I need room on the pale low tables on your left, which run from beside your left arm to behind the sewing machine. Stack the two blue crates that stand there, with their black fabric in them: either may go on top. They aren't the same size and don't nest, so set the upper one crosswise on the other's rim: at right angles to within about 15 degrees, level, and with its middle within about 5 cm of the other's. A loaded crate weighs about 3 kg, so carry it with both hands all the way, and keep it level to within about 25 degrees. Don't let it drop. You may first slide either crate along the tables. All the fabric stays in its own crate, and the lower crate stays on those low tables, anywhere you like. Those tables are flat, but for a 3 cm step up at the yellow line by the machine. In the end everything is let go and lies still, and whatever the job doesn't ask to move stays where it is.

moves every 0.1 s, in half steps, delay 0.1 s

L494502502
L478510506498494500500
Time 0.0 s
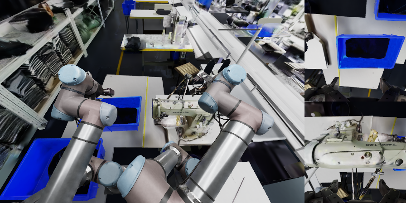C551 R577637377499588548400499499087 L432638373499587549400502495087

L453522512496486500500
L421538518492476501500
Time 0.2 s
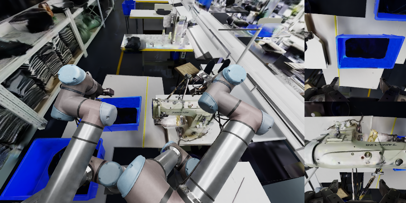C551 R577637377499588548400499499087 L431638373499588548400502495087

L385556521488466501500
L347574518484456501500
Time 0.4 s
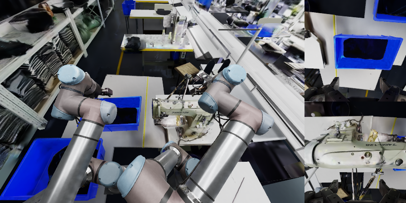C551 R577637377499588548400499499087 L429639374497588548400501492087

L310592509482448501500
L277608492480442500500
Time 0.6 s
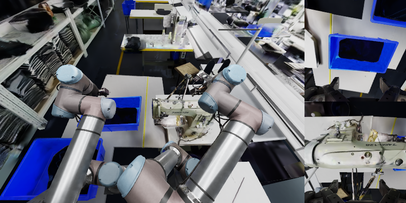C551 R577637377499588548400499499087 L422642375494589545401501484087

L318588486484454499500
L297600466484448497500
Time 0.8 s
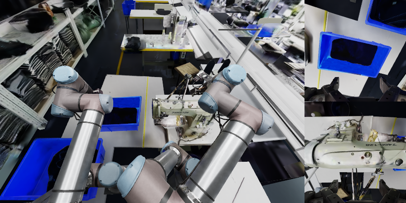C551 R577637377499588548400499499087 L410648376489591540404500473087

L278612439481444493500
L319592446486454495500
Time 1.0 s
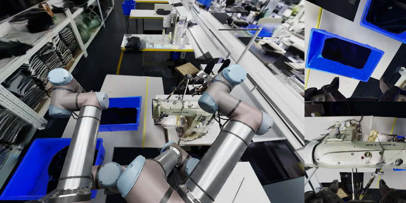C551 R577637377499588548400499499087 L395655374484592535408499461087

L295610416483448491500
L278624381483442489500
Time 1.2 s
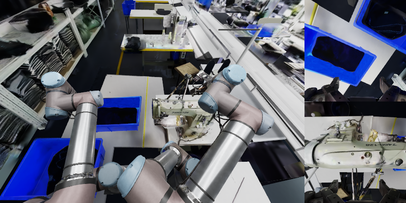C551 R577637377499588548400499499087 L385660372482594530412498453087

L321602398487454491500
L306618363485448489500
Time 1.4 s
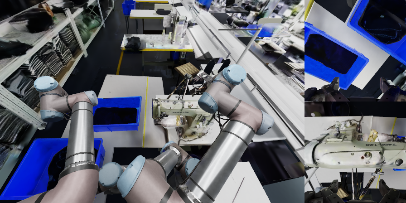C551 R577637377499588548400499499087 L370668365480595524419498442087

L304630329485444487500
L344606356489454489500
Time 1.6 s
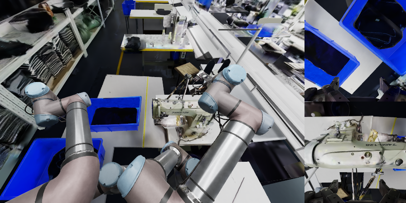C551 R577637377499588548400499499087 L359675358480596519425498434087

L341618324489450487500
L350626301489446487500
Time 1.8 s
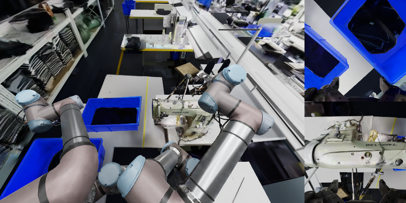C551 R577637377499588548400499499087 L348682348481597514433497426087

L385600337491458489500
L391608316493456487500
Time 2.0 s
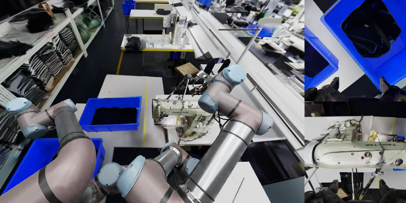C551 R577637377499588548400499499087 L339689338482598510441497419087

L404610305493456487500
L413612296495454486500
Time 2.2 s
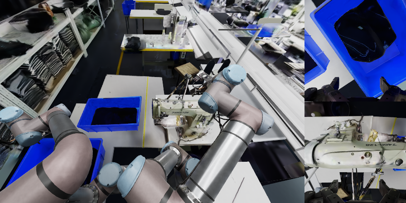C551 R577637377499588548400499499087 L332695327484598507448497414087

L428606301495456486500
L446592326497464488500
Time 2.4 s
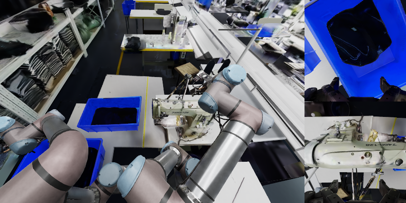C551 R577637377499588548400499499087 L328700319485599505454498411087

L465570368497472490500
L481546413500482494500
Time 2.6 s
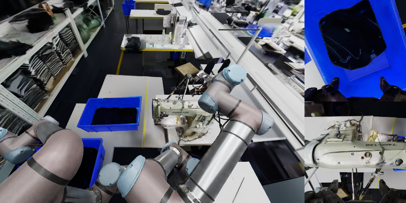C551 R577637377499588548400499499087 L323707304488599502464498407087

L490528451500490496500
L496514474
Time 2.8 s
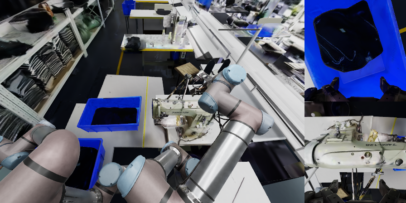C551 R577637377499588548400499499087 L322711298490599501468498405087

L497508488
L500504494
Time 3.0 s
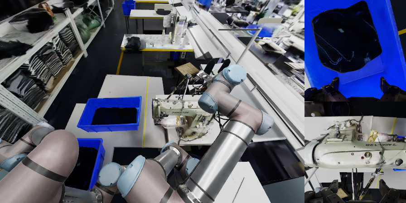C551 R577637377499588548400499499087 L321712296490600501470498405087

hold
hold
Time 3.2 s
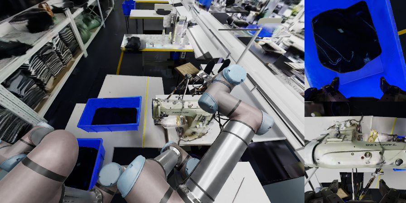C551 R577637377499588548400499499087 L321712296490600501470498405087

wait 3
R498498504
R489494515498494500500
R476486532496486500500
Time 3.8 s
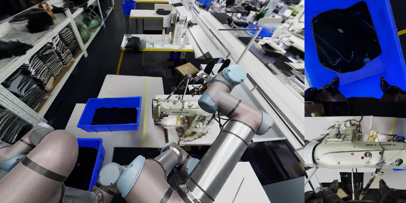C551 R576637377499588548400499499087 L321712296490600501470498405087

R460478553492476501500
R438472577490468501500
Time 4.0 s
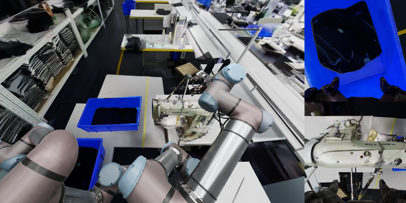C551 R575637378498588548400499496087 L321712296490600501470498405087

R414470599486458501500
R383472622484450501500
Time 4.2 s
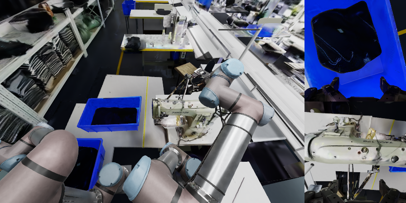C551 R572635383495589546400499490087 L321712296490600501470498405087

R351478640480444500500
R312490654480438498500
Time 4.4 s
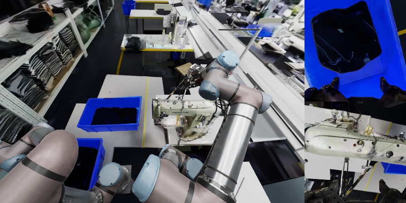C551 R566633389490590542402498480087 L321712296490600501470498405087

R272506661478434496500
R311510623484448495500
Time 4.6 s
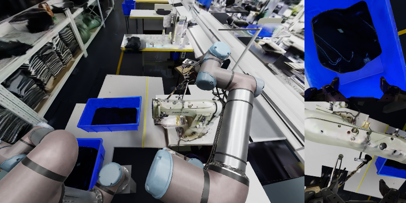C551 R556632398485592536405497468087 L321712296490600501470498405087

R279526618483446493500
R246542609483442491500
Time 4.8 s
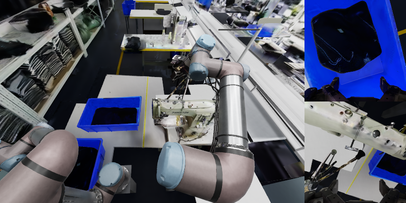C551 R543633407482593531410497457087 L321712296490600501470498405087

R292536583487454493500
R249552574485450491500
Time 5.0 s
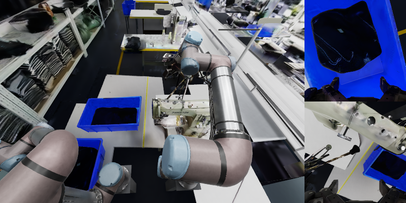C551 R534634412480594527414496450087 L321712296490600501470498405087

R216568557487446489500
R266558539489458491500
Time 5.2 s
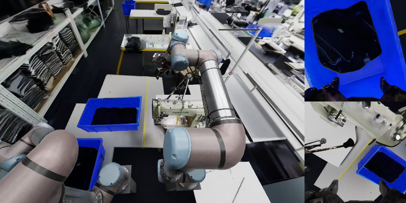C551 R516637418479596521421496439087 L321712296490600501470498405087

R235574523489454489500
R304556510493466491500
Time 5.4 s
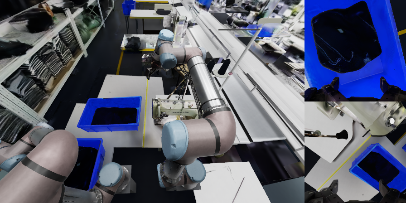C551 R500641421480597516428496431087 L321712296490600501470498405087

R273570496491462491500
R253582478493460489500
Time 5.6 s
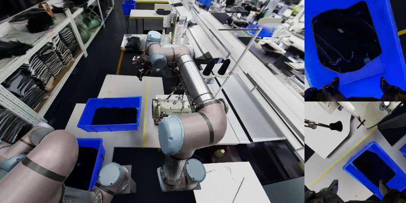C551 R487645422480597513433496426087 L321712296490600501470498405087

R298568478493468491500
R289576465495466490500
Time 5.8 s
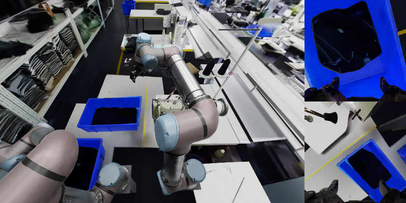C551 R473649422481598510439496421087 L321712296490600501470498405087

R300574456495468490500
R315570451495472492500
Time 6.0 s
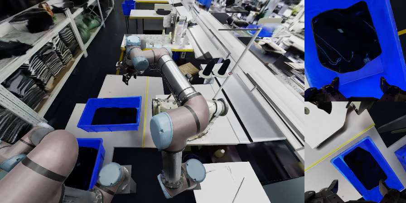C551 R461653420483598507445497417087 L321712296490600501470498405087

R352558456497478492500
R399540468498484496500
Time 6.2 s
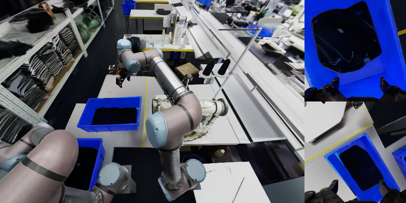C551 R449658417484599505450497413087 L321712296490600501470498405087

R440524481498490496500
R469514490
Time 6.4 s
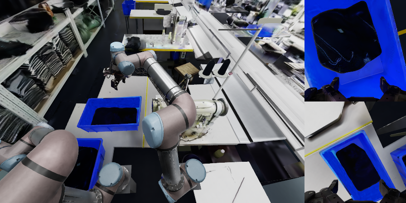C551 R442660415485599504454497412087 L321712296490600501470498405087

R486508495
R494504498
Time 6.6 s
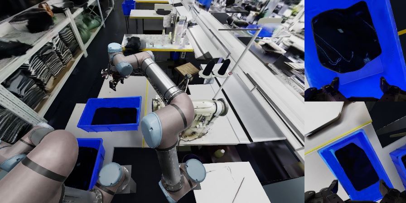C551 R440661414486599504455497411087 L321712296490600501470498405087

R496502498
hold
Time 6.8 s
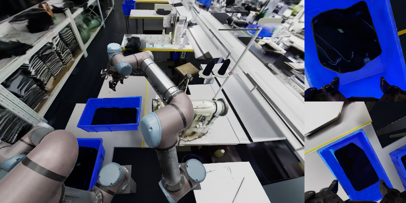C551 R440662414486599503455497411087 L321712296490600501470498405087

hold
hold
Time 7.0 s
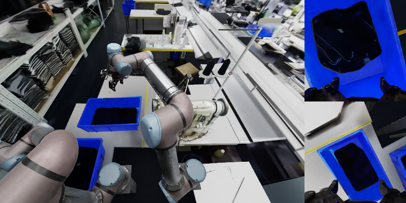C551 R439662414486599503455497411087 L321712296490600501470498405087

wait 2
L496512474500494498500
L489544409500482494500
L486586325499466490500
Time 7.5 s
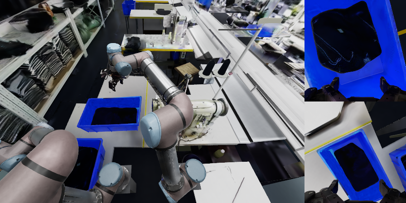C551 R439662414486599503455497411087 L321712295491600501471498404087

L496624252499452484500
L501608283499458486500
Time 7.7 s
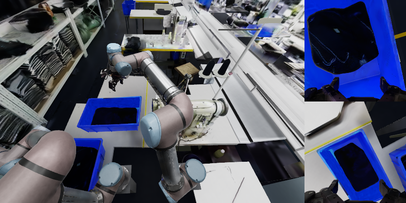C551 R439662414486599503455497411087 L320716287492600500476499403087

L518614274501456486500
L525594313501462488500
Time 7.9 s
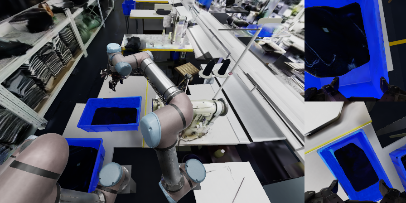C551 R439662414486599503455497411087 L319722275495600500484499401087

L523570366501472492500
L519546412502482494500
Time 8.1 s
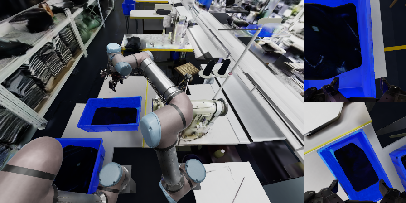C551 R439662414486599503455497411087 L321729260498600499494499400087

L512526453502490496500
L506514477
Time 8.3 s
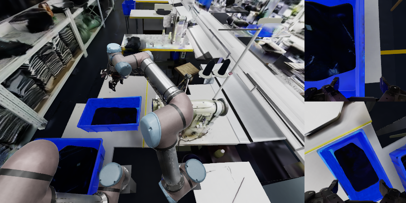C551 R439662414486599503455497411087 L322732254499600500499500400087

L503508490
L502506496
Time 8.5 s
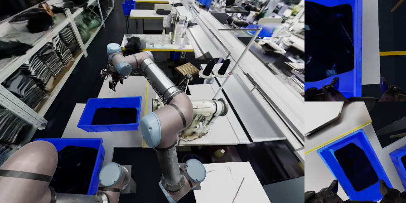C551 R439662414486599503455497411087 L323733252500600500500500400087

hold
hold
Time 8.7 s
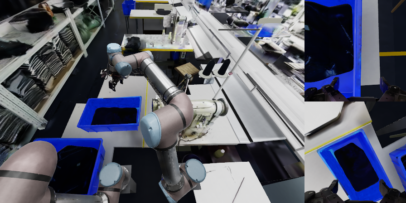C551 R439662414486599503455497411087 L323734252500600500500500400087

hold
hold
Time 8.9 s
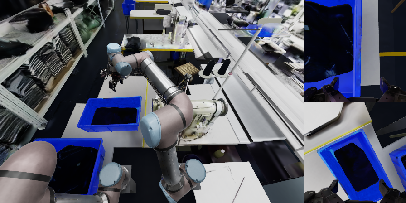C551 R439662414486599503455497411087 L323734251500600500500500400087

hold
R477518492500496500500
R413566465500486496500
R323640416499472492500
R333636419497474492500
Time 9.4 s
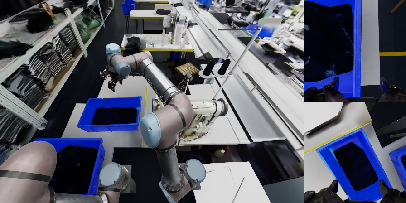C551 R438662413486599504456497410087 L323734251500600500500500400087

R264698360497462488500
R316658384497470490500
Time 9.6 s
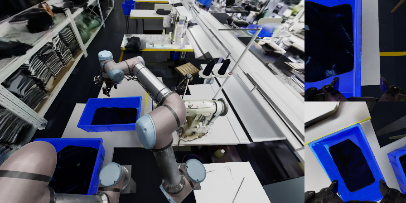C551 R425673407488599502462497407087 L323734252500600500500500400087

R362622409499476492500
R317674350499468490500
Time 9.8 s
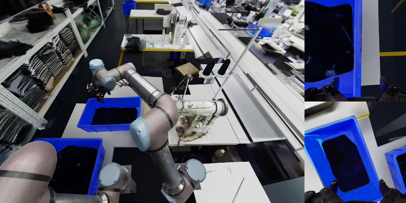C551 R412683400490599501469497405087 L323734252500600500500500400087

R358638377499474492500
R303708297501462488500
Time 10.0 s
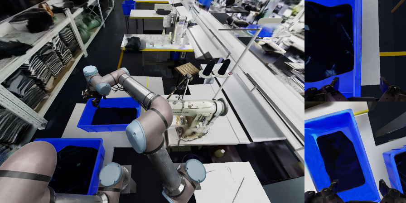C551 R404691393492600500474498403087 L323734252500600500500500400087

R348668332501470490500
R387630369501476492500
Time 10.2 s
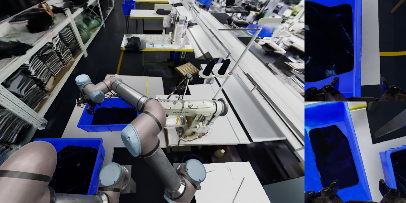C551 R393701383494600499481498402087 L323734252500600500500500400087

R374664324501470492500
R407626363502478494500
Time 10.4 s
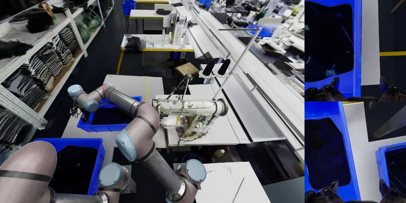C551 R385711374496600499486499401087 L323734252500600500500500400087

R391658322501472492500
R421622362502478494500
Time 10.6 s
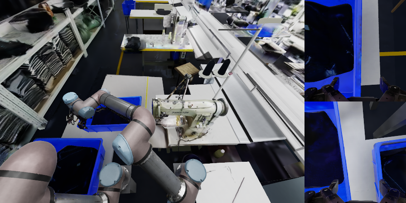C551 R380717367497600499490499400087 L323734252500600500500500400087

R431612371502480494500
R455578411500486496500
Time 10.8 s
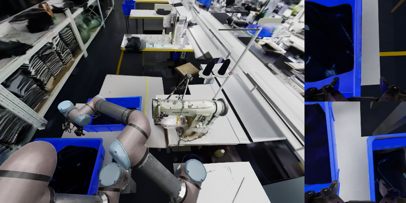C551 R373727355498600500497500400087 L323734252500600500500500400087

R473550442500492496500
R485530467
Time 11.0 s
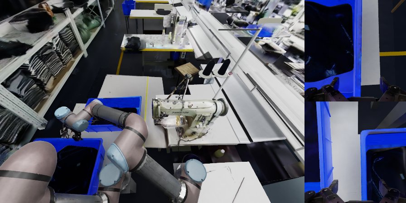C551 R370732349499600500500500400087 L323734252500600500500500400087

R493516483
R495510492
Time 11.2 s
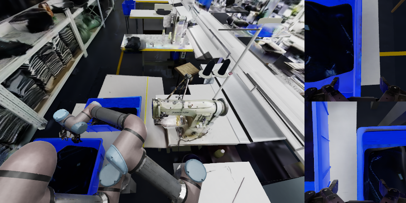C551 R369734347500600500501500400087 L323734252500600500500500400087

R498508496
R500506498
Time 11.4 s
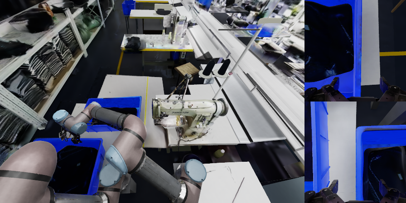C551 R369734346500600500501500400087 L323734252500600500500500400087

R500504498
hold
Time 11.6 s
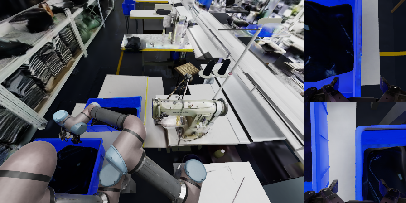C551 R368735346500600500501500400087 L323734252500600500500500400087

hold
hold
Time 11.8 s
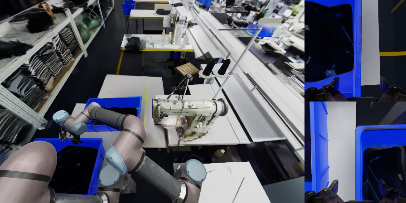C551 R368735346501600500501500400087 L323734252500600500500500400087

hold
R500510502500500502493 L498510502500500500493
R498520504500500500493 L498522502500500500493
R498532504500500500487 L498534502500500500487
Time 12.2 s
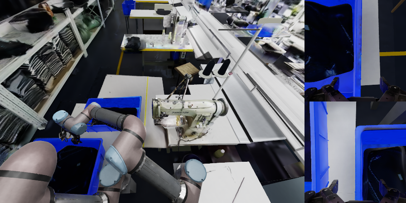C551 R368735346500600500501500400087 L323734252500600500500500400087

R500542504500500500487 L498542502500500500487
R500548504500500500484 L498546502500500500484
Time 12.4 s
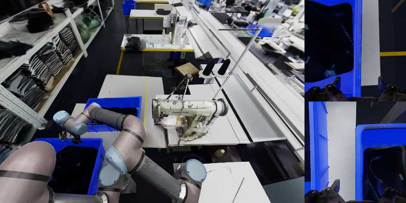C551 R368737346500600500501500400080 L323736252500600500500500400081

R502550502500500500485 L500548502500500500485
R502550502500500500481 L500550502500500500481
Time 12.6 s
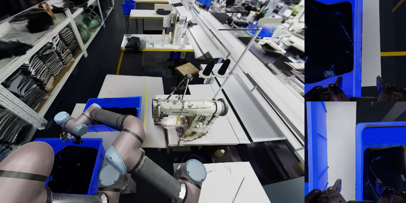C551 R368739346500600500501500400074 L322739252500600500500500400075

R502548502500500500482 L500548502500500500482
R502540502500500500490 L500538502500502500490
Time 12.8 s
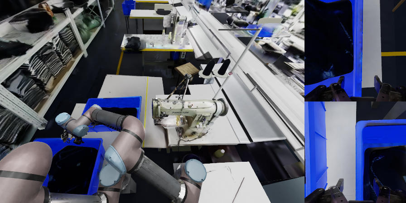C551 R368742346500600500501500400066 L322741252500600500500500400066

R502538502500500500485 L500536502500502500485
R500534502500500500492 L500534502500502500492
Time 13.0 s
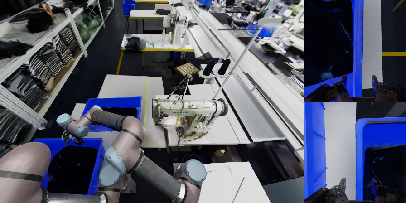C551 R368745346500600500501500400057 L323744252500600500500500400057

R500528502500500500494 L500528502500502500494
R500526502500500500487 L500526502500500500487
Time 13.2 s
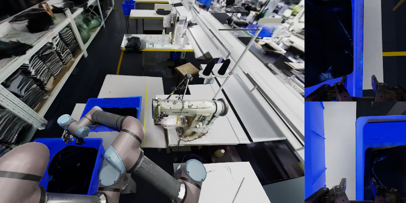C551 R368747346500600500501500400054 L323746252500600500500500400054

R502524502500500500492 L500524502500500500492
R502518502500500500460 L498516502500500500460
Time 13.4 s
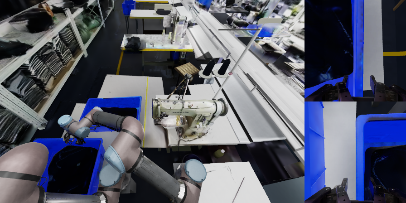C551 R368748346500600500501500400050 L323747252500600500500500400050

R502512502500500500460 L498510502500500500460
R502508502500500500460 L498506502500500500460
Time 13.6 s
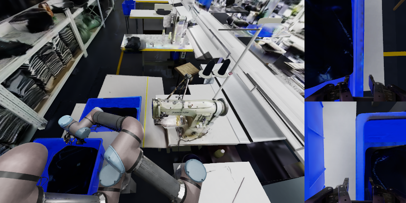C551 R368749346500600500501500400044 L323748252500600500500500400044

R502504502500500500460 L500502502500500500460
R502502500500500500469 L500500502500500500470
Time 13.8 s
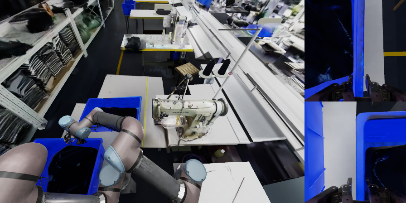C551 R368750346500600500501500400024 L323749252500600500500500400024

R502498502500500500482 L500500500498500500482
R504492498500500500481 L500500500498500500482
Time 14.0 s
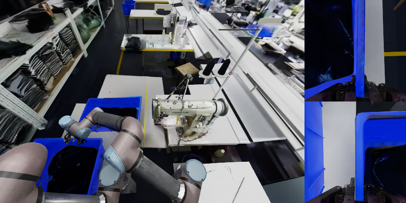C551 R368750346500600500501500400018 L322749252500600500500500400018

R504492498500500500481 L500498500498500500482
R504492498
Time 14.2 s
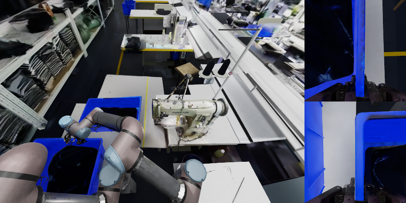C551 R368750346500600500501500400018 L322749252500600500500500400018

R504492500
R502486500 L500492500
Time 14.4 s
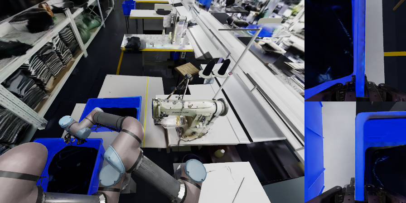C551 R368750346500600500501500400018 L322749252500600500500500400018

R502480500 L500486500
R502470500 L500476500
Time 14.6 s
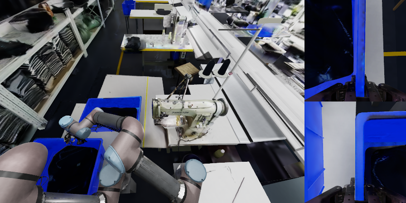C551 R368750346500600500501500400018 L322749252500600500500500400018

R500458500 L500464500
R496448502 L496456500
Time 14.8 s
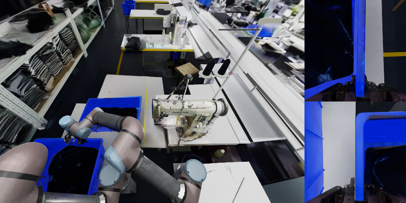C551 R369749346501600499501499400018 L323748252501600499500499400018

R494442502 L494450500
R494450502 L494458500
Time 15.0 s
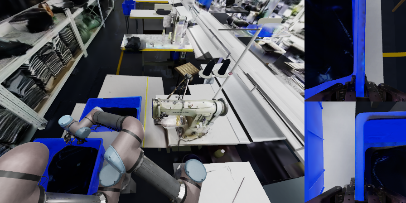C551 R369747346501600499501499400018 L323746252501600499500499400018

R494458502 L494468500
R494468502 L494478500
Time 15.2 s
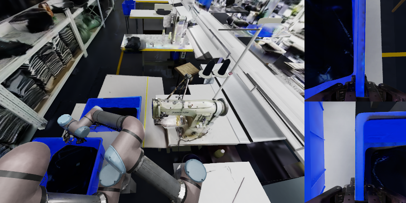C551 R369745346501600499501499400018 L323744252501600499500499400018

R494476502 L494484500
R494478502 L494488500
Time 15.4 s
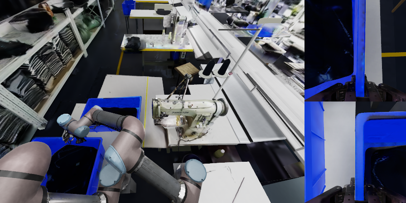C551 R369744346501600499501499400018 L323743252501600499500499400018

R494480502 L494490500
R496482502 L494494500
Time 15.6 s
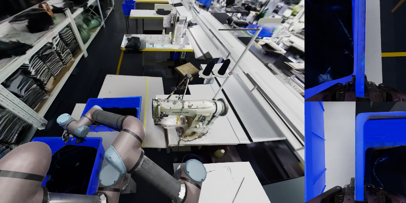C551 R369744346501600499501499400018 L323742252501600499500499400018

R496486502 L496496500
R498492502
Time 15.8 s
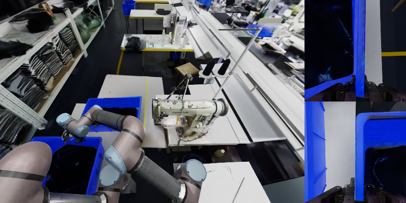C551 R369742346500600499501499400018 L323742252500600500500500400018

hold
hold
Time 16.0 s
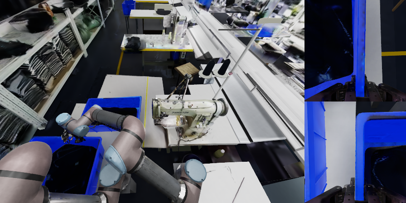C551 R369741346500600500501500400018 L322741252500600500500500400018

hold
hold
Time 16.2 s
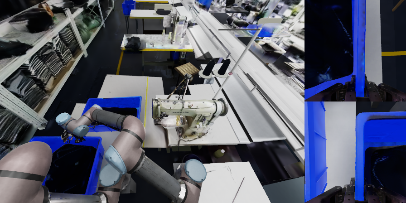C551 R368741346500600500501500400018 L322741252500600500500500400018

R500504500
R500504500
R500504500
R500504500
R500504500
R502504500
R506494504 L502494506500502500490
R513484507500504498490 L501484512
R519476511 L501474518500506500490
R525466514500508498490 L502464524500508500490
R527464514500508500490 L500460526500508500490
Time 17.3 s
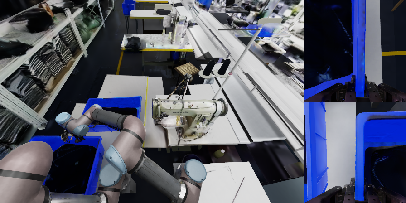C551 R369740346500600500501500400018 L322740253500600500499500400018

R527462514500508500490 L500458528500508500490
R527460514500508500490 L500456528500508500490
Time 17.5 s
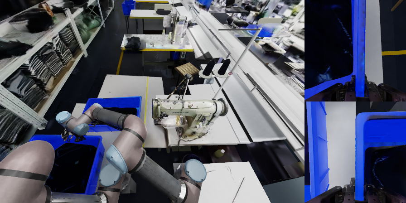C551 R370738347500600500500500400018 L323738254500600500498500400018

R527460514500508500490 L500456528500508500490
R527458514500508500490 L500456528500508500490
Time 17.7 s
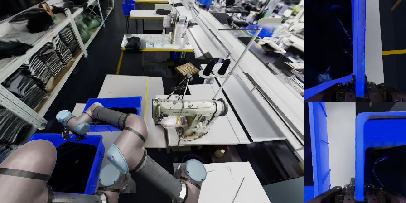C551 R372735348500600500498500400018 L323735256500600500496500400018

R527460514500508500490 L498456528500508500490
R527460514500508500490 L498456528500508500490
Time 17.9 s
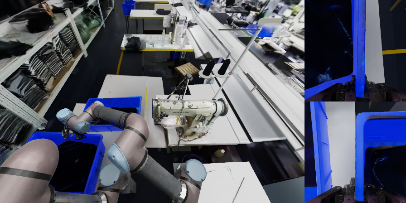C551 R373733349500600500496500400018 L323733257500600499495499400018

R527460514500508498490 L498456528500508500490
R527458514500508498490 L498456528500508500490
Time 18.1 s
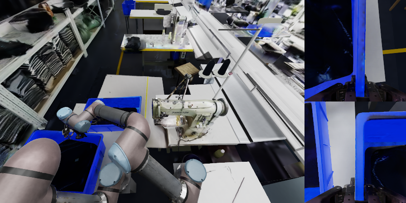C551 R375730350500600500494500400018 L323730259500600499493499400018

R527458514500508498490 L500456528500510500490
R527460514500508498490 L500456528500510500490
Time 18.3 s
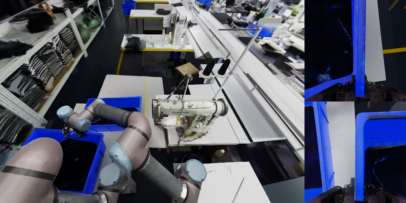C551 R376728350500600500493500400018 L322728261500600499492499400018

R527460514500508500490 L500456530500510500490
R527460514500508500490 L500456530502508500490
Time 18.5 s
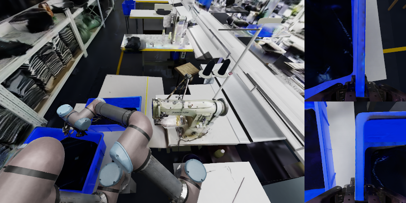C551 R378725351500600500491500400018 L322726262500600499490499401018

R527460514500508500490 L500456530502508500490
R527460514500508500490 L500456530502508500490
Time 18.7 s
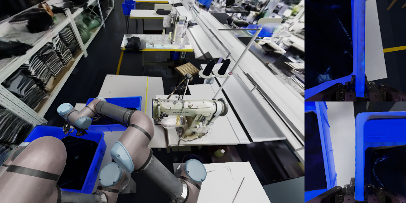C551 R379723352500600500490500401018 L323723264500600499488499401018

R527460514498508500490 L498456530500508500490
R527460512498508500490 L498456530500508500490
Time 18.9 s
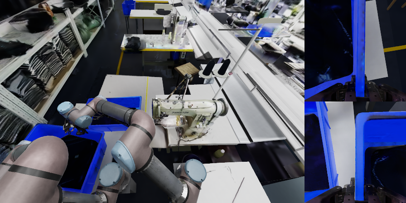C551 R380720353500600500488500401018 L323721265500600500487500401018

R527460512498508498490 L498456530500508500490
R527460512500510498490 L500456530500508500490
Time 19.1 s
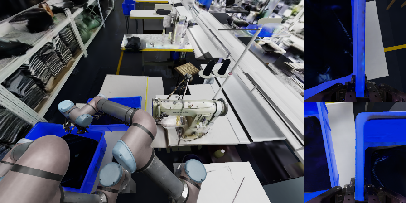C551 R382718353500600500487500401018 L323718267501600500485500401018

R527460512500510498490 L500454530500508502490
R527460512500508500490 L500456530500508502490
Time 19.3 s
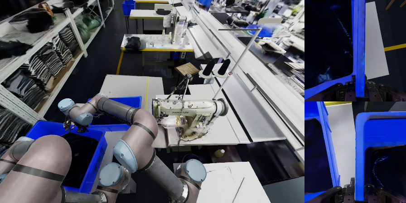C551 R383715354500600500485500401018 L323716269501600500484500401018

R527462512500508500490 L500456530500508502490
R527462512500508500490 L500456530500508500490
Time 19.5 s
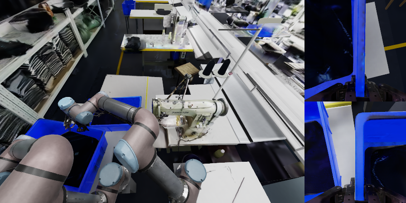C551 R384713355500600500483500401018 L323713270500600500482500402018

R527460512500508500490 L500456530500508500490
R527460512500508498490 L500456530500508500490
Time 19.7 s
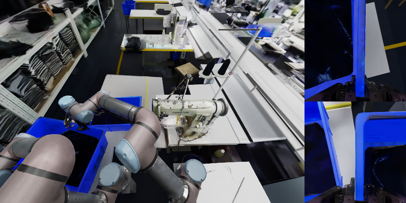C551 R386710355500600500482500402018 L323711272500600500481500402018

R527460512498508498490 L500456530500508500490
R527462512498508498490 L500456530500510500490
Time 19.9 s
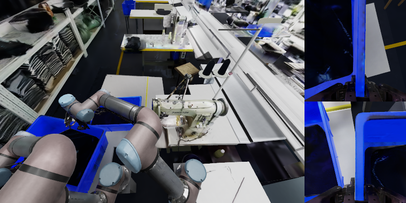C551 R387708356500600500480500402018 L323709274500600500479500402018

R527462512500508500490 L499456532500510500490
R527462512500508500490 L499456532500510500490
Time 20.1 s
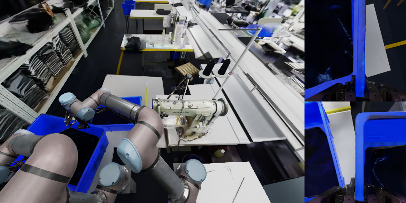C551 R389706357500600500479500402018 L323706275500600499478500403018

R527462512500508500490 L499458532500510500490
R527464512500510500490 L501460532500508500490
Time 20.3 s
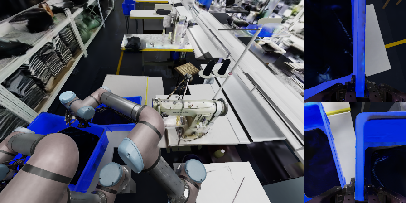C551 R390703357500600500477500403018 L323704277500600499476500403018

R529466514500510498490 L501462534500510500490
R531468514500510498490 L501462536500510500490
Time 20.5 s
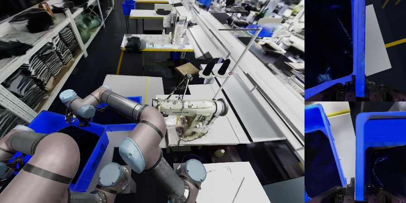C551 R391701358500600500476500403018 L323701279500600499474500403018

R531468516500510498490 L503464540500510500490
R533470515500510500490 L503464540500510500490
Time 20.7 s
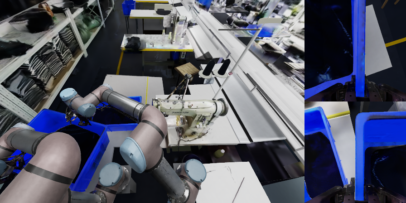C551 R393699359500600500474500404018 L323699281500600499472500404018

R533472515500510500490 L503466540500510502490
R533476515500512500490 L501470542500510502490
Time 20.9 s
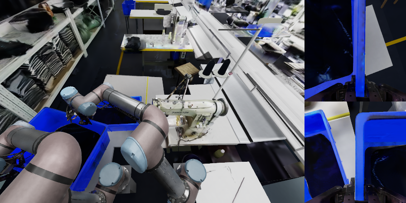C551 R395697360500600500472500404018 L323698284501600499470500404018

R535478515498512500490 L502472544500512502490
R535480515498512498490 L502476546500512500490
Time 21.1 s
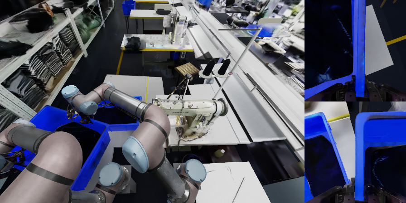C551 R396695360500600500470500405018 L323696286500600499469500405018

R535482515498512498490 L502476546500512500490
R535482515500512498490 L502478546500512500490
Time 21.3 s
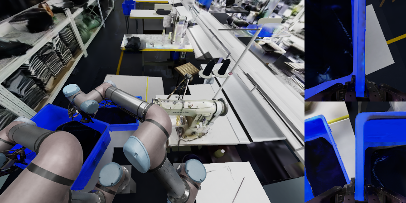C551 R398694361500600500468500405018 L323695288500600499467499406018

R535486515500512498490 L502480546500512500490
R537490515500512500490 L504484548502512500490
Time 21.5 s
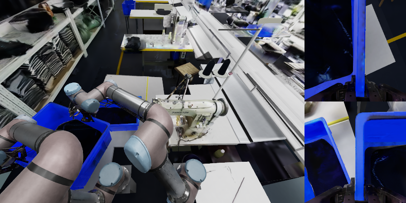C551 R400692362500600500465500406018 L323693291500600499464499407018

R537492515500512500490 L504486550502514500490
R537494515500512500490 L504488550502514500490
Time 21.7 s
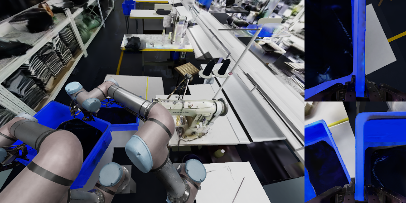C551 R401692363500600500464500407018 L323693293500600499462499407018

R535496515500512500490 L504488550500514500490
R535498515500512498490 L504490550500512500490
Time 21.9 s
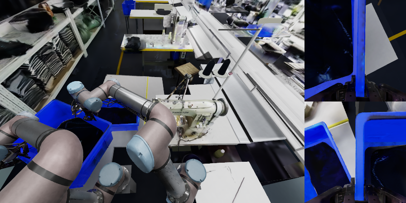C551 R403691364500600500461500408018 L324692296500600500460500408018

R535500515500512498490 L504494550500512500490
R535502515500514498490 L504496550500512500490
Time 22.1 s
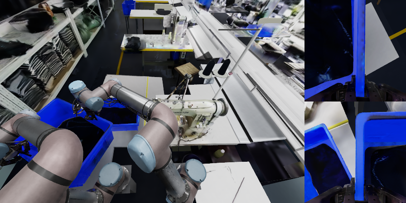C551 R406691365500600500459500409018 L324691300500600500457500410018

R535502515500514498490 L504498552500512500490
R535502515498514500490 L504498550500512500490
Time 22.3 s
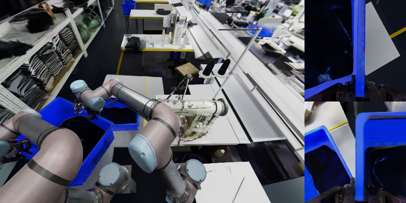C551 R408691366500600500456500410018 L324691302500600500455500411018

R535502515498512500490 L504498552500512500490
R535502513500512500490 L504500550500512500490
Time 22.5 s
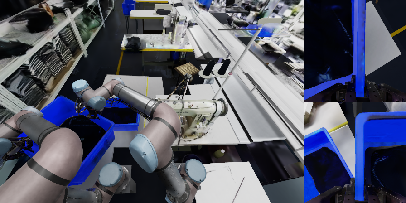C551 R409691366500600500454500411018 L325691305500600500453500412018

R533502513500512500490 L504500552500514500490
R533504513500512498490 L504500552500514500490
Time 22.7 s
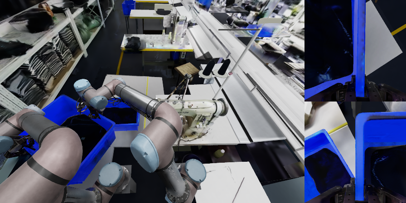C551 R411691367500600500452500412018 L325691308500600500451500413018

R533504513500512498490 L504500550500512500490
R533504513500512498490 L506500550500512500490
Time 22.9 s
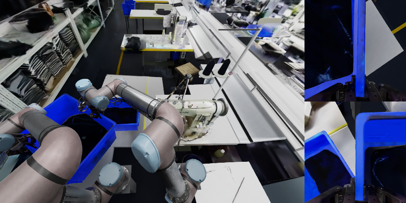C551 R413691368500600500450500414018 L325691311500600500448500414018

R533504513500512498490 L506498550500512500490
R533504513500512500490 L506498552500512500490
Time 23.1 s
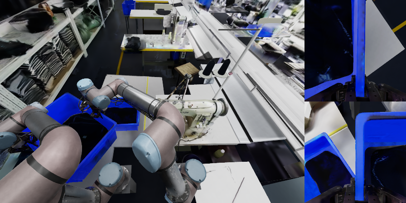C551 R415691369500600500448500415018 L326691314500600500446500416018

R533504513500512500490 L506498552500512500490
R531504514500512500490 L506500552500512500490
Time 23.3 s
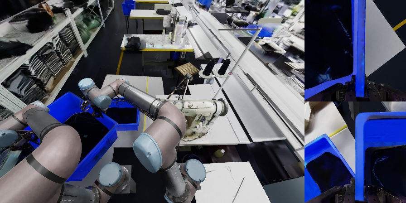C551 R416691369500600500446500416018 L326691317500600500444500417018

R531504512498512500490 L506500550500512500490
R531504512498512498490 L506500550500512500490
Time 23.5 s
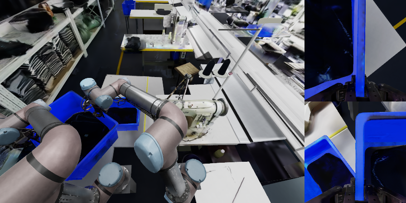C551 R418691370500600500444500417018 L326691320500600500443500418018

R531502512498512498490 L506500550500512500490
R531502512500512498490 L506500552500512502490
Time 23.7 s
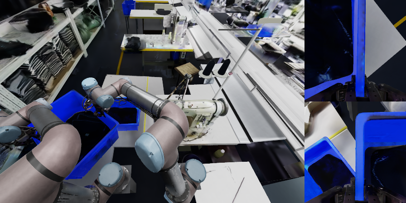C551 R420691371499600500442500419018 L327691323500600500441500420018

R531504512500512498490 L506500552500512502490
R531504512500512498490 L506500552500512500490
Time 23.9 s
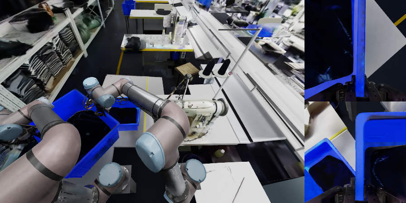C551 R421691372500600500440500420018 L327691326500600500439500421018

R529504512500512500490 L506498552500512500490
R529504512500512500490 L506498552500512500490
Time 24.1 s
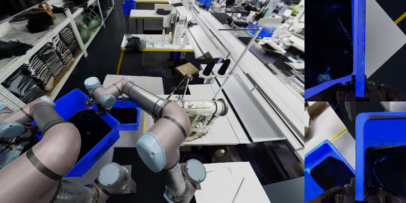C551 R423691372500600500438500422018 L328692329500600499437500422018

R529504512500512500490 L508498552500512500490
R529504512500512498490 L508498550500512500490
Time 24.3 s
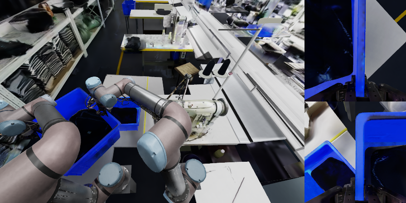C551 R424691373500600500436500423018 L328691332500600499435500424018

R529504510498512498490 L508500550500512500490
R529504510498512498490 L508500550500512500490
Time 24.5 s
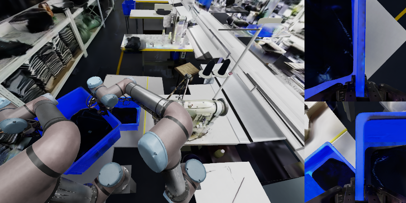C551 R425691374499600500434500425018 L328691335500600499433500425018

R529504510498512498490 L508500552500512500490
R529504510500512498490 L508500552500512500490
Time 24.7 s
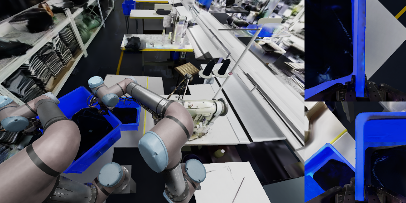C551 R427691374500600500433500426018 L329691338500600499432500427018

R527504510500512500490 L508500550500512500490
R527504510500512500490 L508498550502512500490
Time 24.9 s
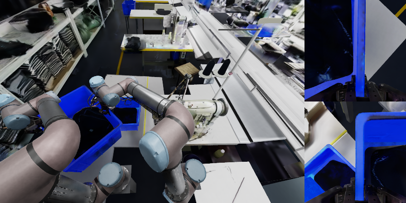C551 R428691375500600500431500428018 L330692340500600499430500429018

R527504510500512500490 L508498550502512500490
R527504510500512498490 L510498551500512500490
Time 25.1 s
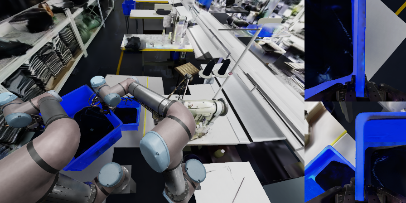C551 R430691375500600500429500429018 L330692343500600500428500430018

R527504510498512498490 L510500551500512500490
R527504510498512498490 L510500551500512500490
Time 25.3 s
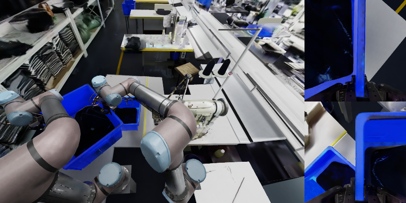C551 R431691376499600500428500431018 L331692346500600500427500432018

R525504510498512498490 L510500549500512500490
R525504508498512498490 L510500549500512500490
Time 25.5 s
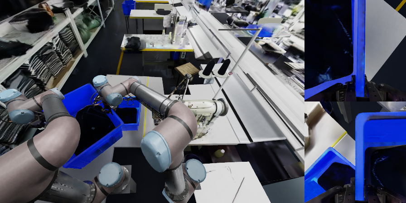C551 R432691377500600500426500433018 L331692349500600500425500434018

R525504508500512498490 L510498549500512500490
R525504508500512500490 L510498549500512500490
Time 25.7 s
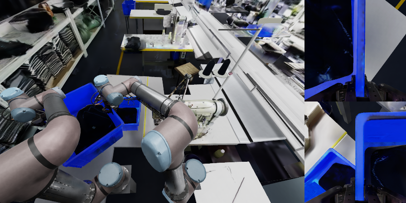C551 R433691377500600500425500434018 L332692351500600500424500435018

R525504508500512500490 L510498549500512500490
R525504510500512500490 L510500549500512500490
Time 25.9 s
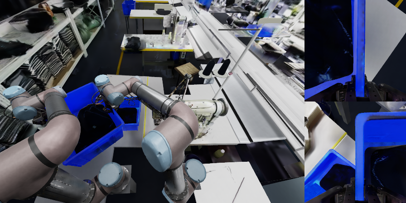C551 R434691378500600500423500436018 L332692355500600500422500437018

R525504510500512498490 L512500549500512500490
R523504510498512498490 L512500549500512500490
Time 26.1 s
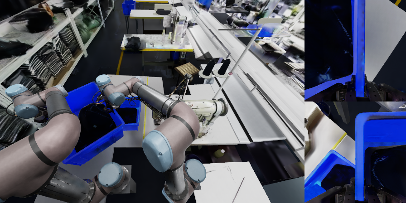C551 R435691378499600500422500438018 L333692357500600500421500439018

R523504510498512498490 L512500549500512500490
R523504510498510498490 L512500549500510500490
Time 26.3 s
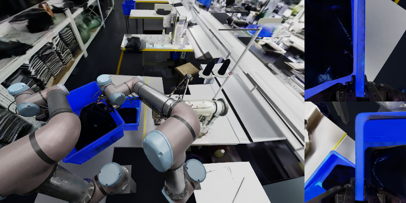C551 R437691379499600500420500440018 L334692361500600500419500441018

R523504508500510498490 L512500549500510500490
R523504508500510500490 L512500549500510500490
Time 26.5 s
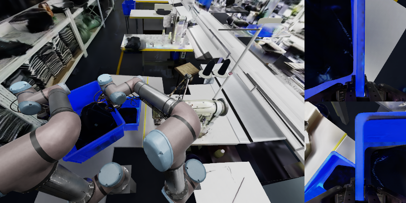C551 R438691380500600500419500442018 L334692363500600500418500443018

R523504506500512500490 L512498551500512500490
R523504508500512500490 L512498551500512500490
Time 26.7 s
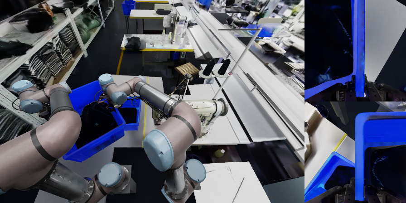C551 R439691380500600500418500443018 L335692366500600500417500445018

R523504508498512498490 L512498549500512500490
R521504508498512498490 L512500549500512500490
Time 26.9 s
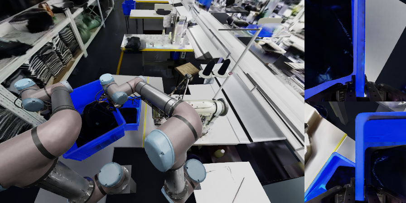C551 R440691381499600500416500445018 L336692369500600500416500446018

R521504508498512498490 L512500549500512500490
R521504508498512498490 L514500549500512500490
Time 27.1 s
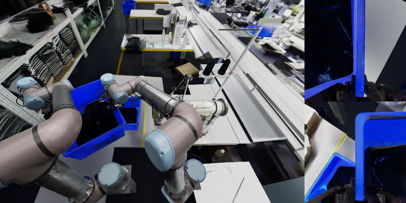C551 R441691381499600500415500447018 L337692372500600500414500448018

R521504508498510498490 L514500549500510500490
R521506506500510498490 L514500549500510500490
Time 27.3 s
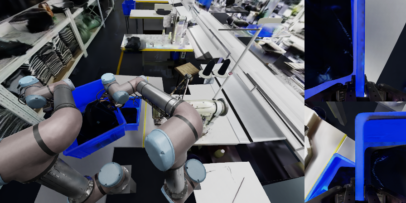C551 R442691382500600500414500449018 L337692375500600500413500450018

R521506506500510500490 L514500549500510500490
R521506506500510500490 L514500549500510500490
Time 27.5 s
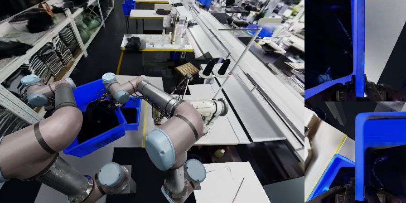C551 R443691382500600500413500451018 L338692378500600500412500452018

R521504506500512500490 L514498549500512500490
R521504506498512498490 L514498549500512500490
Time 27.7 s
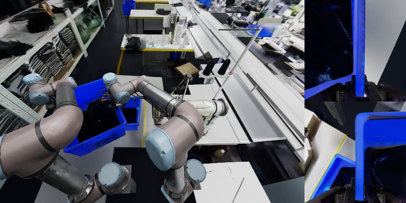C551 R443691383499600500412500452018 L339692380500600500411500453018

R519504507498512498490 L514498549500512500490
R519504509498512498490 L514498549500512500490
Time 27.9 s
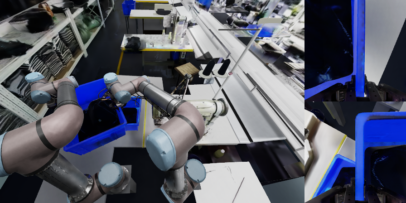C551 R444691383499600501411500455018 L340692383500600500410500456018

R519504509498512498490 L514500549500512500490
R519504509498510498490 L514500549500510500490
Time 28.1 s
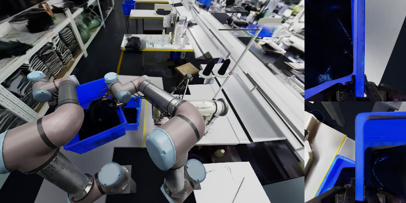C551 R445691384499600500410500457018 L341692386500600500409500458018

R519506507498510498490 L514500549500510500490
R519506507498510498490 L516500549500510500490
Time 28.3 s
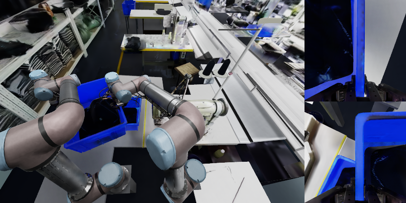C551 R446691385500600500409500458018 L341692388500600500408500460018

R519506507498510500490 L516500549500510502490
R519506507500512500490 L516498549500512502490
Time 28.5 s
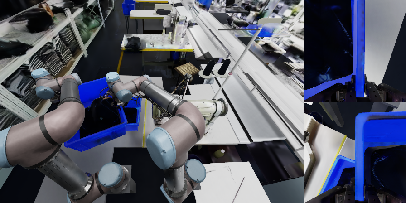C551 R447691385500600500408500460018 L342692391500600499408500461018

R517504507500512500490 L516498549500512502490
R517504507500512498490 L514498549500512500490
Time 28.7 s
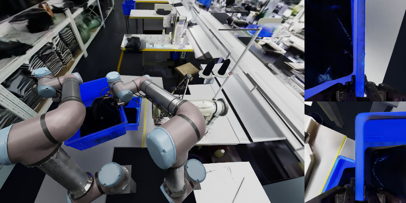C551 R448691386499600500407500463018 L344692395500600500407500464018

R517504507498510498490 L514498547500510500490
R517504507498510498490 L516500547500510500490
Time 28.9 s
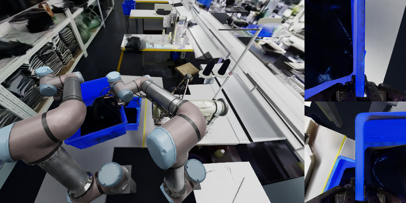C551 R448691386499600500407499464018 L344692397500600500406500466018

R517504507498510498490 L516500547500510500490
R517504507498510498490 L516500549500510500490
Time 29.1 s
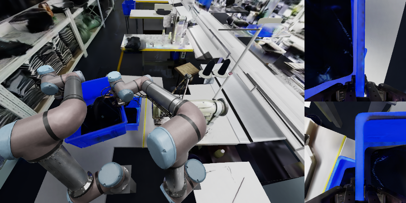C551 R449691387499600500406500467018 L345692400500600499405500468018

R517504507498512498490 L516498549500512500490
R515504507500512498490 L516498549502512500490
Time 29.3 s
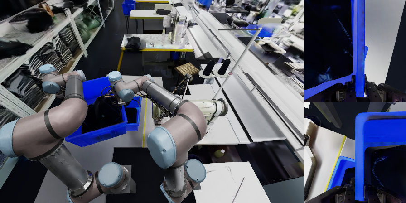C551 R450691387499600500405500469018 L346692403500600499405500470018

R515504507500512498490 L516498549502512500490
R515504507500510500490 L518498549502512500490
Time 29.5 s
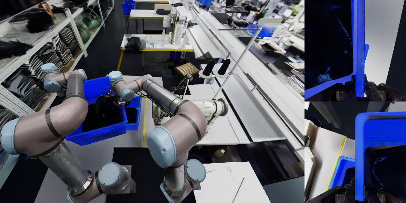C551 R450691388500600500404500471018 L347692406500600500404500472018

R517506509498510500490 L518500549500510500490
R517506509498510500490 L518500549500510500490
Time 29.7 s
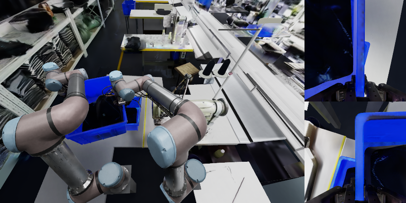C551 R451691388500600501404500473018 L348692409500600500403500474018

R515504507498510498490 L518500549500510500490
R515504507498512498490 L518500547500510500490
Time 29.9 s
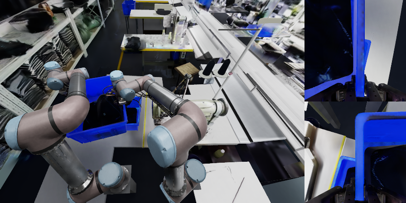C551 R452691389499600501403499475018 L349692411500600500403500476018

R515504507498512498490 L518498549500510500490
R515504507498512498490 L518498549500510500490
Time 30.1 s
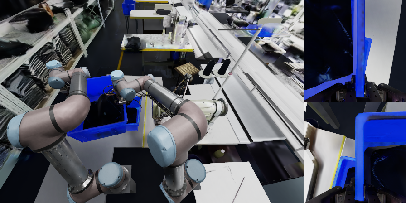C551 R452691390499600500403499477018 L350692414500600500402500478018

R513504509498510498490 L518498549500512500490
R513506507498510498490 L518498547500512500490
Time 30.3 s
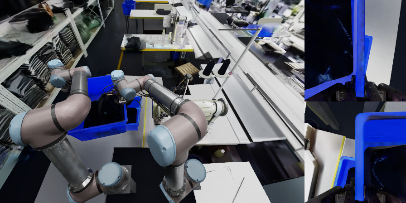C551 R453691390499600500402499479018 L352692417500600500402500480018

R513506509498510498490 L518498547500512500490
R513506509498510498490 L518500547500510500490
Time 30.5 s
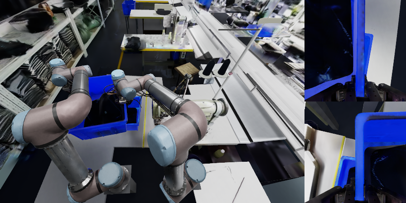C551 R453691391499600500402499481018 L353692420500600500402500482018

R513508509498510498490 L518500549500510500490
R513508509498512498490 L520500549500510500490
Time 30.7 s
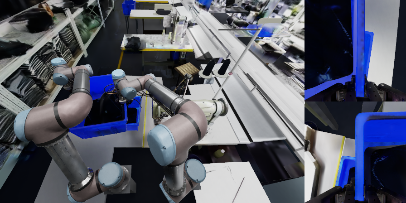C551 R454691391499600500401499483018 L354692422500600500401500485018

R513508509498512498490 L520500547500510500490
R511508507498510498490 L515498541502510500490
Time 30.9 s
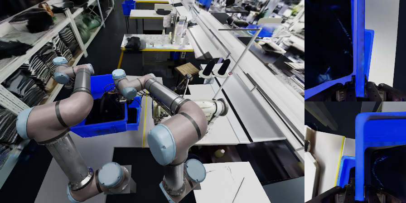C551 R454691392499600500401499485018 L355692425500600499401500487018

R510506505498508498490 L513498533502508500490
R508508505498508498490 L513500531502508500490
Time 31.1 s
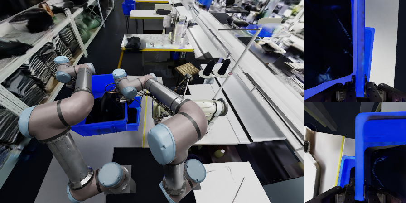C551 R455691393499600500401499487018 L356692428500600500401500488018

R510508505498508498490 L513500533500508500490
R508510503498506498490 L512500529500506502490
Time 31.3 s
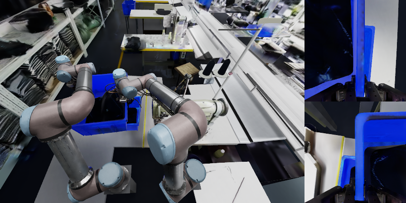C551 R455691393499600500401499489018 L357692429500600500401500490018

R508512503498506498490 L512502529500506502490
R508514503498506498490 L510504527
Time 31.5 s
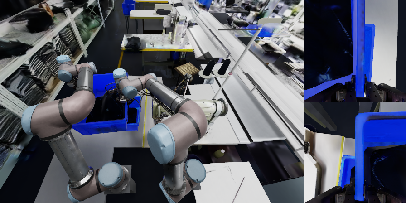C551 R455691394499600500401499490018 L357692431500600500400500491018

R508516503 L510506527500506500490
R506514504 L508506523
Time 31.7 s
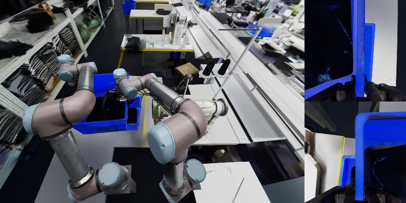C551 R455691394500600500400500491018 L358693433500600500400500492018

R506518502498504500490 L508508521
R506520502 L507510517500504500490
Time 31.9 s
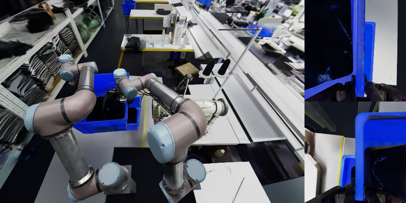C551 R456692394499600500400500492018 L359693434500600500400500493018

R508522499498504498490 L507510517
R506522500 L507512515500504500490
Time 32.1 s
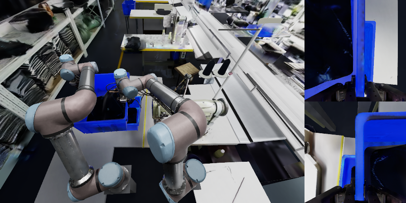C551 R456692395499600501400499492018 L359694435500600499400500494018

R506520500 L505510516
R506520500498504498490 L505510514
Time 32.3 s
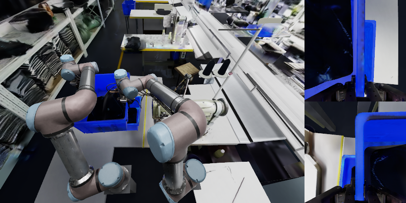C551 R456693395499600501400499493018 L359695436500600499400500494018

R506522500 L503510512
R506522498 L503510510
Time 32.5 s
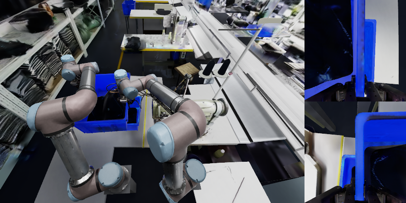C551 R456693395499600501400499494018 L360695436500600499400500495018

R504522498 L503510508
R504520498 L502510506
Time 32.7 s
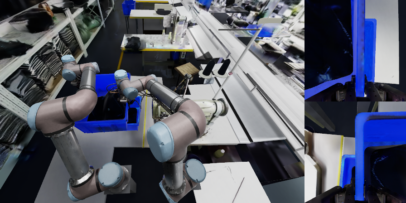C551 R456694395499600501400499494018 L360696437500600499400500495018

R504520498 L502508506502502500490
R506520498 L502510506
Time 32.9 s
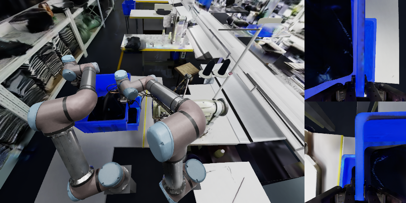C551 R456695395499600501400499494018 L360696437500600499400500495018

R506518496 L502510504
R506516496 L502508504
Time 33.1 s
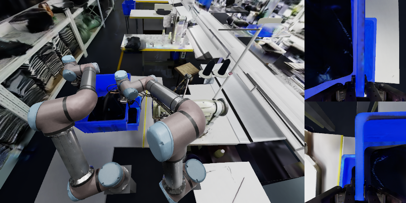C551 R456695395499600501400499494018 L360697437500600500400500496018

R504516496 L502508504
R504516496 L500506504
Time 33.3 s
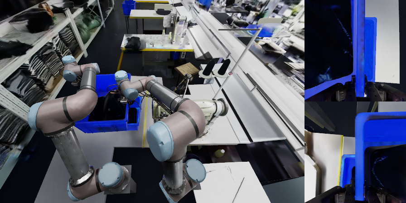C551 R456696395499600501400499494018 L360697437500600500400500496018

R504518496 L500508504
R504518496 L500508504
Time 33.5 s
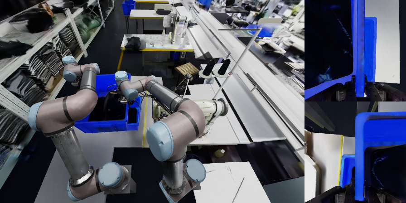C551 R456696395499600501400499494018 L360698437500600500400500496018

R504518496 L500508502
R506518496 L500508502
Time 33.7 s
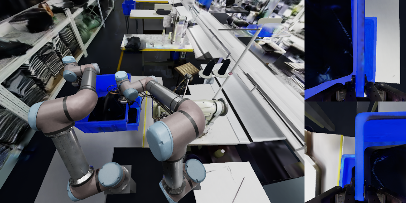C551 R456697395499600501400499494018 L360698438500600500400500496018

R506518496 L502508502
R506518496 L502508502
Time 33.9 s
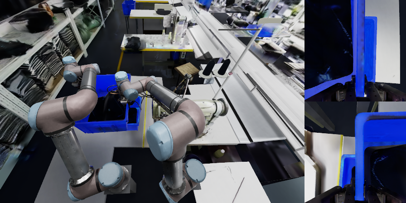C551 R456697395499600501400499494018 L360699438500600500400500496018

R506516496 L502506502
R506514496 L500504502
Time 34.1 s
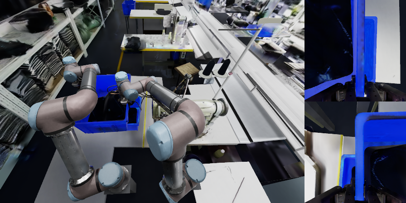C551 R456698395499600501400499495018 L360699438500600500400500496018

R504512496
R504512496
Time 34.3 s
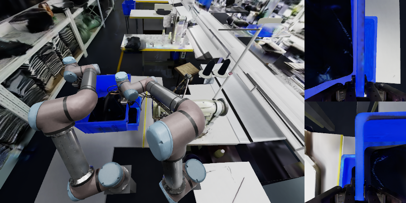C551 R456698395499600501400499495018 L360699438500600500400500496018

R504510496
R504510496
R504510496
R504510496
R504510496
R504510496
R504510496
R504510496
R504510496
R504510496498502498540 L500500502500502500540
R504508496498502498540 L500500502500502500540
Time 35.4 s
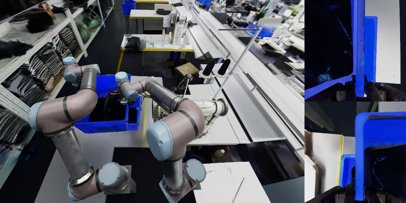C551 R456698395499600501400499495018 L360700438500600500400500496018

R504508496498502498540 L500498502500502500540
R504508496498500498540 L500498502500500500540
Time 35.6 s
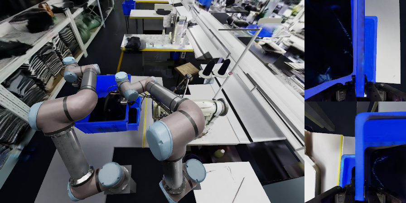C551 R456698395500600501400500495022 L360699438500600500400500496022

R502502494498500500540 L504494500500500500540
R502494494498500500540 L504490500500500500540
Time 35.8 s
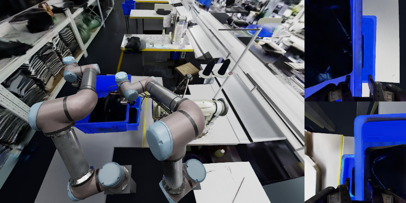C551 R456698396500600501400500495040 L360699438500600500400500496041

R502482496498500500532 L504478500500500500531
R502470496498500500529 L504468500500500500529
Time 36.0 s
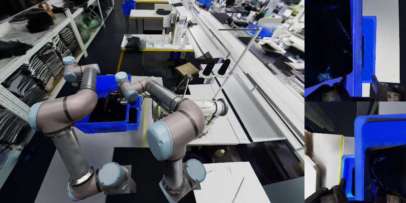C551 R457698395500600500400500495061 L360699438500600500400500496062

R500460498500500500523 L504458500500500500522
R500456500500500500509 L504454500500500500508
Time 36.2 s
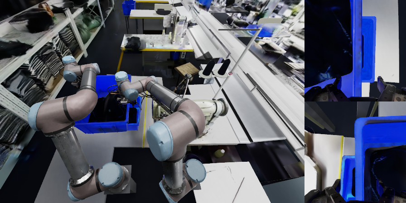C551 R457697395500600500400500495081 L360697438500600500400500496082

R500454500 L504452500
R500452500 L504450500
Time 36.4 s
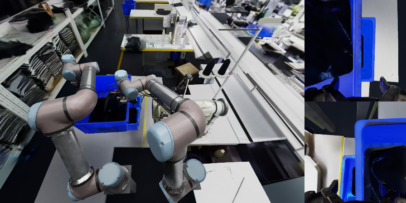C551 R457694395500600500400500495087 L360695438500600500400500496087

R500450500 L504450500
R500450500 L504450500
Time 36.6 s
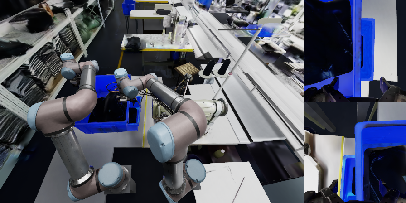C551 R457691395500600500400500495087 L360692438500600500400500496087

R500450498 L504450500
R500450498 L504450500
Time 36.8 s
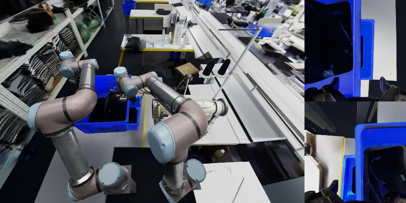C551 R457688395500600500400500495087 L360689438500600500400500496087

R500462498 L504462500
R500474500 L504474500
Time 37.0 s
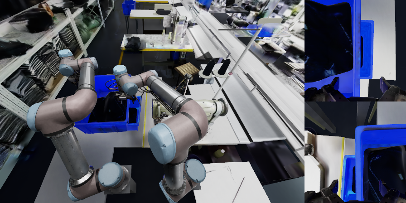C551 R457685395500600500400500495087 L360686438500600500400500496087

R498486500 L504484500
R498494500 L504492500
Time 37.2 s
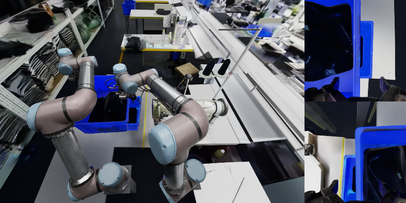C551 R457683395500600500400500495087 L360684438500600500400500496087

L504496500
hold
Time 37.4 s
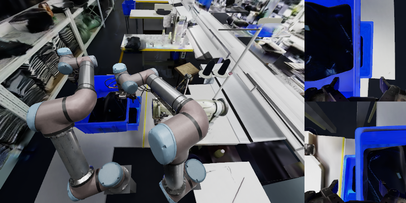C551 R457683395500600500400500495087 L360683438500600500400500496087

hold
hold
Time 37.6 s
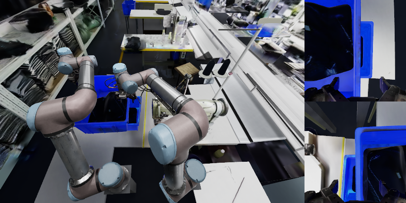C551 R457683395500600500400500495087 L360683438500600500400500496087

hold
hold
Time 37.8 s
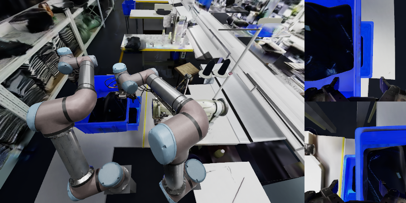C551 R457683395500600500400500495087 L360683438500600500400500496087

hold
hold
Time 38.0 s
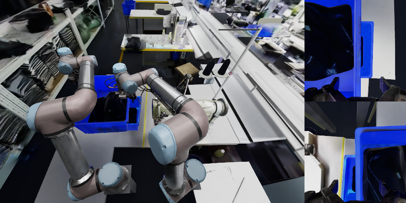C551 R457683395500600500400500495087 L360683438500600500400500496087

hold
hold
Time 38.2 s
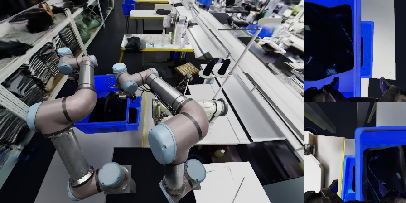C551 R457683395500600500400500495087 L360683438500600500400500496087

hold
hold
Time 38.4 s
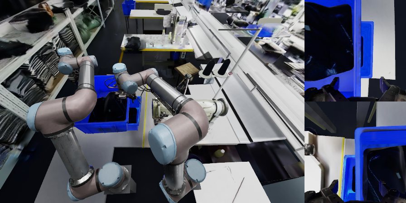C551 R457683395500600500400500495087 L360683438500600500400500496087

hold
hold
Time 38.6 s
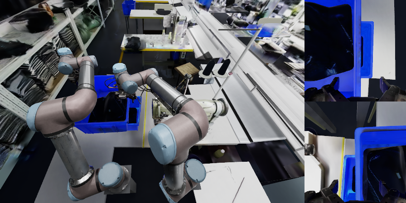C551 R457683395500600500400500495087 L360683438500600500400500496087

done
